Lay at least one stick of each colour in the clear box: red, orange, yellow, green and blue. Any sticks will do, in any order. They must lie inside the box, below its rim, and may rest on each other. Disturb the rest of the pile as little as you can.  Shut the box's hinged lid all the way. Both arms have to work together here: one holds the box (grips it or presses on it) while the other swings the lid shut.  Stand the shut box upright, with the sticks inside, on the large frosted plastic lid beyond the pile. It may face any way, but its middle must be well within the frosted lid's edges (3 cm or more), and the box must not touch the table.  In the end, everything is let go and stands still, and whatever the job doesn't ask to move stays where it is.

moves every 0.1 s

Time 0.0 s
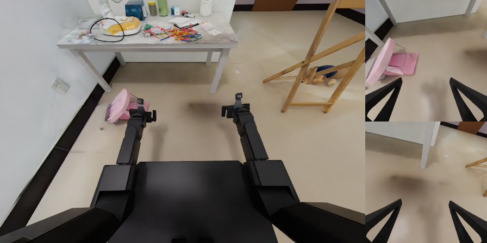C560 R574629351509553584599484499099e581606234 L439633346493555583599512501099e433607229

R500493500e500493500 L500493500e500493500 B500500501
R500488500e500486500 L500487498e500486499
R500481500e500479500 L499480498e500479499
R500475500e500473500 L500474499e500474499
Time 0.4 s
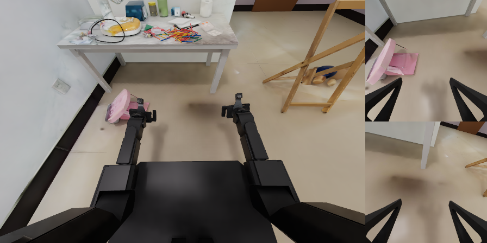C560 R574628351509553584599484499099e581606234 L439633346493555583599512501099e433606229

R500470500e500469500 L499470500e500469500
R500466500e500465500 L500466499e500465500
R500463500e500461500 L500464499e500461499
R499459501e500458500 L500459500e500458499
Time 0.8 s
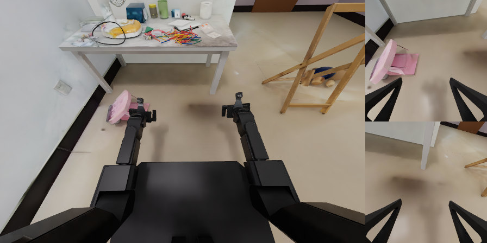C560 R575624355510554584599484498099e581602237 L441629351493556582599512500099e433603234

R500459501e499454500 L498458500e500454499
R500458501e499450500 L499457500e500450499
R502457502e499446500 L499457501e502446499
R502457502e498442500 L500458501e503442499
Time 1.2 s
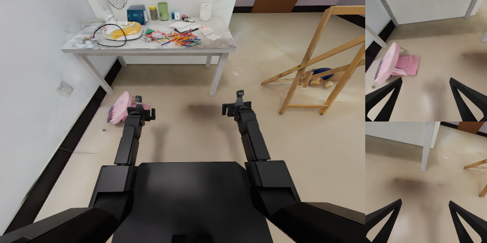C560 R571623348510554584599485499099e578605232 L436628344493557582599512501099e429606228

R502457503e497438500 L500458501e504439498
R502456503e496435500 L500457501e504435498
R502462504e494438499 L501463502e506438498
R502468504e493442499 L501470502e507442498
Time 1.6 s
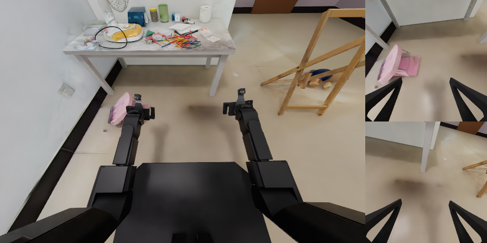C560 R572623351510554584599485498099e580607235 L438627348493556582599512500099e429608232

R502467503e493438499 L500468501e508438498
R502470503e493441499 L500472500e508441498
R502467503e492437499 L500468501e508437498
R502470503e493440499 L499471501e508440498
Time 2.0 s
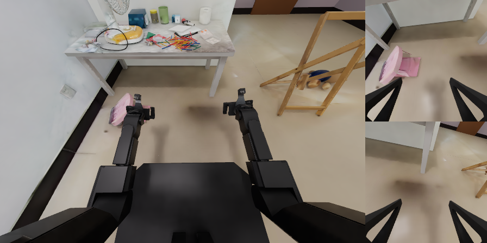C560 R571622353509554584599485499099e580606237 L436626348492556582599512501099e428607232

R502466503e493436499 L500466501e508436498
R502469503e493439499 L499470501e508439498
R502472503e492442499 L500472502e508442498
R502468503e492438499 L499469501e508438498
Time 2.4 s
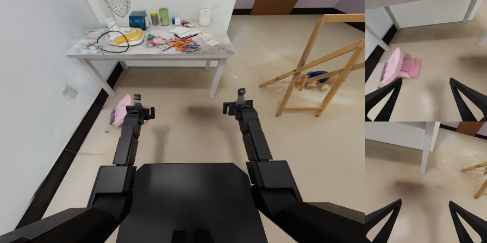C560 R573620352509553584599485499099e583604236 L438624347492556583599512501099e431605231

R502470503e492441499 L499472500e508441498
R502466503e492437499 L500468501e508437498
R503469503e492440499 L499472500e508440498
R502465503e492436499 L500467501e508436498
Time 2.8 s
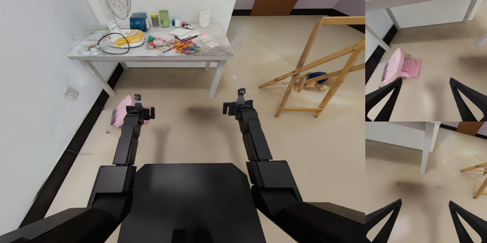C559 R575621355509554584599485499099e584606238 L440626350492556582599512501099e432606234

R502469503e492439499 L499470501e508439498
R502471504e492442499 L500473501e508442498
R503468503e492438499 L499469501e508438498
R503470503e492441499 L499472500e508441498
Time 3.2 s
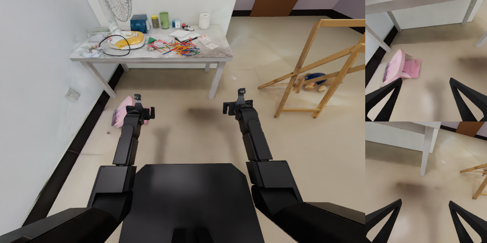C559 R576619356509553584599485499099e585603239 L442623351492556583599512501099e434604235

R502466503e492437499 L499468501e508437498
R502470503e492440499 L499471501e508440498
R502466503e492436499 L499467501e508436498
R503469503e492439499 L499470501e508439498
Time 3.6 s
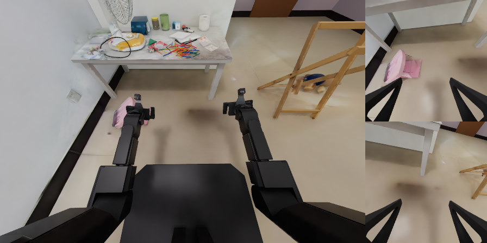C560 R572619354508554584599485500099e582603238 L437623348491556582599512502099e431604232

R502472503e492442499 L500473501e508442498
R503468503e492438499 L499469501e508438498
R502470503e492441499 L499473500e508441498
R502466503e492437499 L499468501e508437498
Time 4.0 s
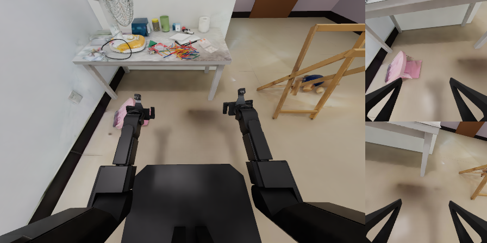C559 R572621353509553584599485498099e580605236 L437625349493556583599512500099e429606233

R503470503e492440499 L499472501e508440498
R502466503e492436499 L499467501e508436498
R503469503e492439499 L499470501e508439498
R502472503e492442499 L499473501e508442498
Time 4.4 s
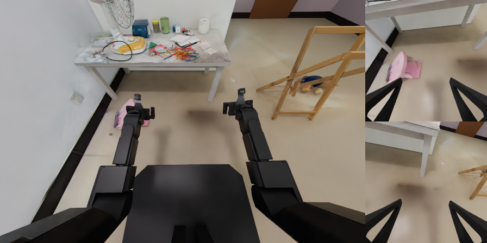C560 R574619352510554584599485498099e582604236 L439624349493556582599512500099e431605232

R503468503e492438499 L499469501e508438498
R502470503e492441499 L499472500e508441498
R502467503e492437499 L499468501e508437498
R503470503e492440499 L499472501e508440498
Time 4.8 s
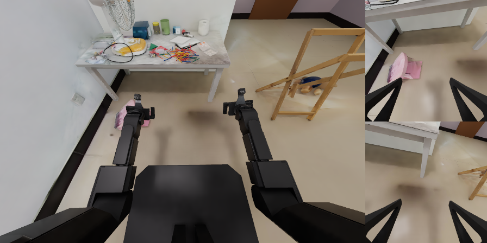C560 R575619349510554584599485498099e583604232 L440624345493556582599512500099e432605229

R502465503e492436499 L499467501e508436498
R503469503e492439499 L499470501e508439498
R502472503e492442499 L500473501e508442498
R503468503e492438499 L499469501e508438498
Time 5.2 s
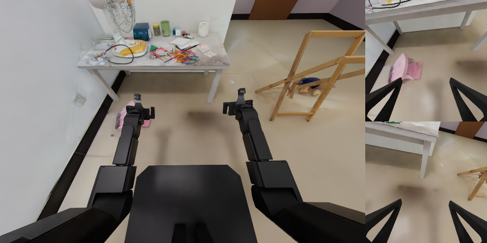C560 R572619354509553584599485499099e581603238 L437623350493556583599512501099e429604233

R502470503e492441499 L499473500e508441498
R503467503e492437499 L499468501e508437498
R503470503e492440499 L499472500e508440498
R502466503e492436499 L499467501e508436498
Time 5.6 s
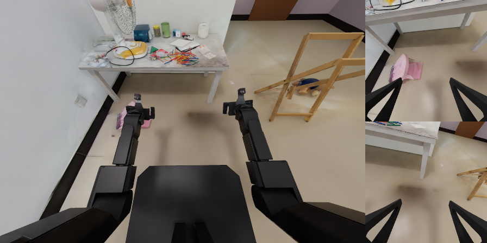C560 R572618351509554584599485499099e582603234 L438623346492556582599512501099e430604230

R503469503e493439499 L499471501e508439498
R502472503e492442499 L500473502e508442498
R503468503e492438499 L499469501e508438498
R503470503e492441499 L499472500e508441498
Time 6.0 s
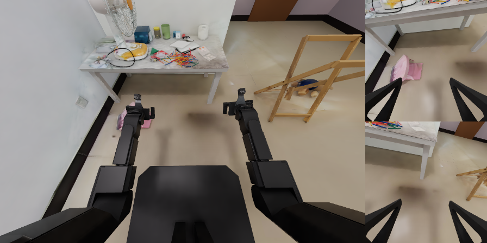C560 R569620352509553584599485499099e578605236 L434625348492556583599512501099e427605231

R502467503e492437499 L499468501e508437498
R502470503e492440499 L499472500e508440498
R502466503e492436499 L499468501e508436498
R503469503e492439499 L499471501e508439498
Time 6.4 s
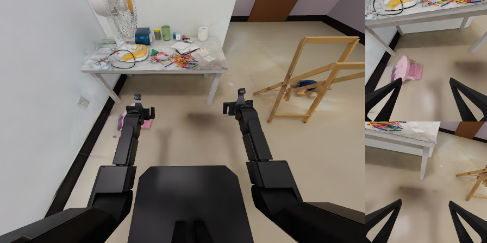C560 R577622354509554584599485499099e586606238 L442626350493556582599512501099e434607234

R502472503e492442499 L500473501e508442498
R503468503e492438499 L499469501e508438498
R502470503e492441499 L499472500e508441498
R503467503e492437499 L499468501e508437498
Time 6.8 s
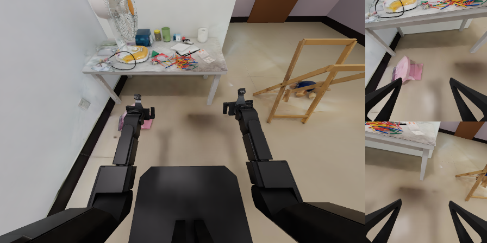C560 R574619353509553584599485499099e584603236 L440623348492556582599512501099e433604232

R503470503e492440499 L499472501e508440498
R503466503e492436499 L499467501e508436498
R503469503e492439499 L499471501e508439498
R502472503e492442499 L499473501e508442498
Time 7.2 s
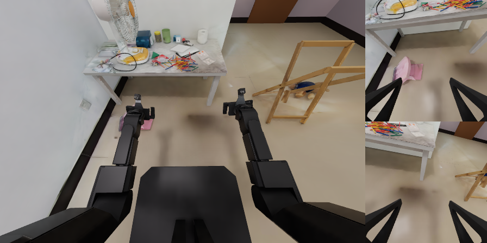C560 R575620351509554584599485499099e584605234 L441625346492556582599512501099e433606230

R503468503e492438499 L499469501e508438498
R502471503e492441499 L499472500e508441498
R502467503e492437499 L499468501e508437498
R502469503e492440499 L499472501e508440498
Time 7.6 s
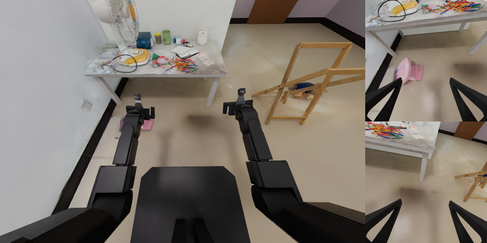C560 R571622351510554584599485498099e579607235 L436627348493556582599512500099e428607231

R502465503e492436499 L499467501e508436498
R503469503e492439499 L499471501e508439498
R502472503e492442499 L500473501e508442498
R503468503e492438499 L499469501e508438498
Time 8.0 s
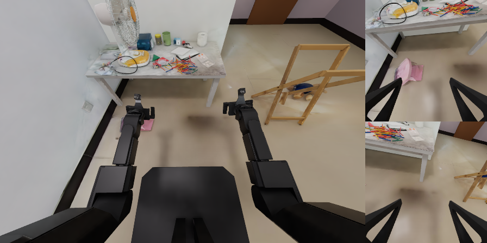C561 R576621351509553584599485499099e585606234 L442625346492556583599512501099e434606230

R502470503e492441499 L499472500e508441498
R503467503e492437499 L499468501e508437498
R503470503e492440499 L499472501e508440498
R503466503e492436499 L499467501e508436498
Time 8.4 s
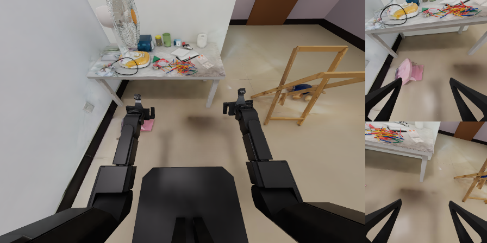C560 R575620352509554584599485499099e585605235 L441625347492556582599512501099e433606231

R503469503e492439499 L499471501e508439498
R503472503e492442499 L500473501e508442498
R503469503e492438499 L499469501e508438498
R502471503e492441499 L499472500e508441498
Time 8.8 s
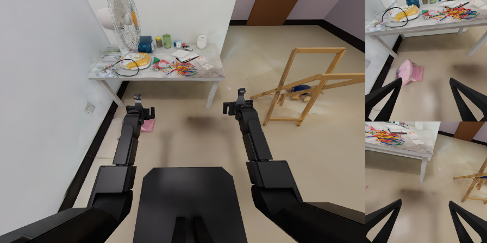C560 R576620352509553584599485499099e585605236 L441625348492556582599512501099e433606231

R502470503e492440499 L499471501e508440498
R502472503e492443499 L499475501e508443498
R502476503e492446499 L499477501e508446498
R502479502e492449499 L499479500e508449498
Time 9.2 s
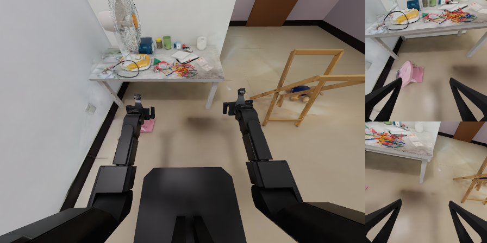C560 R574620350510553584599485498099e583604233 L440624347493555583599512500099e431605230

R501481502e493452499 L499483500e507452498
R502481501e493455499 L499485499e507454498
R502482501e493458499 L499486499e506457498
R502482501e493461499 L500484499e506460498
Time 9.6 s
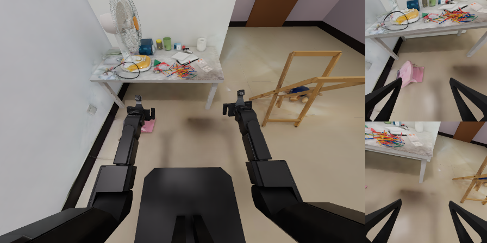C560 R576622352509553584599484499099e584603235 L440626347492555583599513501099e433604230

R500482501e494463499 L501484499e506463498
R498483500e494466499 L502484499e506466498
R498482500e494469499 L502484500e506469499
R499483500e495472499 L501484499e504472499
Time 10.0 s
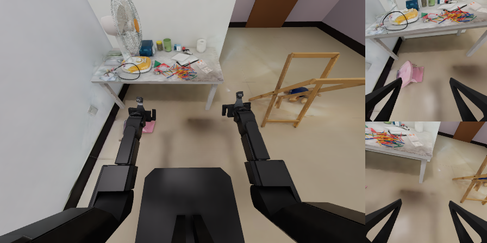C560 R578628350510553584599484499099e585607233 L443633346494555583599513499099e435608229

R500483500e497474499 L499483500e503474499
R501484499e499477499 L498482500e502477500
R500483500e499480499 L499483500e501480500
R500485500e499483499 L500484500e501483499
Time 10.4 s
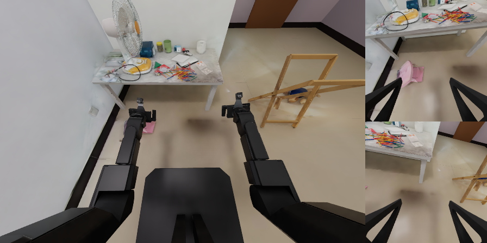C560 R572627355508553584599484500099e581605238 L437632349492556583599513501099e432606232

R500488500e499486499 L500487500e501486500
R500491500e499489499 L500490500e501489500
R499494500 L500493500
R499496500 L500494501
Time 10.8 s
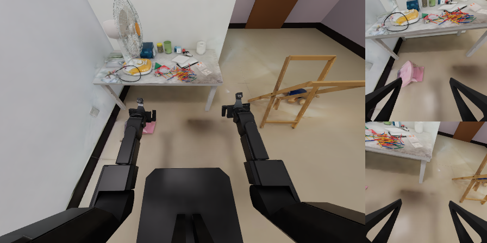C559 R575630354510554584599484498099e581607236 L440634350493556582599513499099e433608233

L500497501
L500497501
L500497501
L500497501
L500498501
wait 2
R497500493501499500500 L502497494
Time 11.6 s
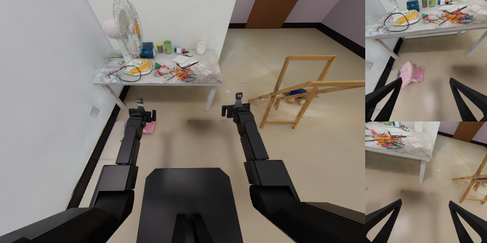C559 R575629354510553584599484498099e581607235 L440634350493556583599513499099e433608232

R493502487501497501500 L504495489498500500500
R484508467500492502500 L510491473494500500490
R479515450500488504500 L516486462492500499491
R476518436500482505500 L523480450489500498471
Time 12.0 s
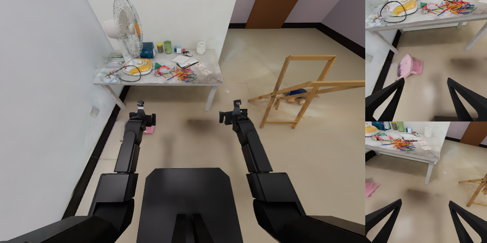C559 R566631342495550587599490512099e583607224 L443633338493567574599512499084e434609226

R477516433501477504500 L525476445485500497476
R478513433502475504500 L526471444485500495461
R476515432501475505500 L527470445485500495475
R477515436499478504500 L527474450488500495473
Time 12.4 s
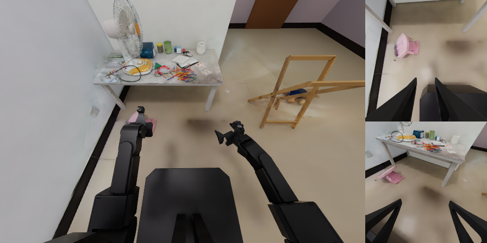C559 R555636317462543582590496544099e595600205 L451626314495585553600506500034e439609215

R479515441498480504500 L525477456491499495487
R482511452499485503500 L519482464493499496490
R487510460499490501500 L517485471496500497500
R491508471499494500500 L511489481
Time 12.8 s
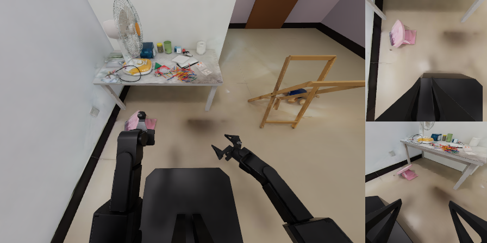C559 R548639302446540574581499559099e600595198 L456622302497590543600502502021e444609208

R495506479498496500500 L510492487499501498500
R500503489498497499500 L506495493
R502502492 L505495498e496498500
R503502494 L505497498e495498500
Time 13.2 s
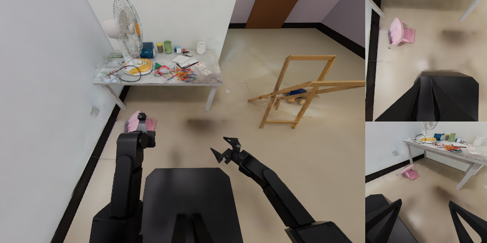C559 R546640298444540573579500561099e601594196 L458621299499591542600500502021e445609207

R502502494 L503497498
R502503494 L502497499
R502502494 L501497499
R502502495 L501498499
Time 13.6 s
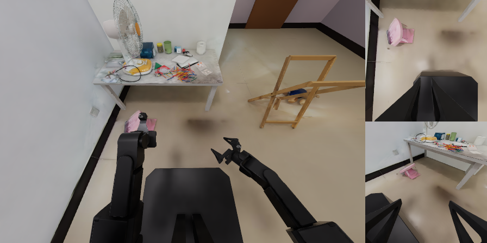C559 R546640297444541572579500562099e602593196 L459620299500590543600500501021e445609207

R501501496 L499499499
hold
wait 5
B505499500
B510498500
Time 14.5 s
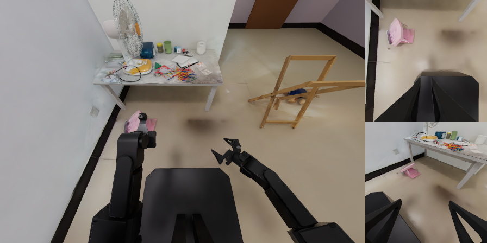C559 R547641296444542571578500562099e602593196 L459620298499590543600500501021e444609207

B515497500
B518496500
R500499501 B520496500
B520496500
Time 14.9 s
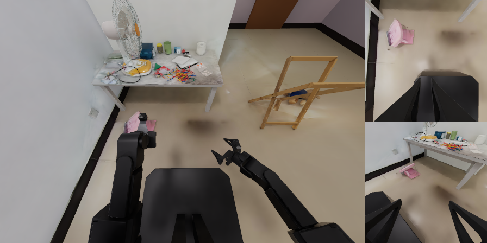C559 R547636296443542571578500563099e604588196 L460616297499591542600500502021e445604205

B520496500
B520495500
B520495500
B520495499
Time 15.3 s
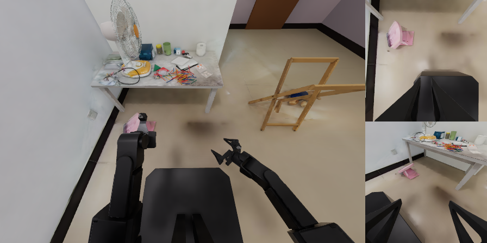C560 R547639292444542572579500561099e602591191 L460619295500591542600500500021e443607203

B520495499
B520495500
B520495500
B520495500
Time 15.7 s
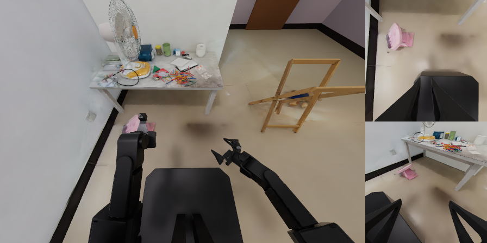C560 R547639294443542571578500562099e603591194 L460618296499591542600500501021e445607204

B520495500
B520495500
B520495500
B520495499
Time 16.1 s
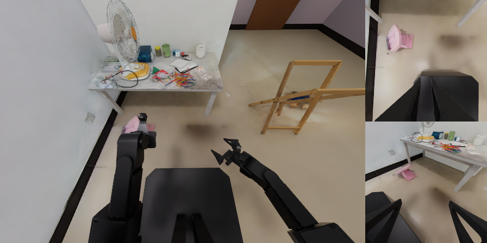C560 R547634290443542571578500563099e604586190 L460614292499591542600500502021e446602200

B520495499
B520495500
B520495500
B520495500
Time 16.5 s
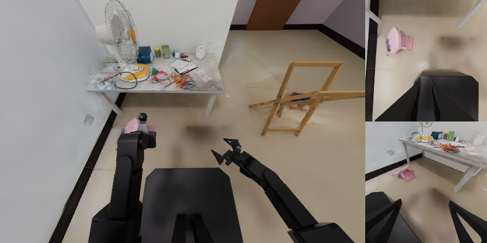C560 R547639295443542571578500563099e604591196 L460618297499591542600500502021e445607205

B520495500
B520495500
B520495499
B520495499
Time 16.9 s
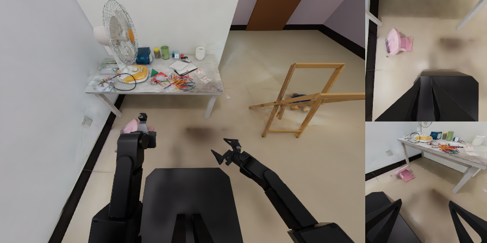C560 R549639294443542571578500563099e606591194 L461618295499591542600500502021e447606203

B520495500
B520495500
B520496500
B520496499
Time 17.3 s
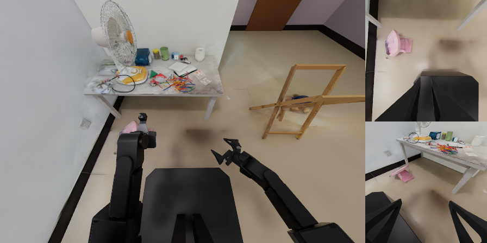C560 R548637296444542571578500562099e603589196 L461617298499591542600500501021e445605207

B520496499
B520495500
B521495500
B521495499
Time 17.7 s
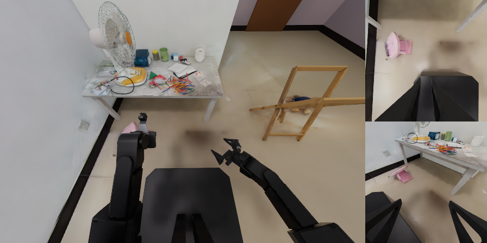C561 R549641288444542571579500562099e604593187 L462620290500591542600500500021e446608199

B521495499
B520495500
B520495500
B520495499
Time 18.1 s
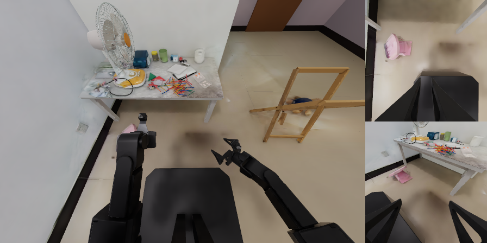C559 R544637296443542571578500562099e600589196 L457617298499591542600500501021e442605206

B520495500
B520495500
B520495500
B520495499
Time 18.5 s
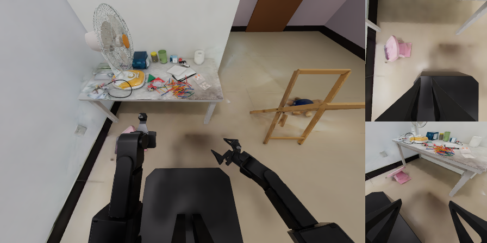C560 R545641294443542571578500562099e600593193 L457620296499591542600500501021e442608204

B520495499
B520495500
B520495499
B520495499
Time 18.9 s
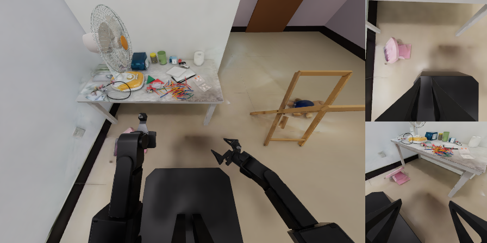C560 R542642294443542571578500563099e599594194 L455621295499591542600500502021e440610203

B520495500
B520495500
B520495500
B520495500
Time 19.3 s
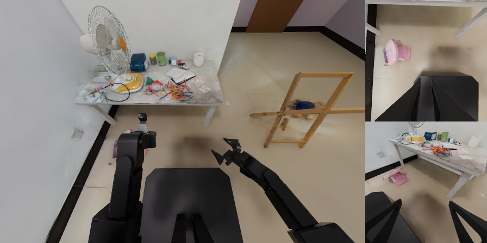C560 R547640294443542571578500563099e604592194 L460619295499591542600500502021e445608204

B520495499
B520495499
B520495500
B520496500
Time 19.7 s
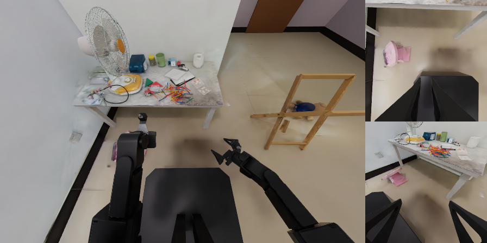C559 R545639296443542571578500563099e602591196 L458618297499591542600500502021e443606206

B520496500
B520496499
B520495499
B520495500
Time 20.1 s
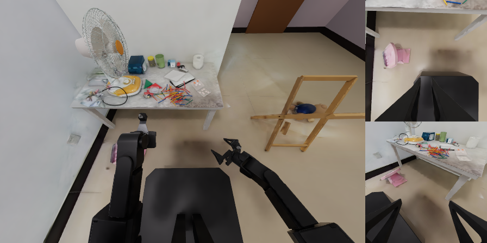C560 R547640296443542571578500563099e604592196 L460620298499591542600500502021e445608206

B520495500
B520495499
B520495499
B520495500
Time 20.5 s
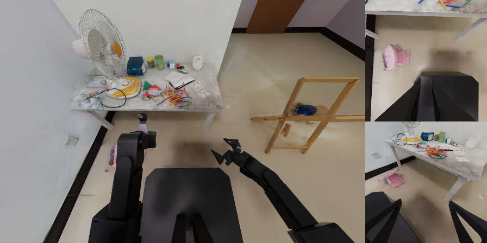C560 R546637293444542572579500561099e601590192 L459617296500591542600500500021e443605204

B520495500
B520495500
B520495499
B520495499
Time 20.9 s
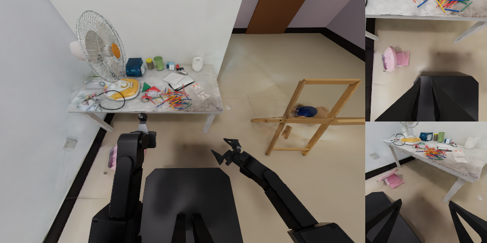C560 R547638294443542571578500563099e603590194 L460617296499591542600500502021e445606204

B520495500
B520495500
B520495500
B520495500
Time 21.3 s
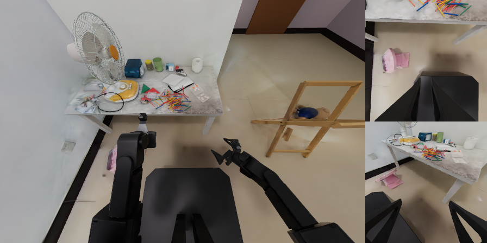C559 R543638297443542571578500563099e600590197 L456617299499591542600500502021e441605207

B521495499
B521495499
B521495500
B520495500
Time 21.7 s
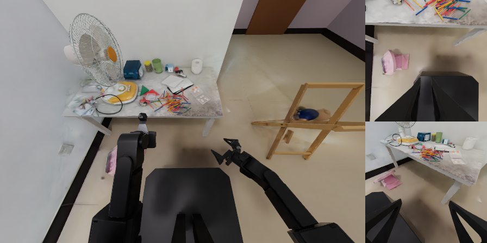C559 R547638296443542571578500563099e604590197 L460617298499591542600500502021e446606206

B520495499
B520495499
B520495500
B520495500
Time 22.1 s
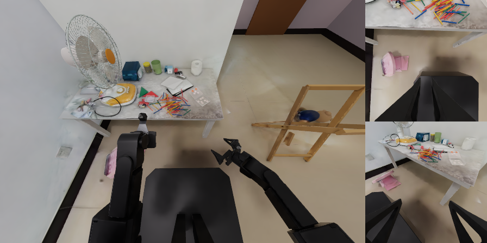C560 R549638294443542571578500563099e606590194 L462617295499591542600500502021e447605203

B520496500
B520496499
B520496499
B520495499
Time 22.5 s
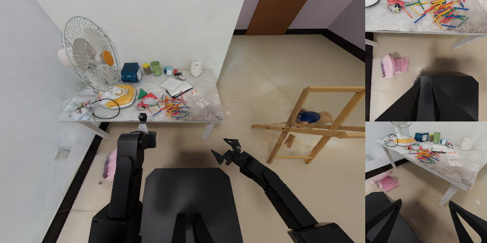C559 R547637300444542571578500562099e603589200 L460616302499591542600500501021e444604210

B520495500
B520495500
B520495500
B520495500
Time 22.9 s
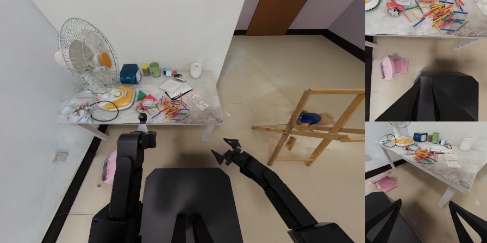C560 R546640295443542571578500563099e602592195 L459619297499591542600500502021e444607205

B520495499
B520495499
B520495500
B520495499
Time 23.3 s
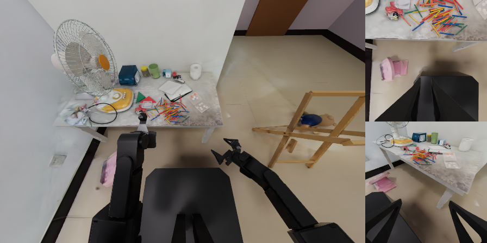C560 R549639294443542570577500563099e606591194 L462618295499591542600500502021e448607203

B520495499
B520495500
B520495500
B520495499
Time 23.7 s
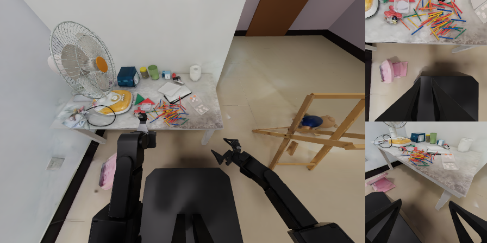C559 R542637298443542571578500563099e598589199 L454616300499591542600500502021e440605208

B520495499
B520495500
B520495500
B520495500
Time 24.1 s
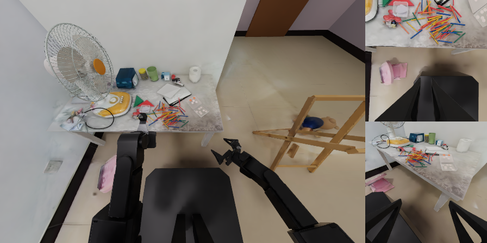C559 R548639296443542570578500563099e605591197 L461619297499591542600500502021e447607205

B520495500
B520495500
B520495499
B521495499
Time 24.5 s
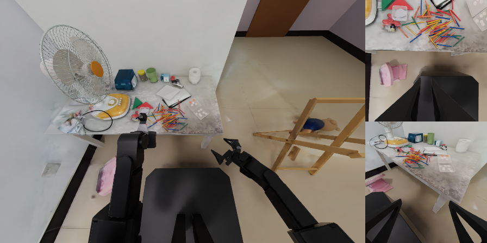C560 R546638293443542571578500563099e603591194 L459618295499591542600500502021e444606203

B521496499
B521496500
B520495500
B520495500
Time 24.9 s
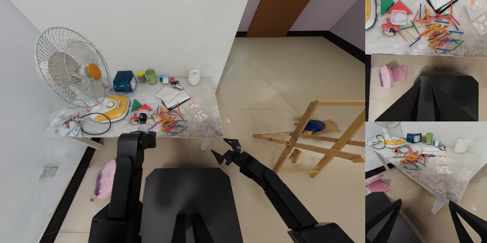C559 R548640299443542571578500563099e604592199 L460620301499591542600500502021e445608209

B520495500
B520495499
B520495499
B520495499
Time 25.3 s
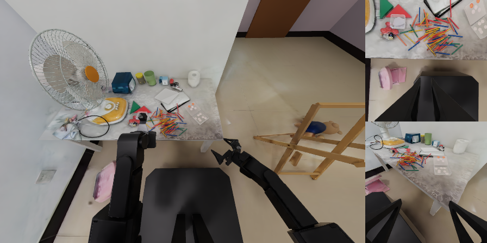C560 R546639294443542571578500562099e603591194 L459618296499591542600500501021e444607204

B520495500
B520495500
B520495500
B520495500
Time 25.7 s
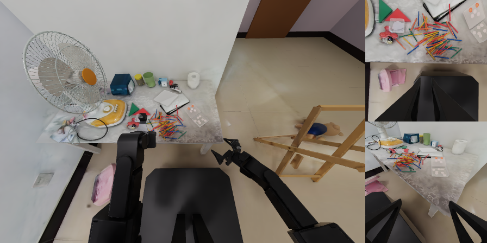C560 R543639298443542571578500563099e599591199 L456619300499591542600500502021e441607208

B520495499
B520495499
B520496500
B520496500
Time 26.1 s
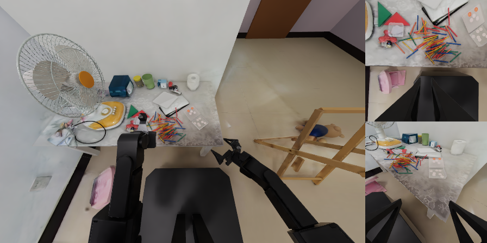C560 R546639294443542571578500563099e602591194 L458618296499591542600500502021e444606204

B520496500
B520495499
B520495499
B520495499
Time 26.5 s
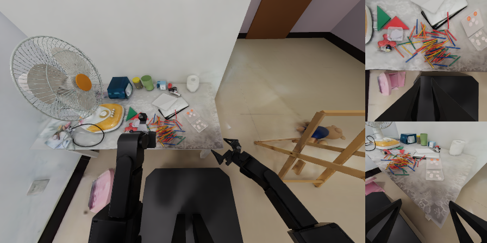C560 R547640294443542571578500562099e603592194 L460619297499591542600500501021e445607205

B520495500
B520495500
B520495500
B520495499
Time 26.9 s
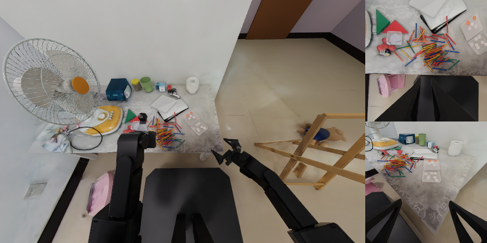C560 R549640294443542571578500563099e606592194 L462619296499591542600500502021e447607204

B520495499
B520495500
B520495500
B520495499
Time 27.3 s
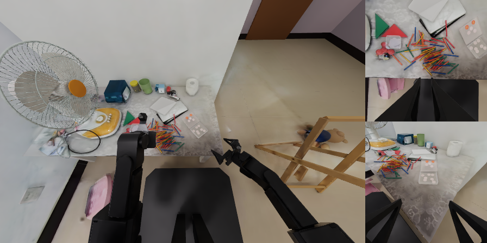C560 R547639293444542571578500562099e602591193 L459619295499591542600500501021e444607204

B521495499
B521495500
B521495500
B520495500
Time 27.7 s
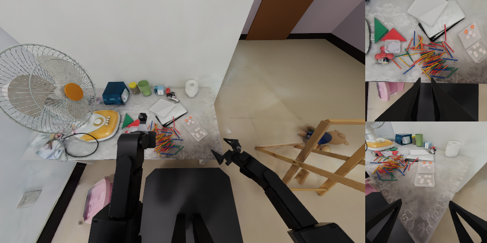C560 R545639298443542571578500563099e601591198 L457618300499591542600500502021e443607208

B515496500
B510497500
B506498500
hold
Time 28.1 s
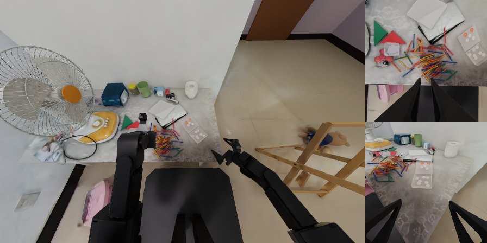C560 R544640292443542571578500563099e601592192 L457619294499591542600500501021e442607202

hold
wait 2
L495502500500498500500
L490505501500496500500
L478515502498488500500
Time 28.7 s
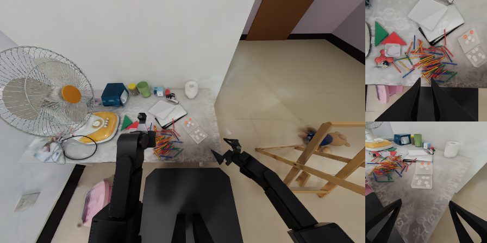C559 R546638295443542571578500562099e602590195 L457618298498590544600500505021e444606205

L466523503496480500500
L460533503493471500500
L463536504493466498500
L468539507494466495500e523505522
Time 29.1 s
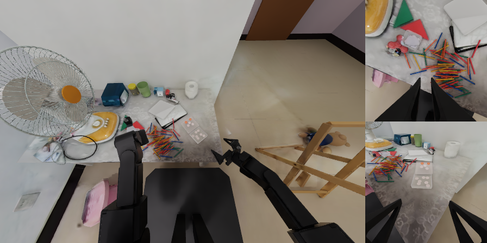C559 R546638295443542571578500562099e602590195 L440629299482592535589500546021e450607207

L466541506494466496500e515504526
L472546503494473497500
L482548502495479496500
L495545498495489496500
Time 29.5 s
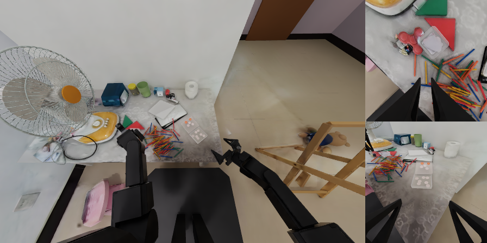C559 R546638295443542571578500562099e602590195 L429642301474593525569500573021e455608215

L501538498496497497500e491499504
L503526497497499498500e486499501
L498517497497502501500
L498509498
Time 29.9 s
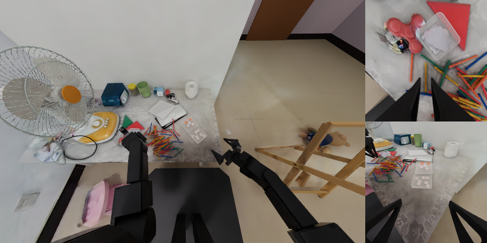C559 R546638295443542571578500562099e602590195 L429652301476595522565499576021e453609216

L500505498
L500503499
L500503498
L500503498
L499503498
L500501499
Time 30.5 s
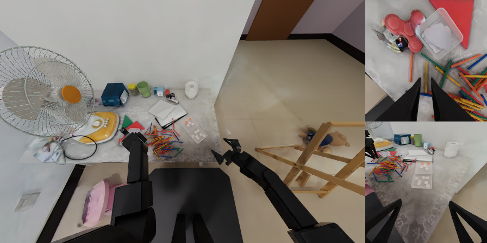C559 R546638295443542571578500562099e602590195 L429653301476595521565499576021e453609216

L499500500
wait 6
L501502500
L502505500
L502507499
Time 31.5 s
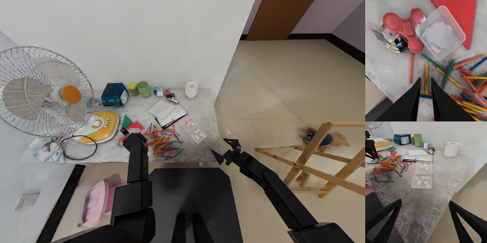C559 R546638295443542571578500562099e602590195 L429655301476595521566500576021e452609216

L502507499e490498500
L502507499e487498500
L497505500
L499507498
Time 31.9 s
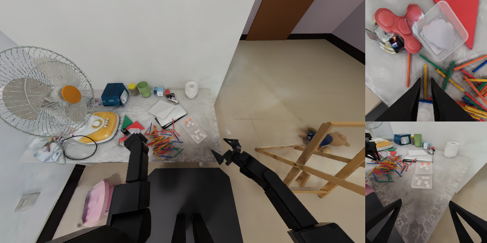C559 R546638295443542571578500562099e602590195 L429657302476595522566499575021e449608217

L502508498
L500500500500500500500
hold
hold
hold
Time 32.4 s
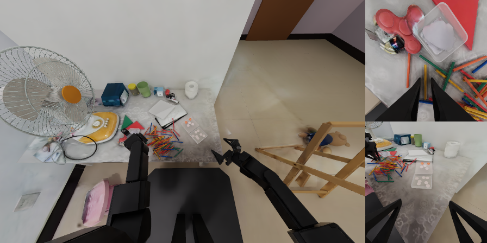C559 R546638295443542571578500562099e602590195 L429657302476594522565499576021e449608217

L499500500500500500479
L499500500500500500479
L500500500500500500492
hold
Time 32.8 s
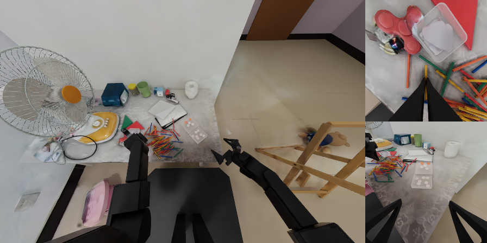C559 R546638295443542571578500562099e602590195 L429657302476594523566499575003e449608217

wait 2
L503493499
L505487500
L522476506501503500497
L538467510503506500497
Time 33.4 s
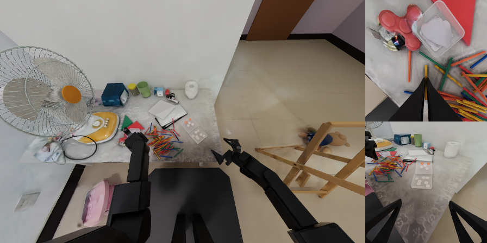C559 R546638295443542571578500562099e602590195 L432653301475595519568503573003e449608217

L558467516504515499497e504500506
L573473517503522498497e503500509
L572479517503529500497
L569481517503531499497
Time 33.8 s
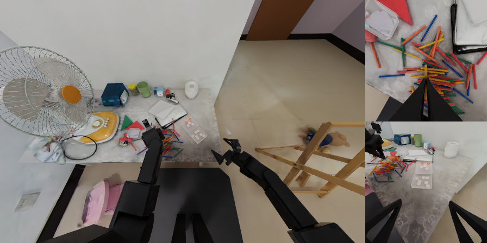C559 R546638295443542571578500562099e602590195 L456647306483595526586501552003e450609220

L570483515502533499497
L570483519503534499497
L569486520503533499497
L568491518502533500497e499497541
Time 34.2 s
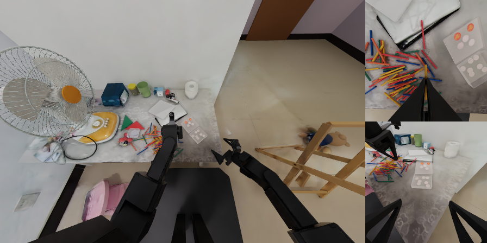C559 R546638295443542571578500562099e602590195 L488642313501595532600499499003e451609230

L568499514500530500497e505495543
L565500515500528502497
L558502513500520501497
L557502511500515499497
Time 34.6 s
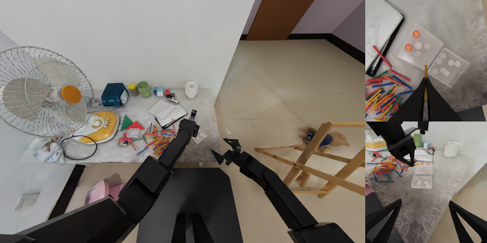C559 R546638295443542571578500562099e601590195 L510644318509595530593502464003e454607245

L547504506499509498497
L534506505e516492522
L519512503e505494517
L509515503
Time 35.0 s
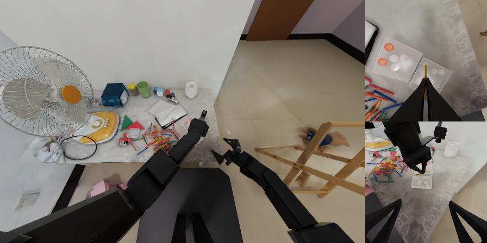C559 R546638295443542571578500562099e601590195 L522648320512595529591501459003e459605252

L502515501
L503512499
L503504500e498497507
L504499500e498497507
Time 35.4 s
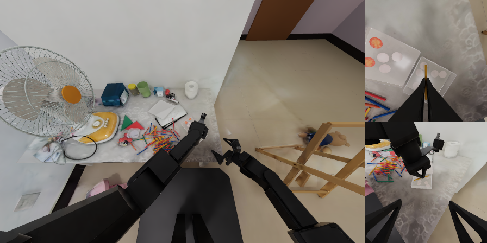C559 R546638295443542571578500562099e601590195 L523653319513595527591499459003e459604252

L503494504
L499496505
L499497504
L499496503
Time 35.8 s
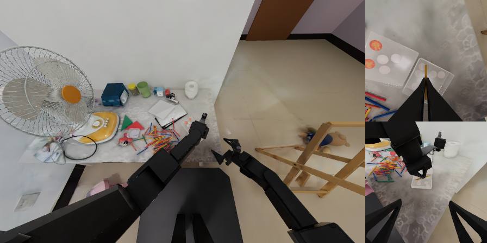C559 R546638295443542571578500562099e601590195 L523653319513595528591500459003e459604253

L499497503
L500497503
L501497502
L501497501
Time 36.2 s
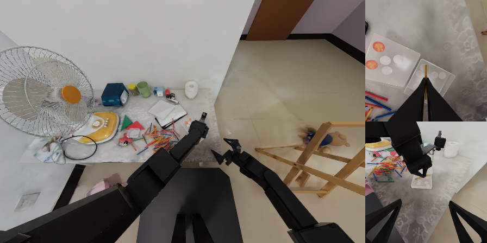C559 R546638295443542571578500562099e601590195 L523652320513595528591500459003e459604254

L501498500
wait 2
L498499499
L496499499500499500497
L495504498
L498506498
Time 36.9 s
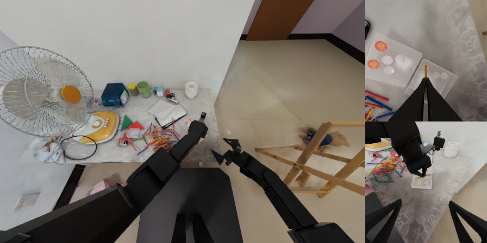C559 R546638295443542571578500562099e601590195 L522652320512595529591501459003e458604254

L499507499e494497507
L499507498e494497508
L496505500
L496503501
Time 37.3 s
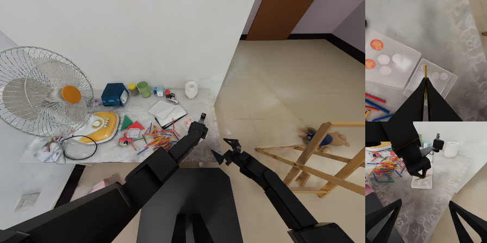C559 R546638295443542571578500562099e601590195 L522654320513595529591500460003e457604255

L499502500500500501514
L498502500500500501509
L499502499499500501506
L499502499
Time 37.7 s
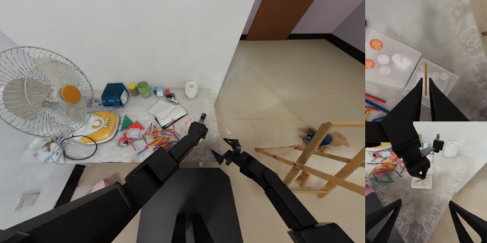C559 R546638295443542571578500562099e601590195 L522654320513595529592500460012e457604255

hold
hold
L498494500
L496488500
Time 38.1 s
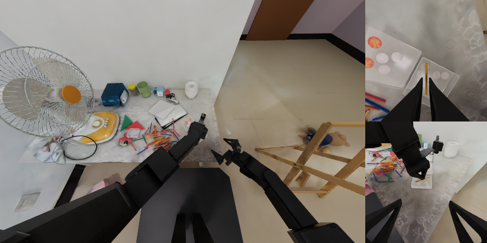C559 R546638295443542571578500562099e601590195 L521655319511596527592500460012e456603255

L481480503
L468472506503500498500
L450473508503500498500e450496498
L442477506e445494495
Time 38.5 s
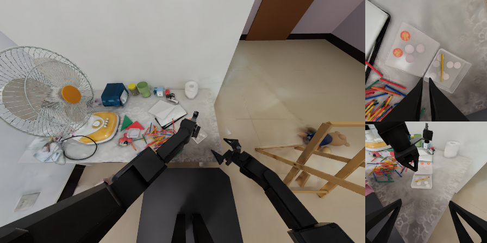C559 R546638295443542571578500562099e601590195 L510649319512596526591500459012e446603255

L434481508503499500500
L436483507502498498500
L437487504502499498504
L434492502
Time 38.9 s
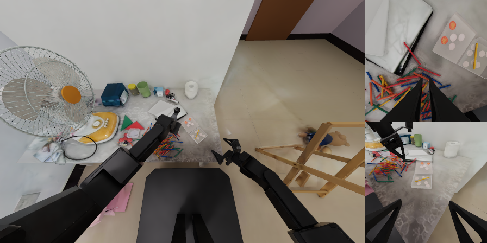C559 R546638295443542571578500562099e601590195 L481644322512595528591501459014e422598252

L433495501500498500505
L434495503
L436497504
L436501502
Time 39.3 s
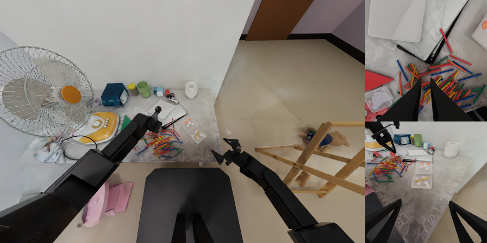C559 R546638295443542571578500562099e602590195 L456643324513595529591500459018e405590246

L444506501
L448511499499497501500
L463514497
L472516496
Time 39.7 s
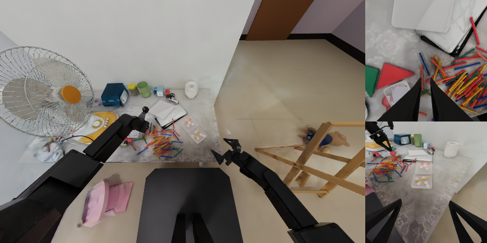C559 R546638295443542571578500562099e602590195 L440646326512594531591502459018e397585244

L487520496
L492523496
L497521495
L499516495
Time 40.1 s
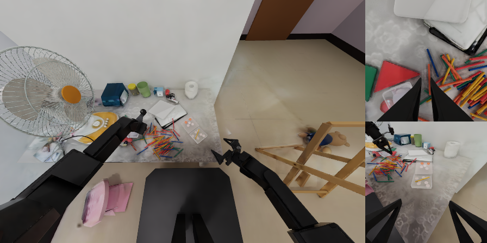C559 R546638295443542571578500562099e602590195 L434652326511595530592502462018e396585244

L503509496
L506505496
L507503497
L507503497
L507503497
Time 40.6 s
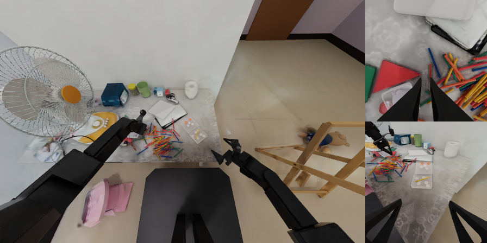C559 R546638295443542571578500562099e602590195 L434653326510595530592502462018e397585244

L507503497
L505502497
L502502497
L501501497
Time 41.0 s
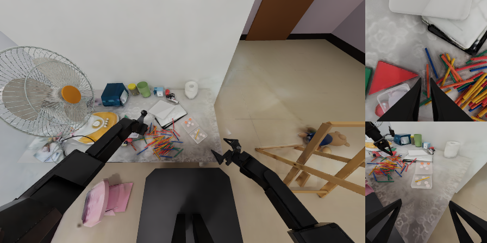C559 R546638295443542571578500562099e602590195 L436653326511595530592501461018e397585243

hold
hold
hold
hold
L500501499
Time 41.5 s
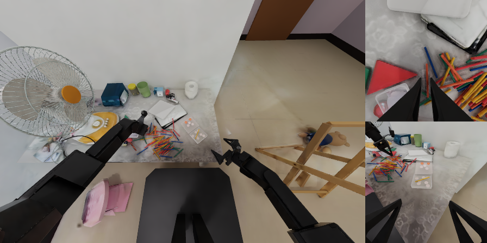C559 R546638295443542571578500562099e602590195 L436654325511595530592501461018e398586243

L501503497
L500504495
L500505497
L499506499
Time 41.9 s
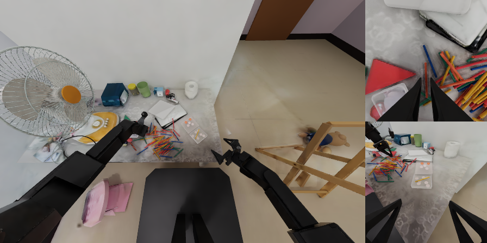C559 R546638295443542571578500562099e602590195 L436655324511595530592501461018e398586242

L499507500
L499507500
L499507500
L500507500
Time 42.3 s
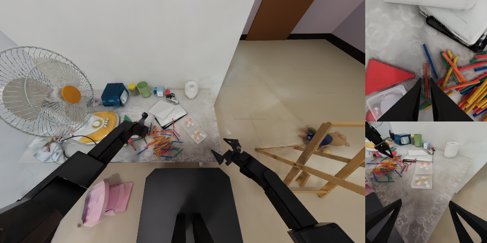C559 R546638295443542571578500562099e602590195 L436657324512595530592501461018e398586242

L500500500
L500500500500500500500
hold
L500499500
L499498499
hold
L500498499500500500482
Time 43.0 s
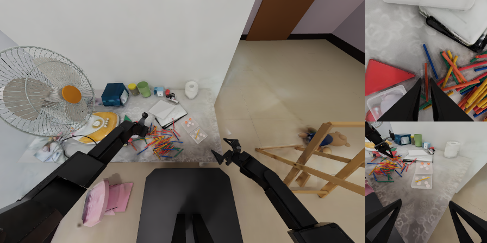C559 R546638295443542571578500562099e602590195 L436657324512594531592501461018e398586242

L500499499500500500482
L500499499500500500494
hold
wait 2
L501494499
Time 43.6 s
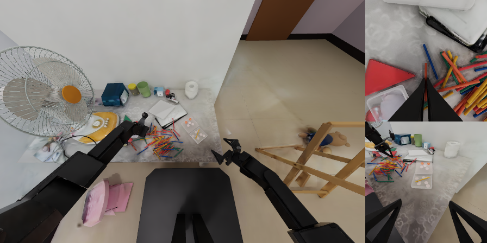C559 R546638295443542571578500562099e602590195 L436657324511595530592501461003e398587242

L503488499
L521476499
L535467500
L556466499503503498497
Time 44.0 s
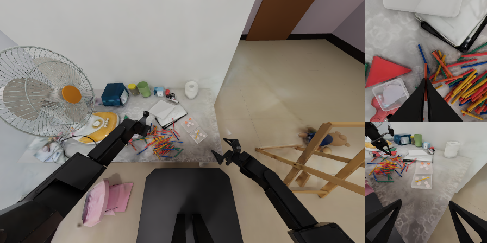C559 R546638295443542571578500562099e602590195 L439652322509596528593502463003e399587242

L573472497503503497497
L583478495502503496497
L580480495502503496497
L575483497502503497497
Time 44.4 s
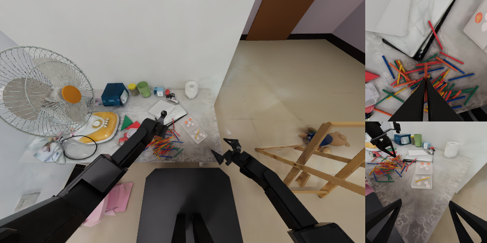C559 R546638295443542571578500562099e601590195 L469646318509596527592502462002e415596245

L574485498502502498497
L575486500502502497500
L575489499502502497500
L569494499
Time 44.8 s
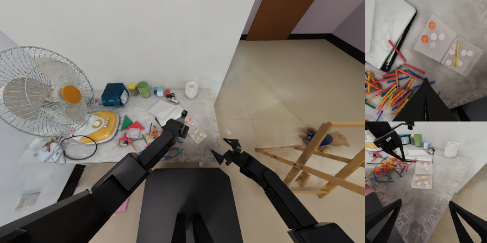C559 R546638295443542571578500562099e602590195 L498642316512595530592501461000e432602249

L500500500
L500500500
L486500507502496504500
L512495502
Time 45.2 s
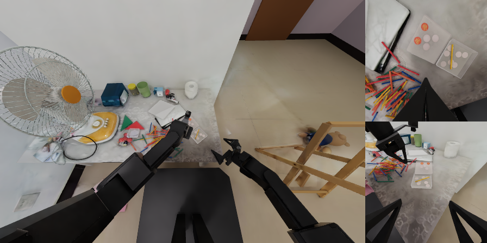C559 R546638295443542571578500562099e601590195 L500642315511595530592501461000e436603250

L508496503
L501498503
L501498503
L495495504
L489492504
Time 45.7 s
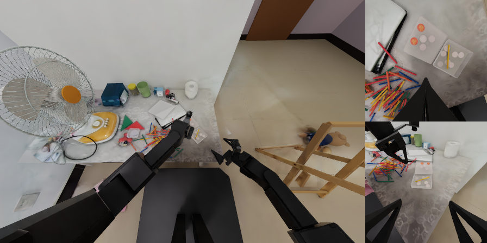C559 R546638295443542571578500562099e601590195 L501642315512595528592500460000e435603250

L469491507501502500514
L450491510502504500509
L435493515503502501515
L440495514502503501508
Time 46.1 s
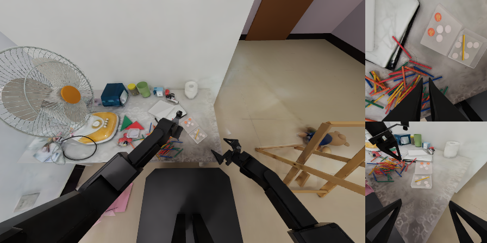C559 R546638295443542571578500562099e601590195 L485642316515595526589498454013e422599248

L456497511502502500505e462482500
L464499510e470484501
L479505509503500502500
L491512507
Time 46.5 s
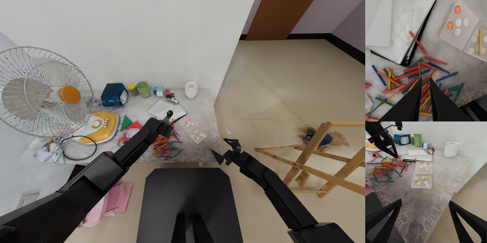C559 R546638295443542571578500562099e601590195 L475644318517594528588498453016e413595248

L495514504
L494514502
L497508502
L499503501
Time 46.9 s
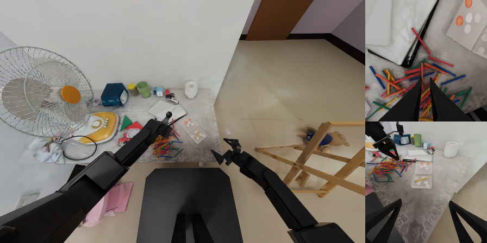C559 R546638295443542571578500562099e601590195 L473648319515595528589499454016e413595248

hold
hold
L501499502
L501499502
hold
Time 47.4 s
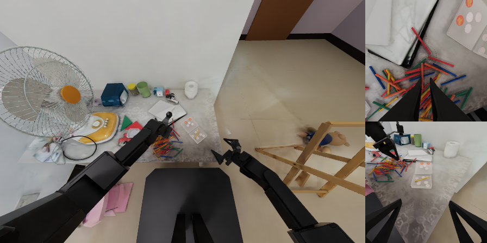C559 R546638295443542571578500562099e601590195 L473648319515595528589500453016e413595248

hold
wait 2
L497501500
L495503500
L492504500
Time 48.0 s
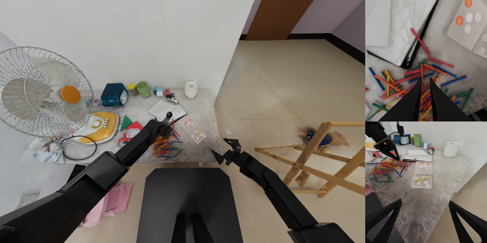C559 R546638295443542571578500562099e601590195 L473648319516594529588500453016e413595248

L492503500
L493504500
L495505500
L495506500
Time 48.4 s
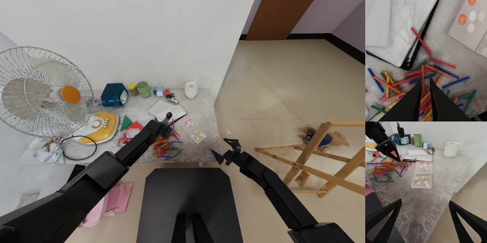C559 R546638295443542571578500562099e601590195 L473650320516594530588500453016e413595248

L495507500
L495507499
L496507498
L498507498
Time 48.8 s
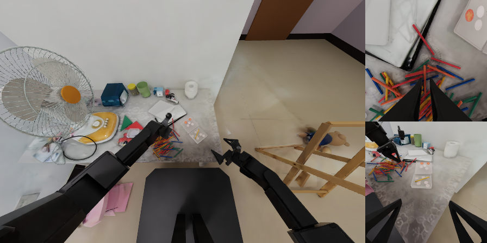C559 R546638295443542571578500562099e601590195 L472652320515594530588501453016e413595248

L498508498
L499509497
L500508497
L501505497
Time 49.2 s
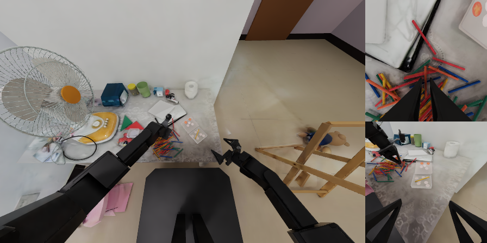C559 R546638295443542571578500562099e601590195 L471655320515594530588501453016e413595248

L500503497
L500501497
L500501497
L500501497
L500501497
L500501498
hold
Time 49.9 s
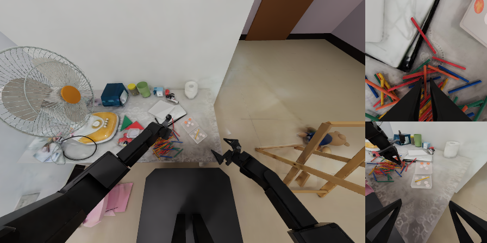C559 R546638295443542571578500562099e601590195 L471655320515594529588501453016e414595247

hold
hold
L500500499499500499484
L500500499499500499484
hold
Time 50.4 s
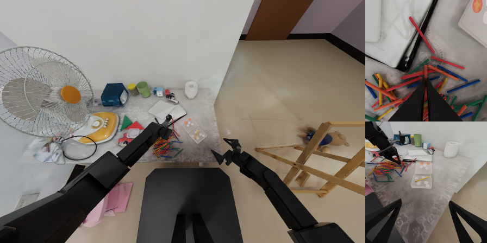C559 R546638295443542571578500562099e601590195 L472656319516595528588500453003e414595247

L498499501
L498499501
L499499501
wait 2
L501492500
L502486500
L521473500501500500497
L539463500501500500497
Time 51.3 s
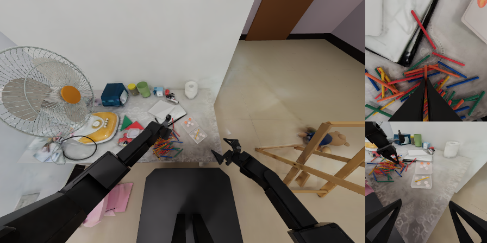C559 R546638295443542571578500562099e601590195 L472653317511596524590501456003e416596248

L566461501501501498497
L581465501501501498497
L583473502500500499497
L580481499499499500497
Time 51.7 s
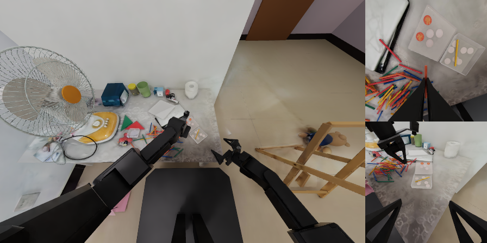C559 R546638295443542571578500562099e601590195 L500643316510597522591500458003e435601254

L569492499498498501497
L561500497497499501497
L543505500
L533507501e526493516
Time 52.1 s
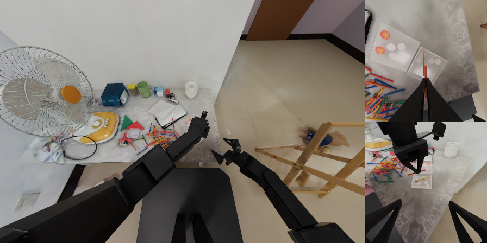C559 R546638295443542571578500562099e601590195 L522644314510598518592498460003e454602259

L516514503e511493514
L506517504
L501515503
L503511501
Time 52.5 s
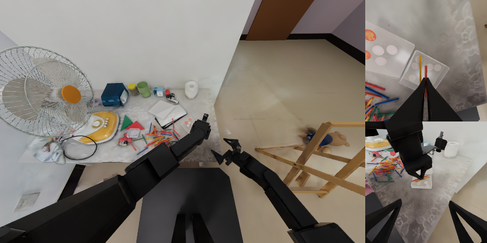C559 R546638295443542571578500562099e601590195 L524652315508598519592500461003e457601262

L505503501
L504497501e500496507
L504495502e499496507
L502494504
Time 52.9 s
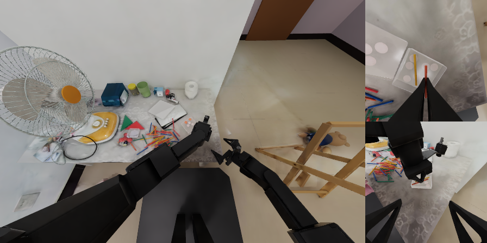C559 R546638295443542571578500562099e601590195 L525653313509598517592499460003e457601262

L501493507
L501493506
L501494505
L501496503
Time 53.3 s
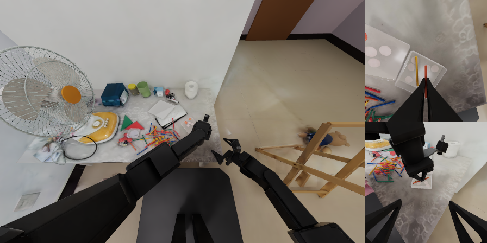C559 R546638295443542571578500562099e601590195 L525652314509598518592499460003e457600263

L500498501
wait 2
L500503502
L500507503
L500508501
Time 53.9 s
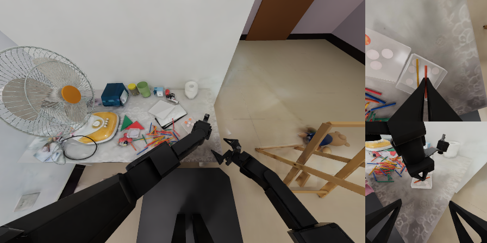C559 R546638295443542571578500562099e601590195 L525653316509598520592500460003e457600263

L498510499
L499507498e499497506
L500504497e499497506
L499501501500501501514
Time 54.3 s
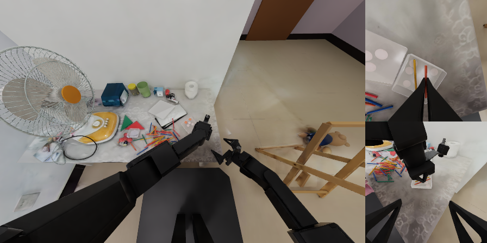C559 R546638295443542571578500562099e601590195 L526654315509598520591499459004e458599265

L498502500499499501509
L498502499499499501506
L498503499
L499501499
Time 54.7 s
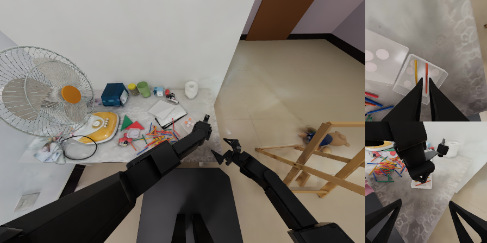C559 R546638295443542571578500562099e601590195 L526654315509598519592500460012e458599265

hold
L499493498
L497486497
L485474488502506498500
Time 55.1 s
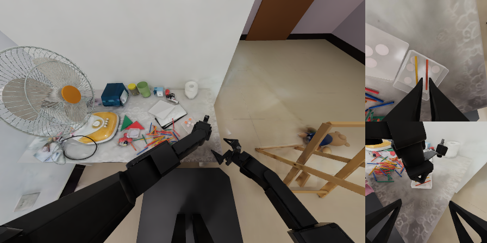C559 R546638295443542571578500562099e601590195 L525652313508598517591500459012e454599264

L472465480505511497500
L454471468507516496505
L452481453505522495505e420493477
L451491448504521495505e421487474
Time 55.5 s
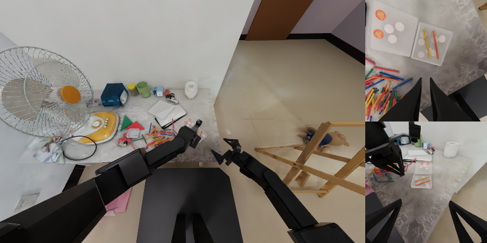C559 R546638295443542571578500562099e601590195 L507645302515597521579501439017e430598259

L452494455505520496500
L465502460502514496500
L472509467501508497500
L487516480499504498500
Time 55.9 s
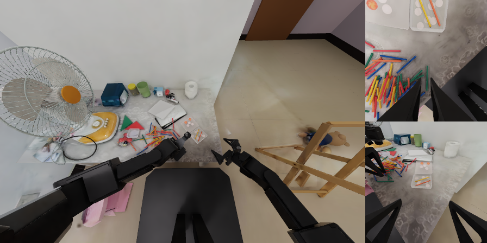C559 R546638295443542571578500562099e601590195 L493648290523595523567502426018e411593251

L496521487
L499519494
L497519493
L500511493
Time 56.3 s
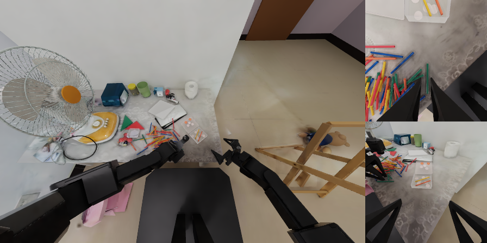C559 R546638295443542571578500562099e601590195 L491653289523595523567502426018e410593249

L502505493
L504501493
L505501493
L505501493
L505501493
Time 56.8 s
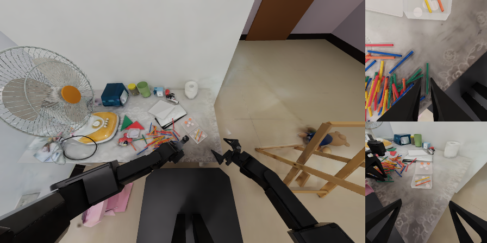C559 R546638295443542571578500562099e601590195 L491654289523595522567502426018e410593249

L503500495
L502500498
hold
hold
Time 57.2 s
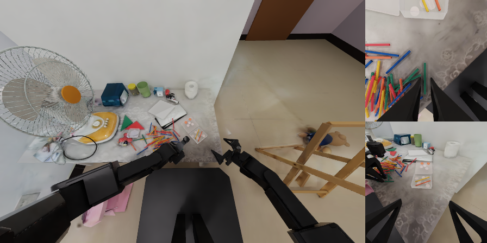C559 R546638295443542571578500562099e601590195 L492654288523595522567501425018e410593249

hold
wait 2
L498502498
L497504497
L495505496
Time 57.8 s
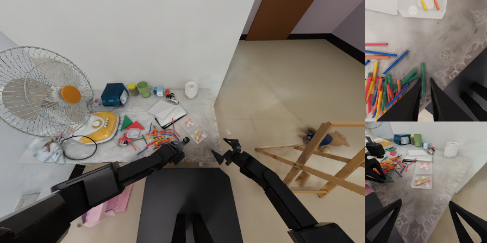C559 R546638295443542571578500562099e601590195 L492655287524595522567500425018e410593248

L495506498
L495507499
L495506500
L496506500
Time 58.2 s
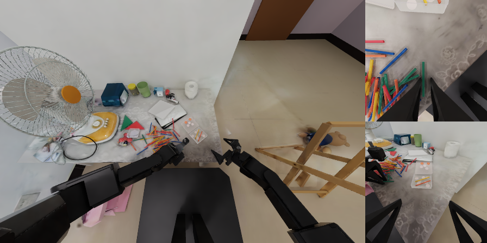C559 R546638295443542571578500562099e601590195 L492657287524595522567500425018e410593248

L497506500
L500500500
L500500500500500500500
L501499501
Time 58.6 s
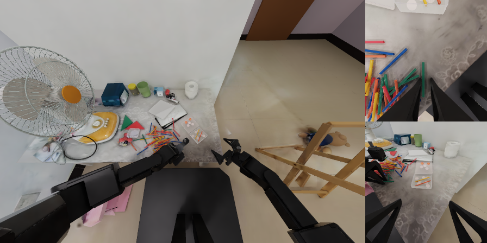C559 R546638295443542571578500562099e601590195 L492657287524594522567500425018e410593248

hold
hold
hold
L499499500500500500481
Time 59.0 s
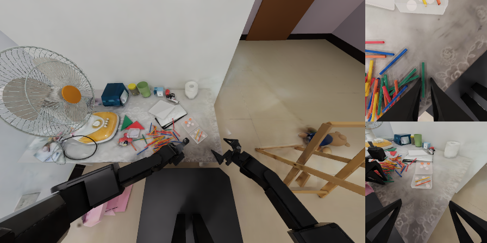C559 R546638295443542571578500562099e601590195 L492657287525594522566500425012e410593248

L499499500500500500481
L498499501500500501494
L498499501
hold
L499499502
L500493502
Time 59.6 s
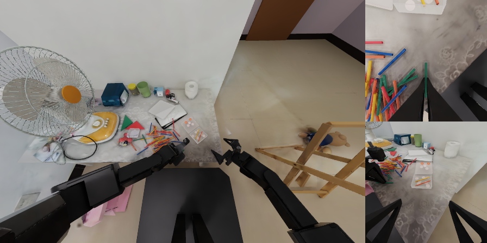C559 R546638295443542571578500562099e601590195 L492657287525594521566500425003e410594248

L500487502
L509475510501497499497
L518464519502494498497
L536459536504488497497
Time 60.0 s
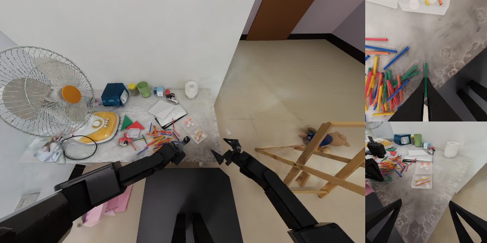C559 R546638295443542571578500562099e601590195 L493652288518596519571501430003e414595250

L549459549504483496497
L553471552503482496497
L545485553503480499497
L534499545500483501497
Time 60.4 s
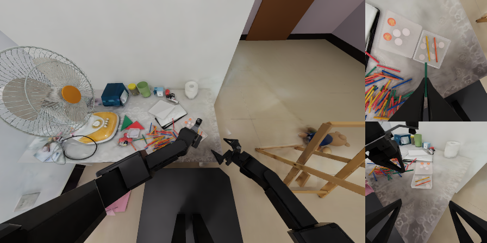C559 R546638295443542571578500562099e601590195 L513642306516595527586500450003e436600259

L531503540500487501497
L520508532500491501497
L514511525500495501497
L504518514499497501497
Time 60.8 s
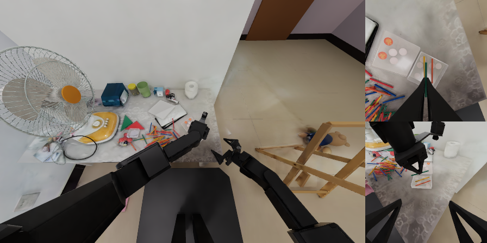C559 R546638295443542571578500562099e601590195 L522646316512595529591501458003e449599264

L500520508
L498516504
L499511502
L501503502
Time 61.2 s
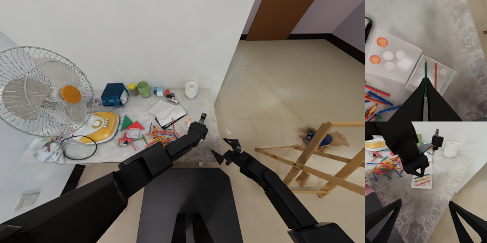C559 R546638295443542571578500562099e601590195 L521652318511595529591502459003e451599265

hold
L502499500
L502499500
L502499500
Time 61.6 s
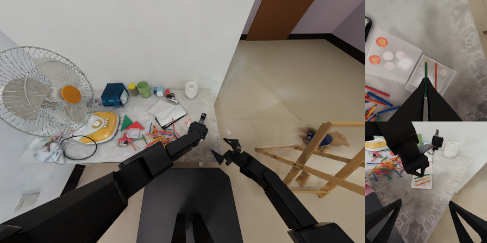C559 R546638295443542571578500562099e601590195 L521652318511595529591502460003e451599265

hold
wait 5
L500499499
L501499497
L502503497
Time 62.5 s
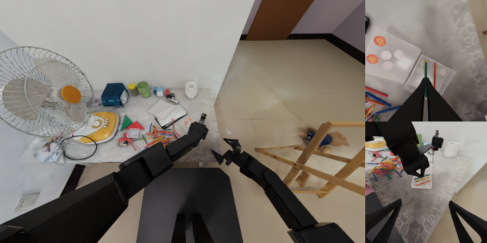C559 R546638295443542571578500562099e601590195 L522652318512595529592501460003e451600264

L502505498
L500507499
L499507499
L499504500
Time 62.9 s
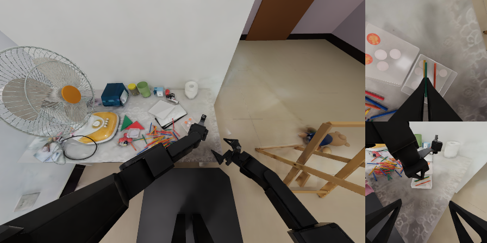C559 R546638295443542571578500562099e601590195 L522655317512595529592501460003e452600263

hold
L500499500500500500514
L500499500500500500509
L500499500500500500506
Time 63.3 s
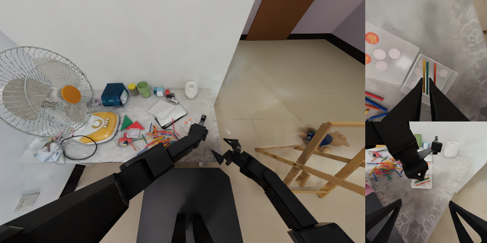C559 R546638295443542571578500562099e601590195 L522655317512595529592501460012e452600263

hold
hold
hold
L499492501
L498485501
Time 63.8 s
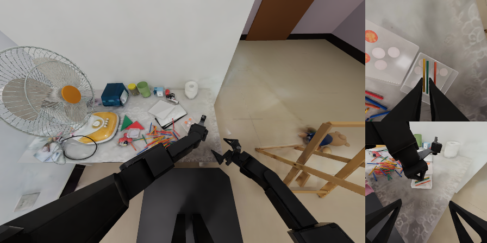C559 R546638295443542571578500562099e601590195 L522655316511596527592501460012e452600263

L487475505502488499500
L476466509503477499500
L471471507502470498500e497501495
L468480506503465499500e501501496
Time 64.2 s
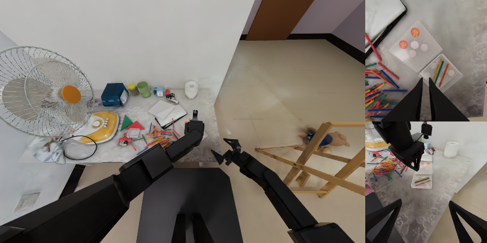C559 R546638295443542571578500562099e601590195 L513646318502595530599501490012e451601262

L467487507502464500506
L468492505501464499506
L471497505501466499505
L468504505500468500500
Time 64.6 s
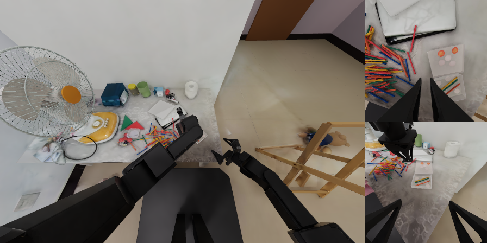C559 R546638295443542571578500562099e601590195 L497642321486595529588499547018e455602260

L466513504499473501500
L469517504499479501500e515506482
L483523499498489500500e519507477
L495528494497496499500
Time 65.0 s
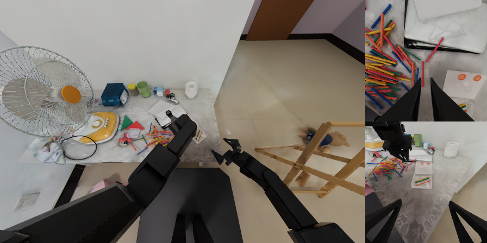C559 R546638295443542571578500562099e601590195 L488649323479594525574499567018e460604255

L499522495
L497514498
L499506500
L500502499
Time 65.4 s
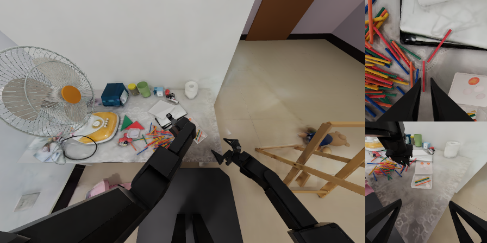C559 R546638295443542571578500562099e601590195 L487654322479595524574500568018e463604252

hold
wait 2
L499502498
L498504497
L499504496
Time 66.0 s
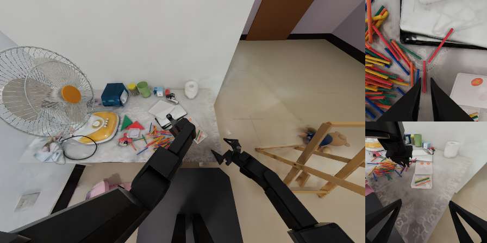C559 R546638295443542571578500562099e601590195 L487655321479595523574500567018e463605251

L500504498
L500505500
L500506499
L500507498
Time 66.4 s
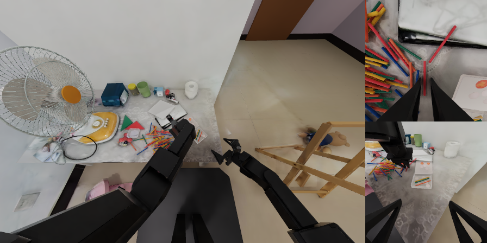C559 R546638295443542571578500562099e601590195 L487657322479595524574499567018e464605250

L500507498
L500500500500500500500
L500500500
L499499501
L499498500
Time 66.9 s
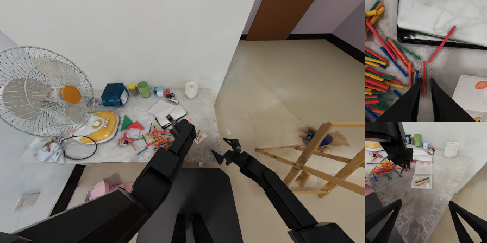C559 R546638295443542571578500562099e601590195 L487657322479595524573499568020e464605250

L499498500
L498498501
L497499501
L497498502501500501480
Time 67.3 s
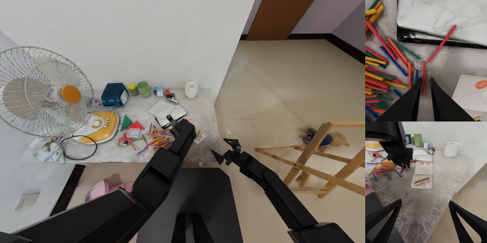C559 R546638295443542571578500562099e601590195 L488657322479595524573499568013e464605250

L497498501501500501480
L498499501501500500493
L498499501
L498499500
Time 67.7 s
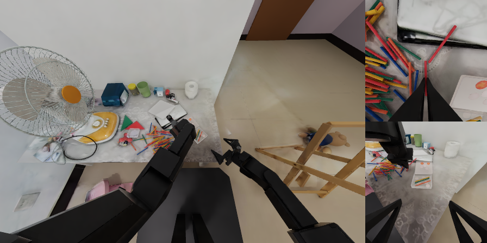C559 R546638295443542571578500562099e601590195 L487657322479595524573499568003e464605250

hold
L501492499
L502485499
L512472500502513501497
L519463502503526501497
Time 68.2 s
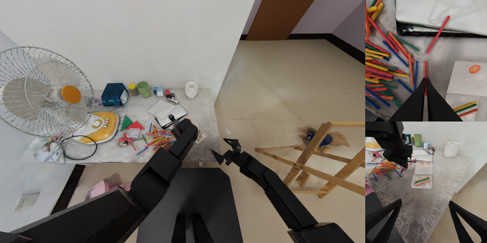C559 R546638295443542571578500562099e601590195 L492652318483596522580501560003e461605251

L526466503504535501497
L531470504505538501497
L536475502505539500497
L536481500504539500497
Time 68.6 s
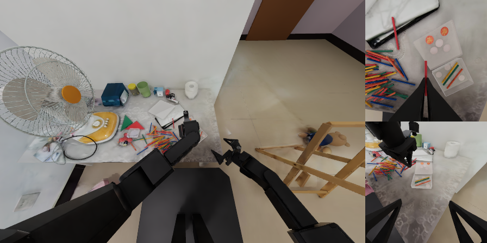C559 R546638295443542571578500562099e601590195 L506645316497596529600500508003e452603256

L534487499503536500497
L534490500503533500497
L531497500504525500497
L528504499503518500497
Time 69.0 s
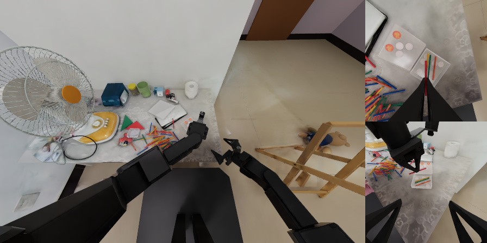C559 R546638295443542571578500562099e601590195 L519643314510595530595500468003e450601261

L516514499500509501497e506494512
L505522503500502502497e505496508
L502517506
L502513503
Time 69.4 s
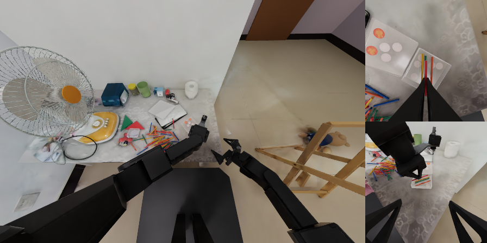C559 R546638295443542571578500562099e601590195 L522651314511595529592501461003e451600262

L503505502
L503500502
L504498503
L504498503
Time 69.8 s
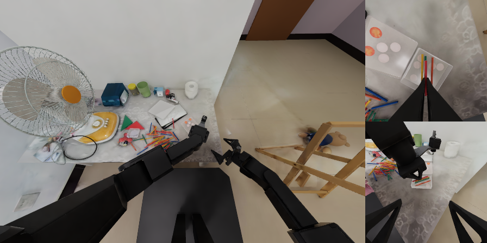C559 R546638295443542571578500562099e601590195 L522652314511595529592502461003e451600262

L503498503
L502498502
L501498502
L501498502
L501498502
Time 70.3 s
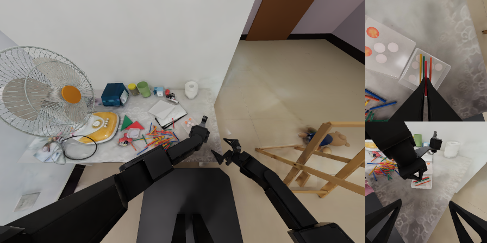C559 R546638295443542571578500562099e601590195 L523652314511595529592501461003e452600263

L500498502
L500498501
hold
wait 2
L501503500500501499497
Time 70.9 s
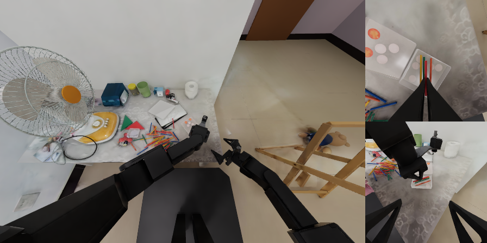C559 R546638295443542571578500562099e601590195 L523652314512595529592501460003e452600263

L503506500
L500508499
L500508498
L499505498
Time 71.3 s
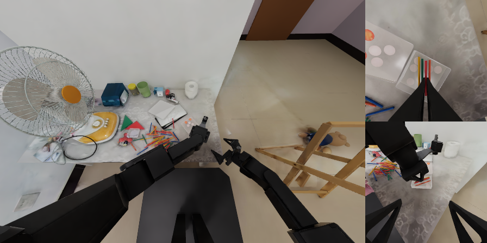C559 R546638295443542571578500562099e601590195 L524654314512595530591501460003e452600263

L499503497
L500502497499501500514
L500502497499501500509
L499502498500500501506
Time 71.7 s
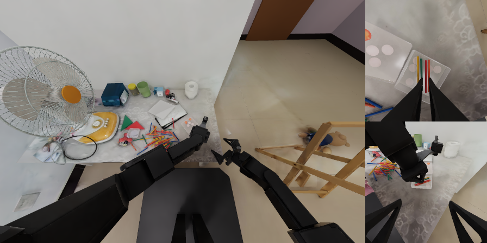C559 R546638295443542571578500562099e601590195 L524654314513595529591500459012e452600263

L498502498
L499501498
hold
L498494499
L497488499
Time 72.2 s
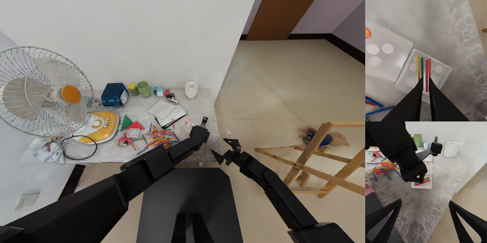C559 R546638295443542571578500562099e601590195 L523654314511595528591501459012e451600263

L488478498501510499500
L481469497502520498500
L464472499503528500500
L462476499503533500500
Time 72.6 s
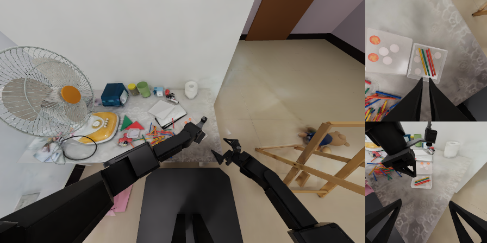C559 R546638295443542571578500562099e601590195 L516647311521595521574499432012e436596267

L463482497503535500504
L464487496503535500500
L463492496502534501505
L462495496501534501500
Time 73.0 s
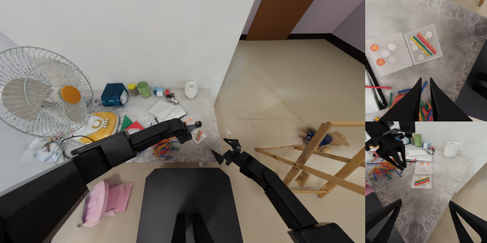C559 R546638295443542571578500562099e601590195 L504643307531595509528499404017e417584274

L461500496501531501500
L459505497501526503500
L461515497501518504500
L466520499501513504500
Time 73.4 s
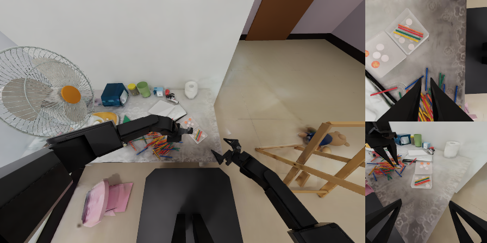C559 R546638295443542571578500562099e601590195 L493645305534594498492501400018e409574279

L477524498500506503500
L485525502
L491520501
L494517498
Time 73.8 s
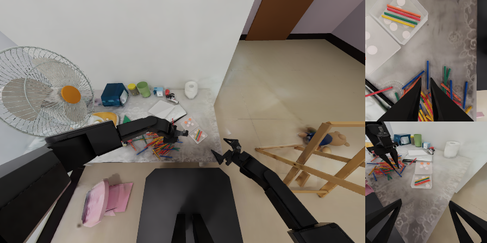C559 R546638295443542571578500562099e601590195 L488652307532595499489502401018e409573280

L498510496
L501506494
L501503495
L500503495
L500503495
L500503495
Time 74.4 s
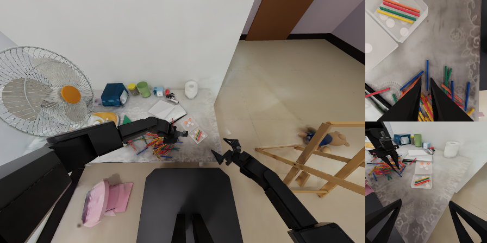C559 R546638295443542571578500562099e601590195 L487653306531595498489502401018e409574280

L500502496
L500501498
hold
hold
L498502499
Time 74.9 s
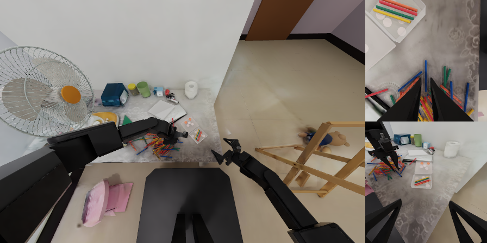C559 R546638295443542571578500562099e601590195 L488654305531595498489502401018e409574279

L496504498
L496504497
L496504499
L497505500
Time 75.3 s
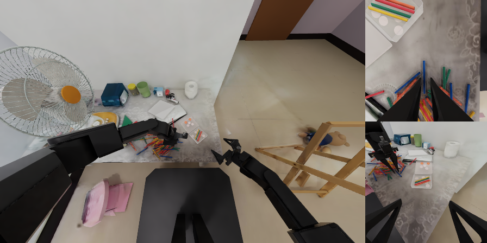C559 R546638295443542571578500562099e601590195 L487656305531595498489502401018e410574279

L496507501
L499507500
L500506500
L500500500
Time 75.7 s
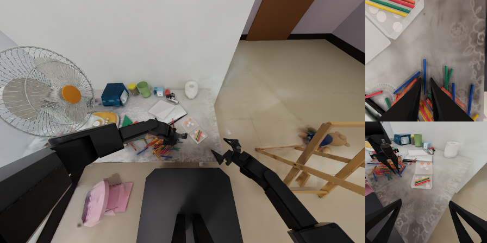C559 R546638295443542571578500562099e601590195 L487657305532595498489502401018e410575279

L500500500500500500500
L501499500
L499498500
L499497500
L499496500
L499495499
L498495500
L498496500
L498496500500500500481
L498496500500500500481
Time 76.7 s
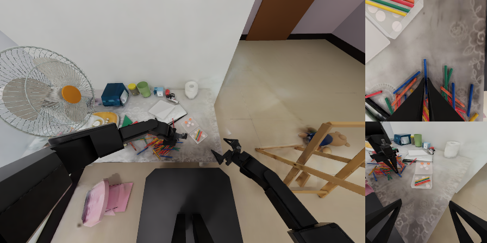C559 R546638295443542571578500562099e601590195 L487657305531595498488502401004e410575279

L499496501500499499494
L500496500
L500496500
L498497500
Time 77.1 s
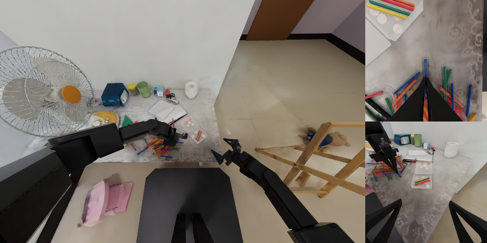C559 R546638295443542571578500562099e601590195 L487657304532595498489502401003e410575279

L499492501
L499487501
L510475505501490500497
L519467508501480500497
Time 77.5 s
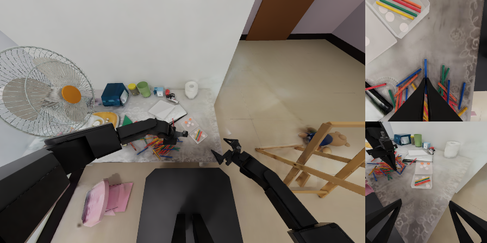C559 R546638295443542571578500562099e601590195 L487651306528596501501501400003e409575277

L533468507501473497497
L539476503500469496497
L546482501499468495497
L550483503500468495497
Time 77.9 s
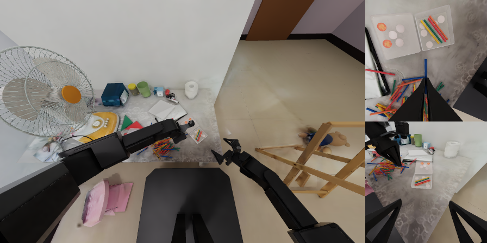C559 R546638295443542571578500562099e601590195 L496645309525596513543502410003e413583272

L547487507501467496497
L545490506500467496497
L544495505500470497497
L542500507499473498497
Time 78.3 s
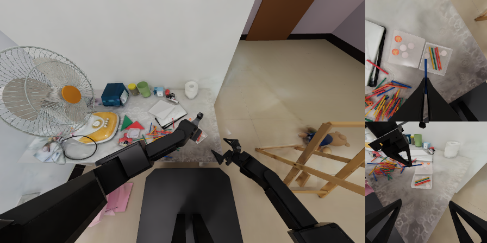C559 R546638295443542571578500562099e601590195 L512640313518594527580502440003e433595266

L534510507498480499497
L528516507498487500497
L513523504499493502497
L504527502499497502497
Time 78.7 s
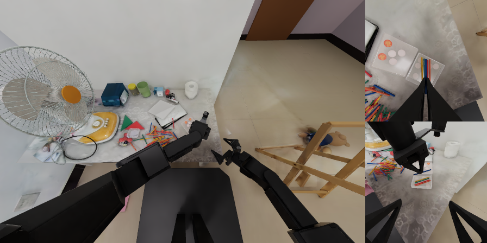C559 R546638295443542571578500562099e601590195 L523643315514594530591500458003e449599265

L498524499498498502497
L499518498
L504508499
L504503499
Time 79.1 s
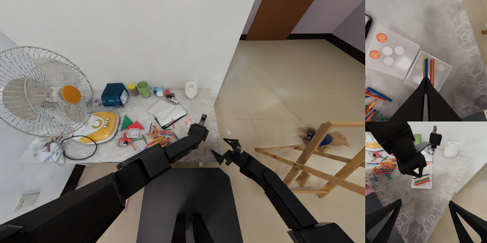C559 R546638295443542571578500562099e601590195 L521650315512595530591501459003e449600264

L504501499
L504501500
L504501500
L504501499
L503501499
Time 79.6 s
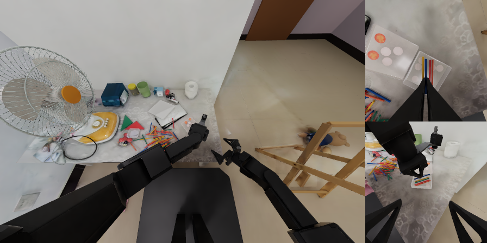C559 R546638295443542571578500562099e601590195 L522650315512595530591501459003e450600264

hold
hold
hold
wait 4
L500504498
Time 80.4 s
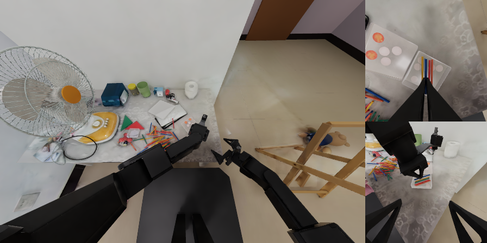C559 R546638295443542571578500562099e601590195 L522651315512595529591501460003e451600264

L499508497
L499510496
L499509498
L500504500
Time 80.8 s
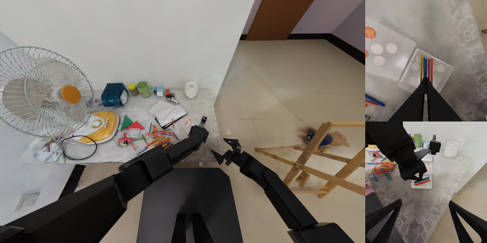C559 R546638295443542571578500562099e601590195 L522654314512595529591501460003e451600263

hold
L500499501500500500514
L500499500500500500509
L500499501500500500506
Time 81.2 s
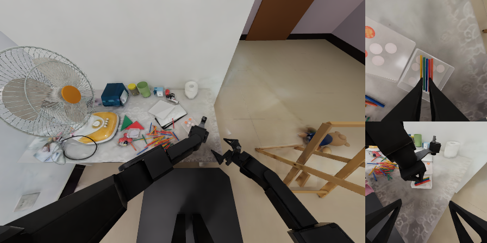C559 R546638295443542571578500562099e601590195 L522654314512595529591501460012e451600263

hold
hold
hold
L498491501
L497484502
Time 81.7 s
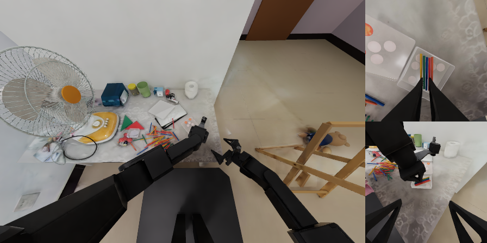C559 R546638295443542571578500562099e601590195 L522654313511596527591500460012e449600262

L483472511508507496500
L470461518514513493500
R497503502 L446471525520518490487
R493508504499500499500 L442480531525523485487
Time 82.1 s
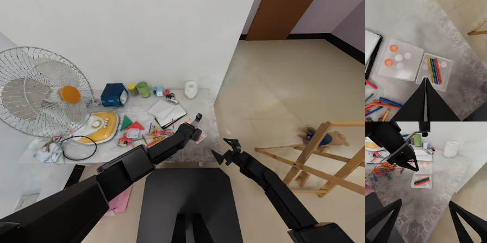C559 R545639295443542571578500563099e601591196 L513645318534585540579497439001e431597262

R484519510497500497500 L438497528521521486500
R475526517495501497500 L441510528517519488500
R470525521495501498500 L455523526510510495500
R472524521495500497500 L464535522503502501500
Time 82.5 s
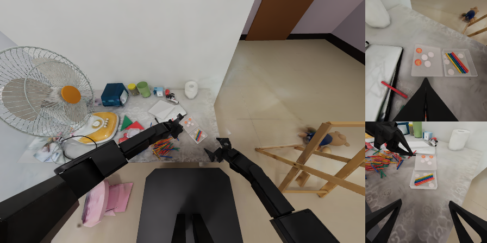C559 R537648300446550568578500562099e594597202 L496648327559567546562499422000e411588261

R477520520497500498500 L483528510
R479515520 L491519507500499503500
R483512515 L501506503
R485509513 L504501501
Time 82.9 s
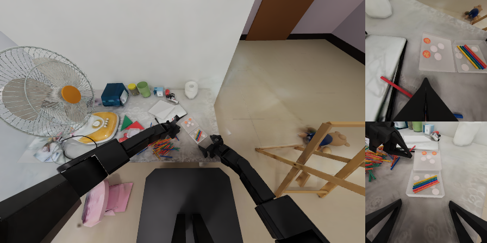C559 R531654306447552567578500562099e588601209 L493655330557567546563499423000e412588263

R489504511
R492501509
R494500506
R495500504
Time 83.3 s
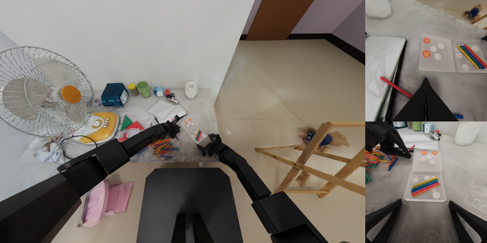C559 R530655308447552567579500562099e587602211 L493655330557568546563500422000e412588263

R495499503
R495498504
R495498504
R496498503
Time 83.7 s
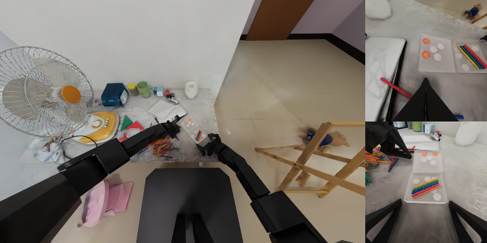C559 R529655309447552567578500562099e586602212 L493655330557568546563500422000e412588263

hold
hold
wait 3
R500500500500500500495
R500500500500500500496
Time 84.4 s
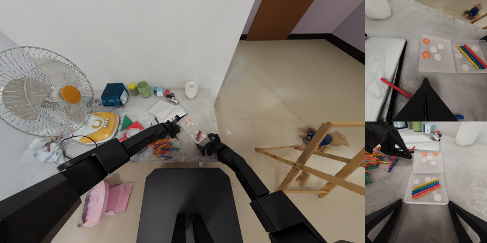C559 R528655309447552567578500562096e586603212 L493655330557568546562500422000e412588263

hold
hold
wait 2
R500499500500500500494 L503499503
R500499500500500500494 L508500507499501501500
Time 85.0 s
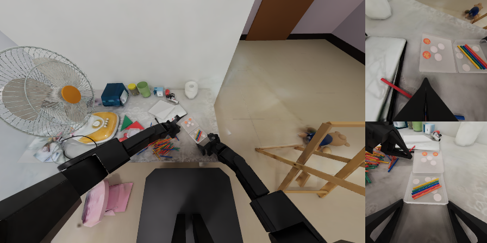C559 R528655309447552567578500562090e586603212 L493655331557568546562500422000e412588264

R500499500500500500488 L511499509
R500499500500500500492 L512498509
R500499500500500500495 L507495504
R500499500500500500495 L504491500
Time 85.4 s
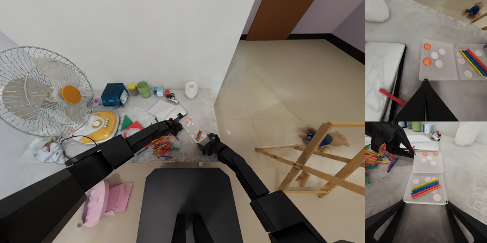C559 R529655309447552567579500562086e586603212 L496655333557569545562501421000e415588267

R500499500500500500495 L509477498
R500499500500500500505 L513466496
L523458488502501496500
R498499499 L528459481502502495500
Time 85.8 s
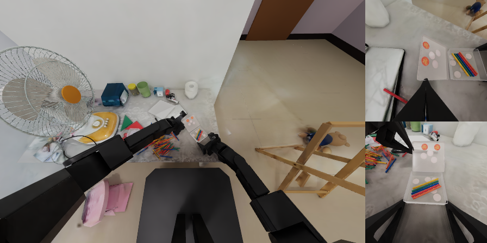C559 R529655310448552568579499561085e586603212 L499648332554572544562502421000e415587266

R497499498 L533466474502502495500
R496500496 L536475468501501496500
R497500496 L540486464500502495500
R497501496 L545492463501503494500
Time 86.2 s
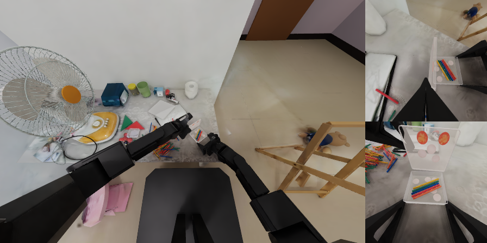C559 R528655309447552567578500562085e586603212 L510641323555570547563503422000e417592262

L538503465500502496500e522519481
R504500501 L527514467498501498500e518516480
R504499501 L517518475498500498500
R503499501 L512518483
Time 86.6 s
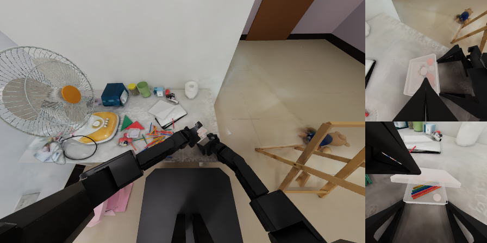C559 R528655309447552567578500562085e586603212 L521644313559567546561502421000e424597257

R502500501500500500509 L504521489
R502500501 L503520488497499501500
R503499501 L503514491
R502499500 L502510492
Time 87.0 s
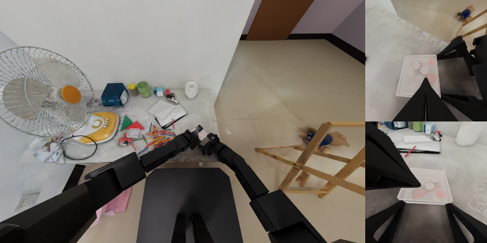C559 R528655309447552567578500562086e586603212 L522650311558568546561501421000e426598256

R503499499 L501506494
R504499497 L500505494
R504499497 L501504494
R503500498 L500504493
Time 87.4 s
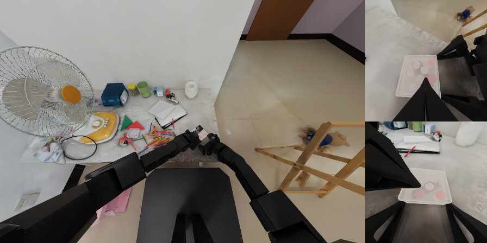C559 R528655309447552567578500562086e586603212 L522650311558567546561501421000e427598256

R503500497 L500504494
R503500497 L500504494
R503500497 L500503494
R503499498 L500503495
R503499498 L500502496
R503500498 L499502496
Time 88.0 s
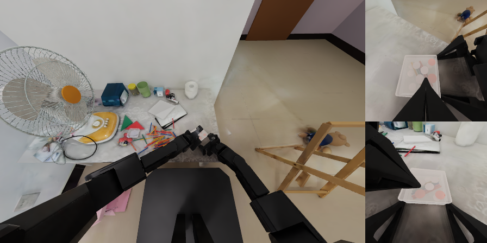C559 R528655308447552567578500562086e586603212 L522650311558567546562501421000e427599255

R502499499 L499502497
L498502497
L498502497
L498502498
L498502498
L498502498
L497503498
L497503498
R500499501500500500515 L497503498
R500498501500500500515 L498503498
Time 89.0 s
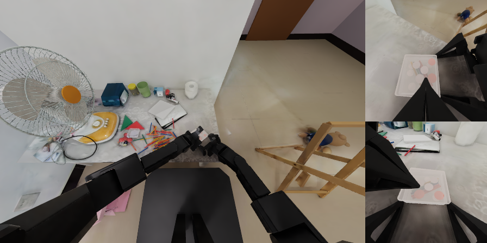C559 R529656308447552567578500562091e587602212 L522650310558567546562500421000e427599255

R503497496500500500509 L498493500
R505495491 L498483502
R518489482 L502478503501501499515
R530487473 L502478505501501499515
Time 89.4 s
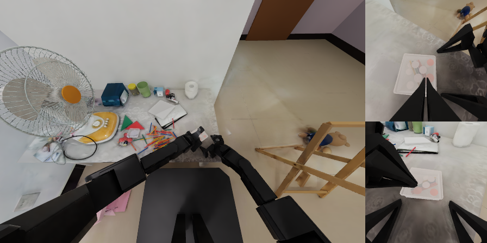C559 R532653305446551567578500562099e589601208 L523650308556570544561500421002e427599255

R539485468 L498479513498500502540
R539482470 L498477519496500504540
R532481480 L500479526499500502540
R526484485 L505483525501500499540
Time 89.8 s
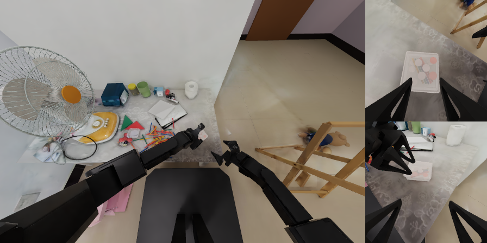C559 R549646294447552567578500562099e602591197 L521648310551578537560498420065e427597259

R516490490 L503496516501499499540
R510495492 L503501512501499498527
R503499496 L502501510501499499511
R501501497 L502498510
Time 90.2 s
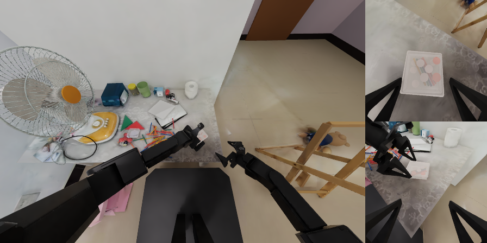C559 R552643292447552567578499562099e605588194 L520651311550578536561498421099e428597260

R500502497 L505493509
R500502497 L505491509502500498500
R500502497 L505490508502500498500
R500502498 L504490509
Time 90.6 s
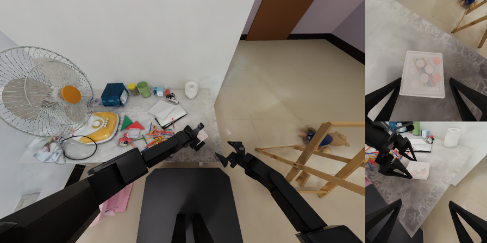C559 R552643292447552567578499562099e605588194 L520652311551578536561498421099e428597260

R500502498 L504490509
R500502499 L504490509
R500502499 L504491508
L502493506
L501495503
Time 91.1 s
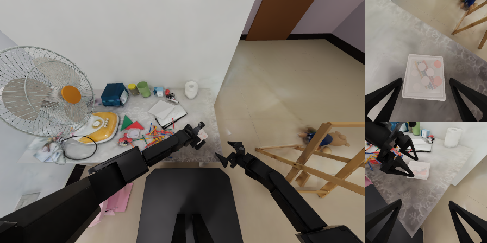C559 R552643292447552567578499562099e605588194 L521650313551577537561498420099e429597261

L501496502
L501497502
L501498501
L500498501
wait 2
L499502500
L499505501
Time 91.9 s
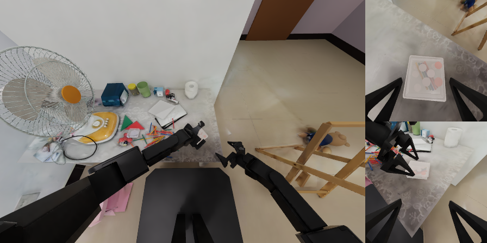C559 R552643292447552567578499562099e605588194 L521650313552577538561498421099e429597261

L499506500
L497510500
L498511500
L498510499
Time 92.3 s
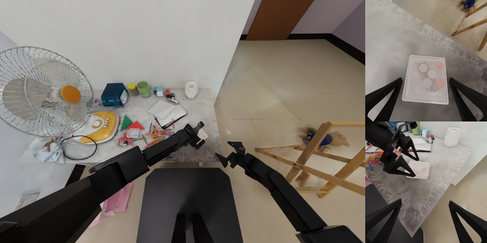C559 R552643292447552567578499562099e605588194 L521652314552576538561498421099e429597261

L498510498
L499511498
L498511497
L499511497
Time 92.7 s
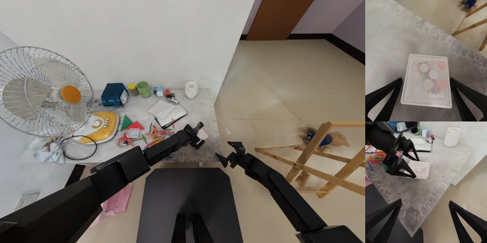C559 R552643292447552567578499562099e605588194 L521654315552576538561498421099e430597261

L499512497
L499512496
L498512496
L498512496
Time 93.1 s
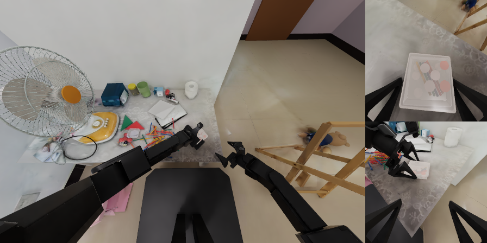C559 R552643292447552567578499562099e605588194 L521656315552576539562498421099e430597261

L498511496
L498512496
L500500500500500500500
L500500500
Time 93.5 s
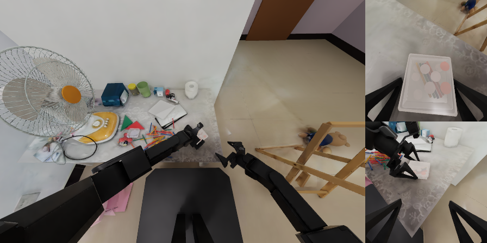C559 R552643292447552567578499562099e605588194 L522656315553575539561498421099e431598261

hold
L501501497
L501501497500501500488
L501501497500501500488
L500501498500501500494
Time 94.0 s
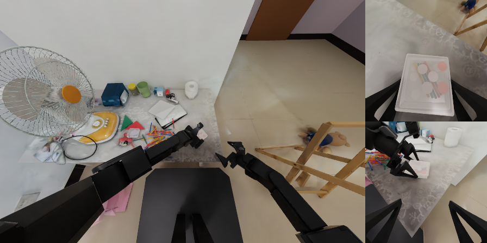C559 R552643292447552567578499562099e605588194 L522656315553575539561497421086e431597261

hold
hold
hold
L499501500500500500487
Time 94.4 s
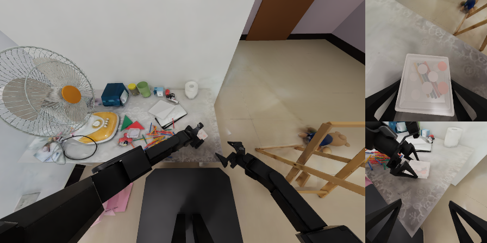C559 R552643292447552567578499562099e605588194 L522656315554575539561497421086e431597261

L499501500500500501487
L498501500500500501489
L499500500500499500489
L499500501500499500489
L498494500
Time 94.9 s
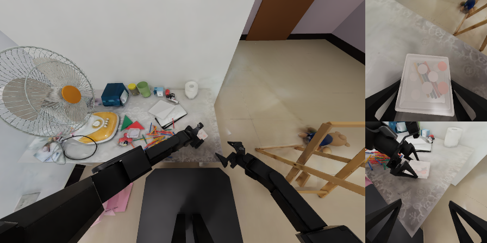C559 R552643292447552567578499562099e605588194 L522656315554575539561497421085e430597261

L497487501
L484476512500498500490
L474466522501496499490
L457465540502491499490
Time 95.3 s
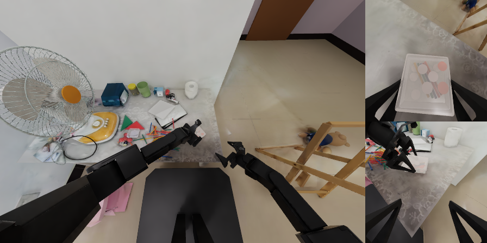C559 R552643292447552567578499562099e605588194 L516651319551577538564496423085e426596262

L452468546501487499490
L450476545500485499490
L450480543500484499490
L447485544500482500490
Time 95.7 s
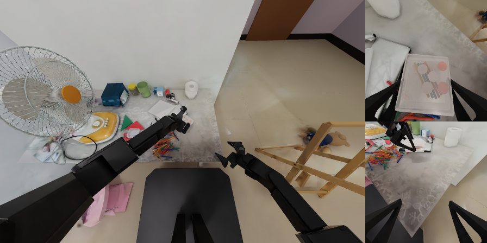C559 R552643292447552567578499562099e605588194 L498643335544577547578493438085e419592263

L447488544499481500490e490494500
L445494544498482500490e493495502
L443498544498481499490
L446500541498484500490
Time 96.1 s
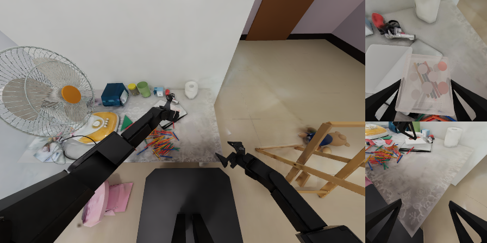C559 R552643292447552567578499562099e605588194 L479641351533578553590490458085e417590265

L449501538499486500490
L453504533499489501490
L457507527499492501490
L466508521499495501490
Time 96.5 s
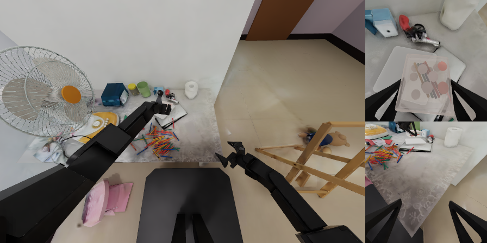C559 R552643292447552567578499562099e605588194 L466643362527578556594490468085e416586269

L471509516499496501490
L480512510500497501490
L487515505
L493513501
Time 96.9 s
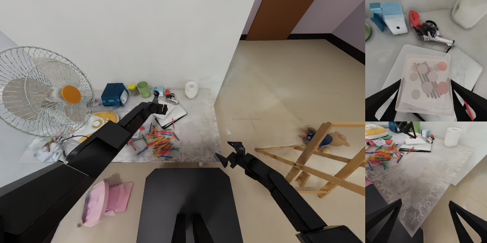C559 R552643292447552567578499562099e605588194 L459648365525579557595491471085e416585272

L496509501
L501502502
L503499502
L503496503
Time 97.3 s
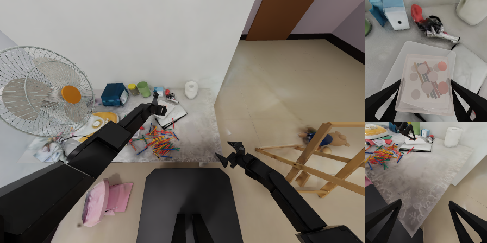C559 R552643292447552567578499562099e605588194 L458650365524579556596491472085e416585272

L503496503
L503497502
L501498501
hold
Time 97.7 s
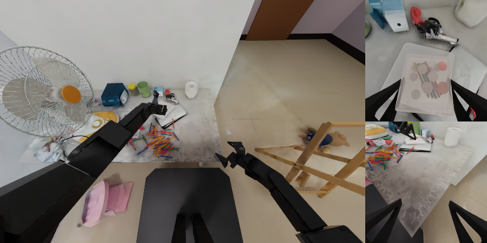C559 R552643292447552567578499562099e605588194 L459650366525579557595491472085e417585272

hold
L500502500
L500504500
L500506499
L500505500
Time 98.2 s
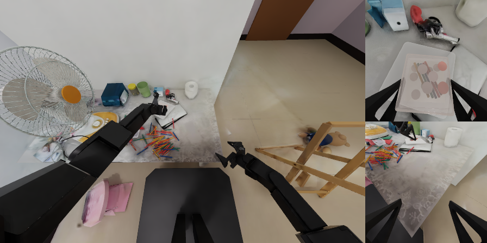C559 R552643292447552567578499562099e605588194 L459651366525578557596490472085e417585272

L499502500
hold
L499499500500500500515
L499499500500500500515
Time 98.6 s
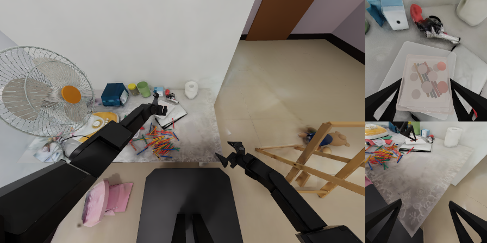C559 R552643292447552567578499562099e605588194 L459652366525579557596490472092e417585272

L500500500500500500512
L500500500
hold
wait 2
L500492500
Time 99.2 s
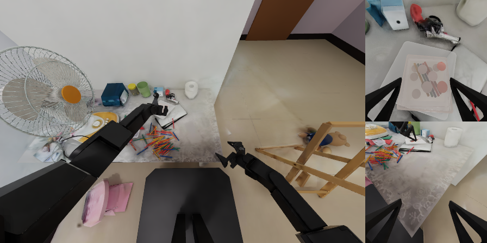C559 R552643292447552567578499562099e605588194 L458652366525579556596490472099e417585272

L500485500
L500465498
L502449495
L498447483504501499500
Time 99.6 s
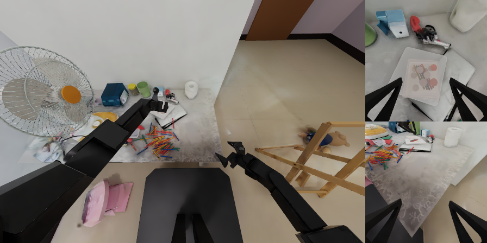C559 R552643292447552567578499562099e605588194 L460639365524580556596491472099e414584270

L498459465
L502478455
L503486458501502499500
L500489472
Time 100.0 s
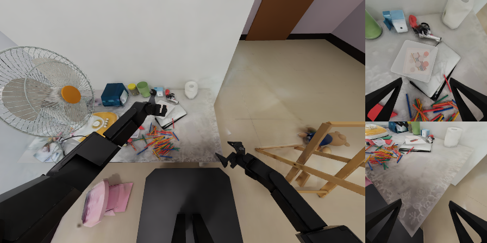C559 R552643292447552567578499562099e605588194 L460633352524580555596490472099e407586260

L497491482e493503481
L495494492e496502488
L497497495
L499498496
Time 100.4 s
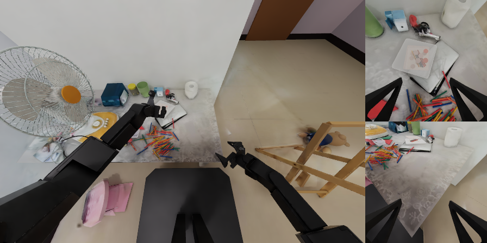C559 R552643292447552567578499562099e605588194 L460631348524579556596490472099e406587257

L499497496
L499498496
L498498496
L497499497
L496499499
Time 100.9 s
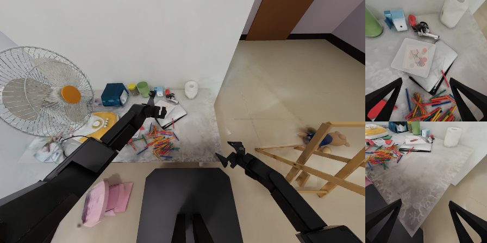C559 R552643292447552567578499562099e605588194 L460631347525579556595490472099e405587256

L497498500
L498499500
hold
hold
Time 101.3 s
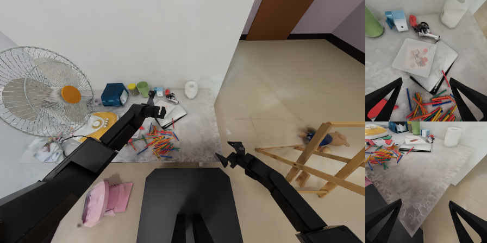C559 R552643292447552567578499562099e605588194 L460631347525579556595490472099e405587256

hold
hold
hold
hold
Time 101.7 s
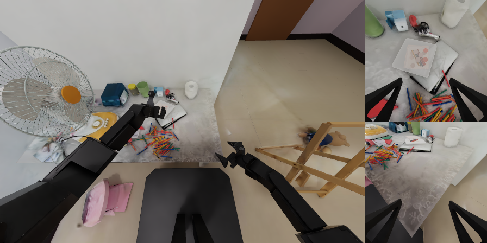C559 R552643292447552567578499562099e605588194 L460631347525579556595490472099e405587256

hold
hold
hold
hold
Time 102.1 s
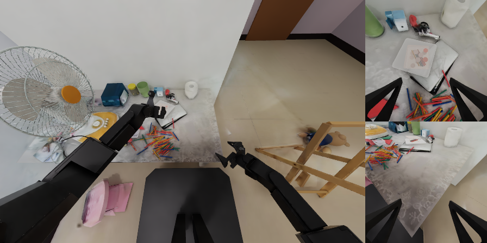C559 R552643292447552567578499562099e605588194 L459631347525579556595490472099e405587256

done
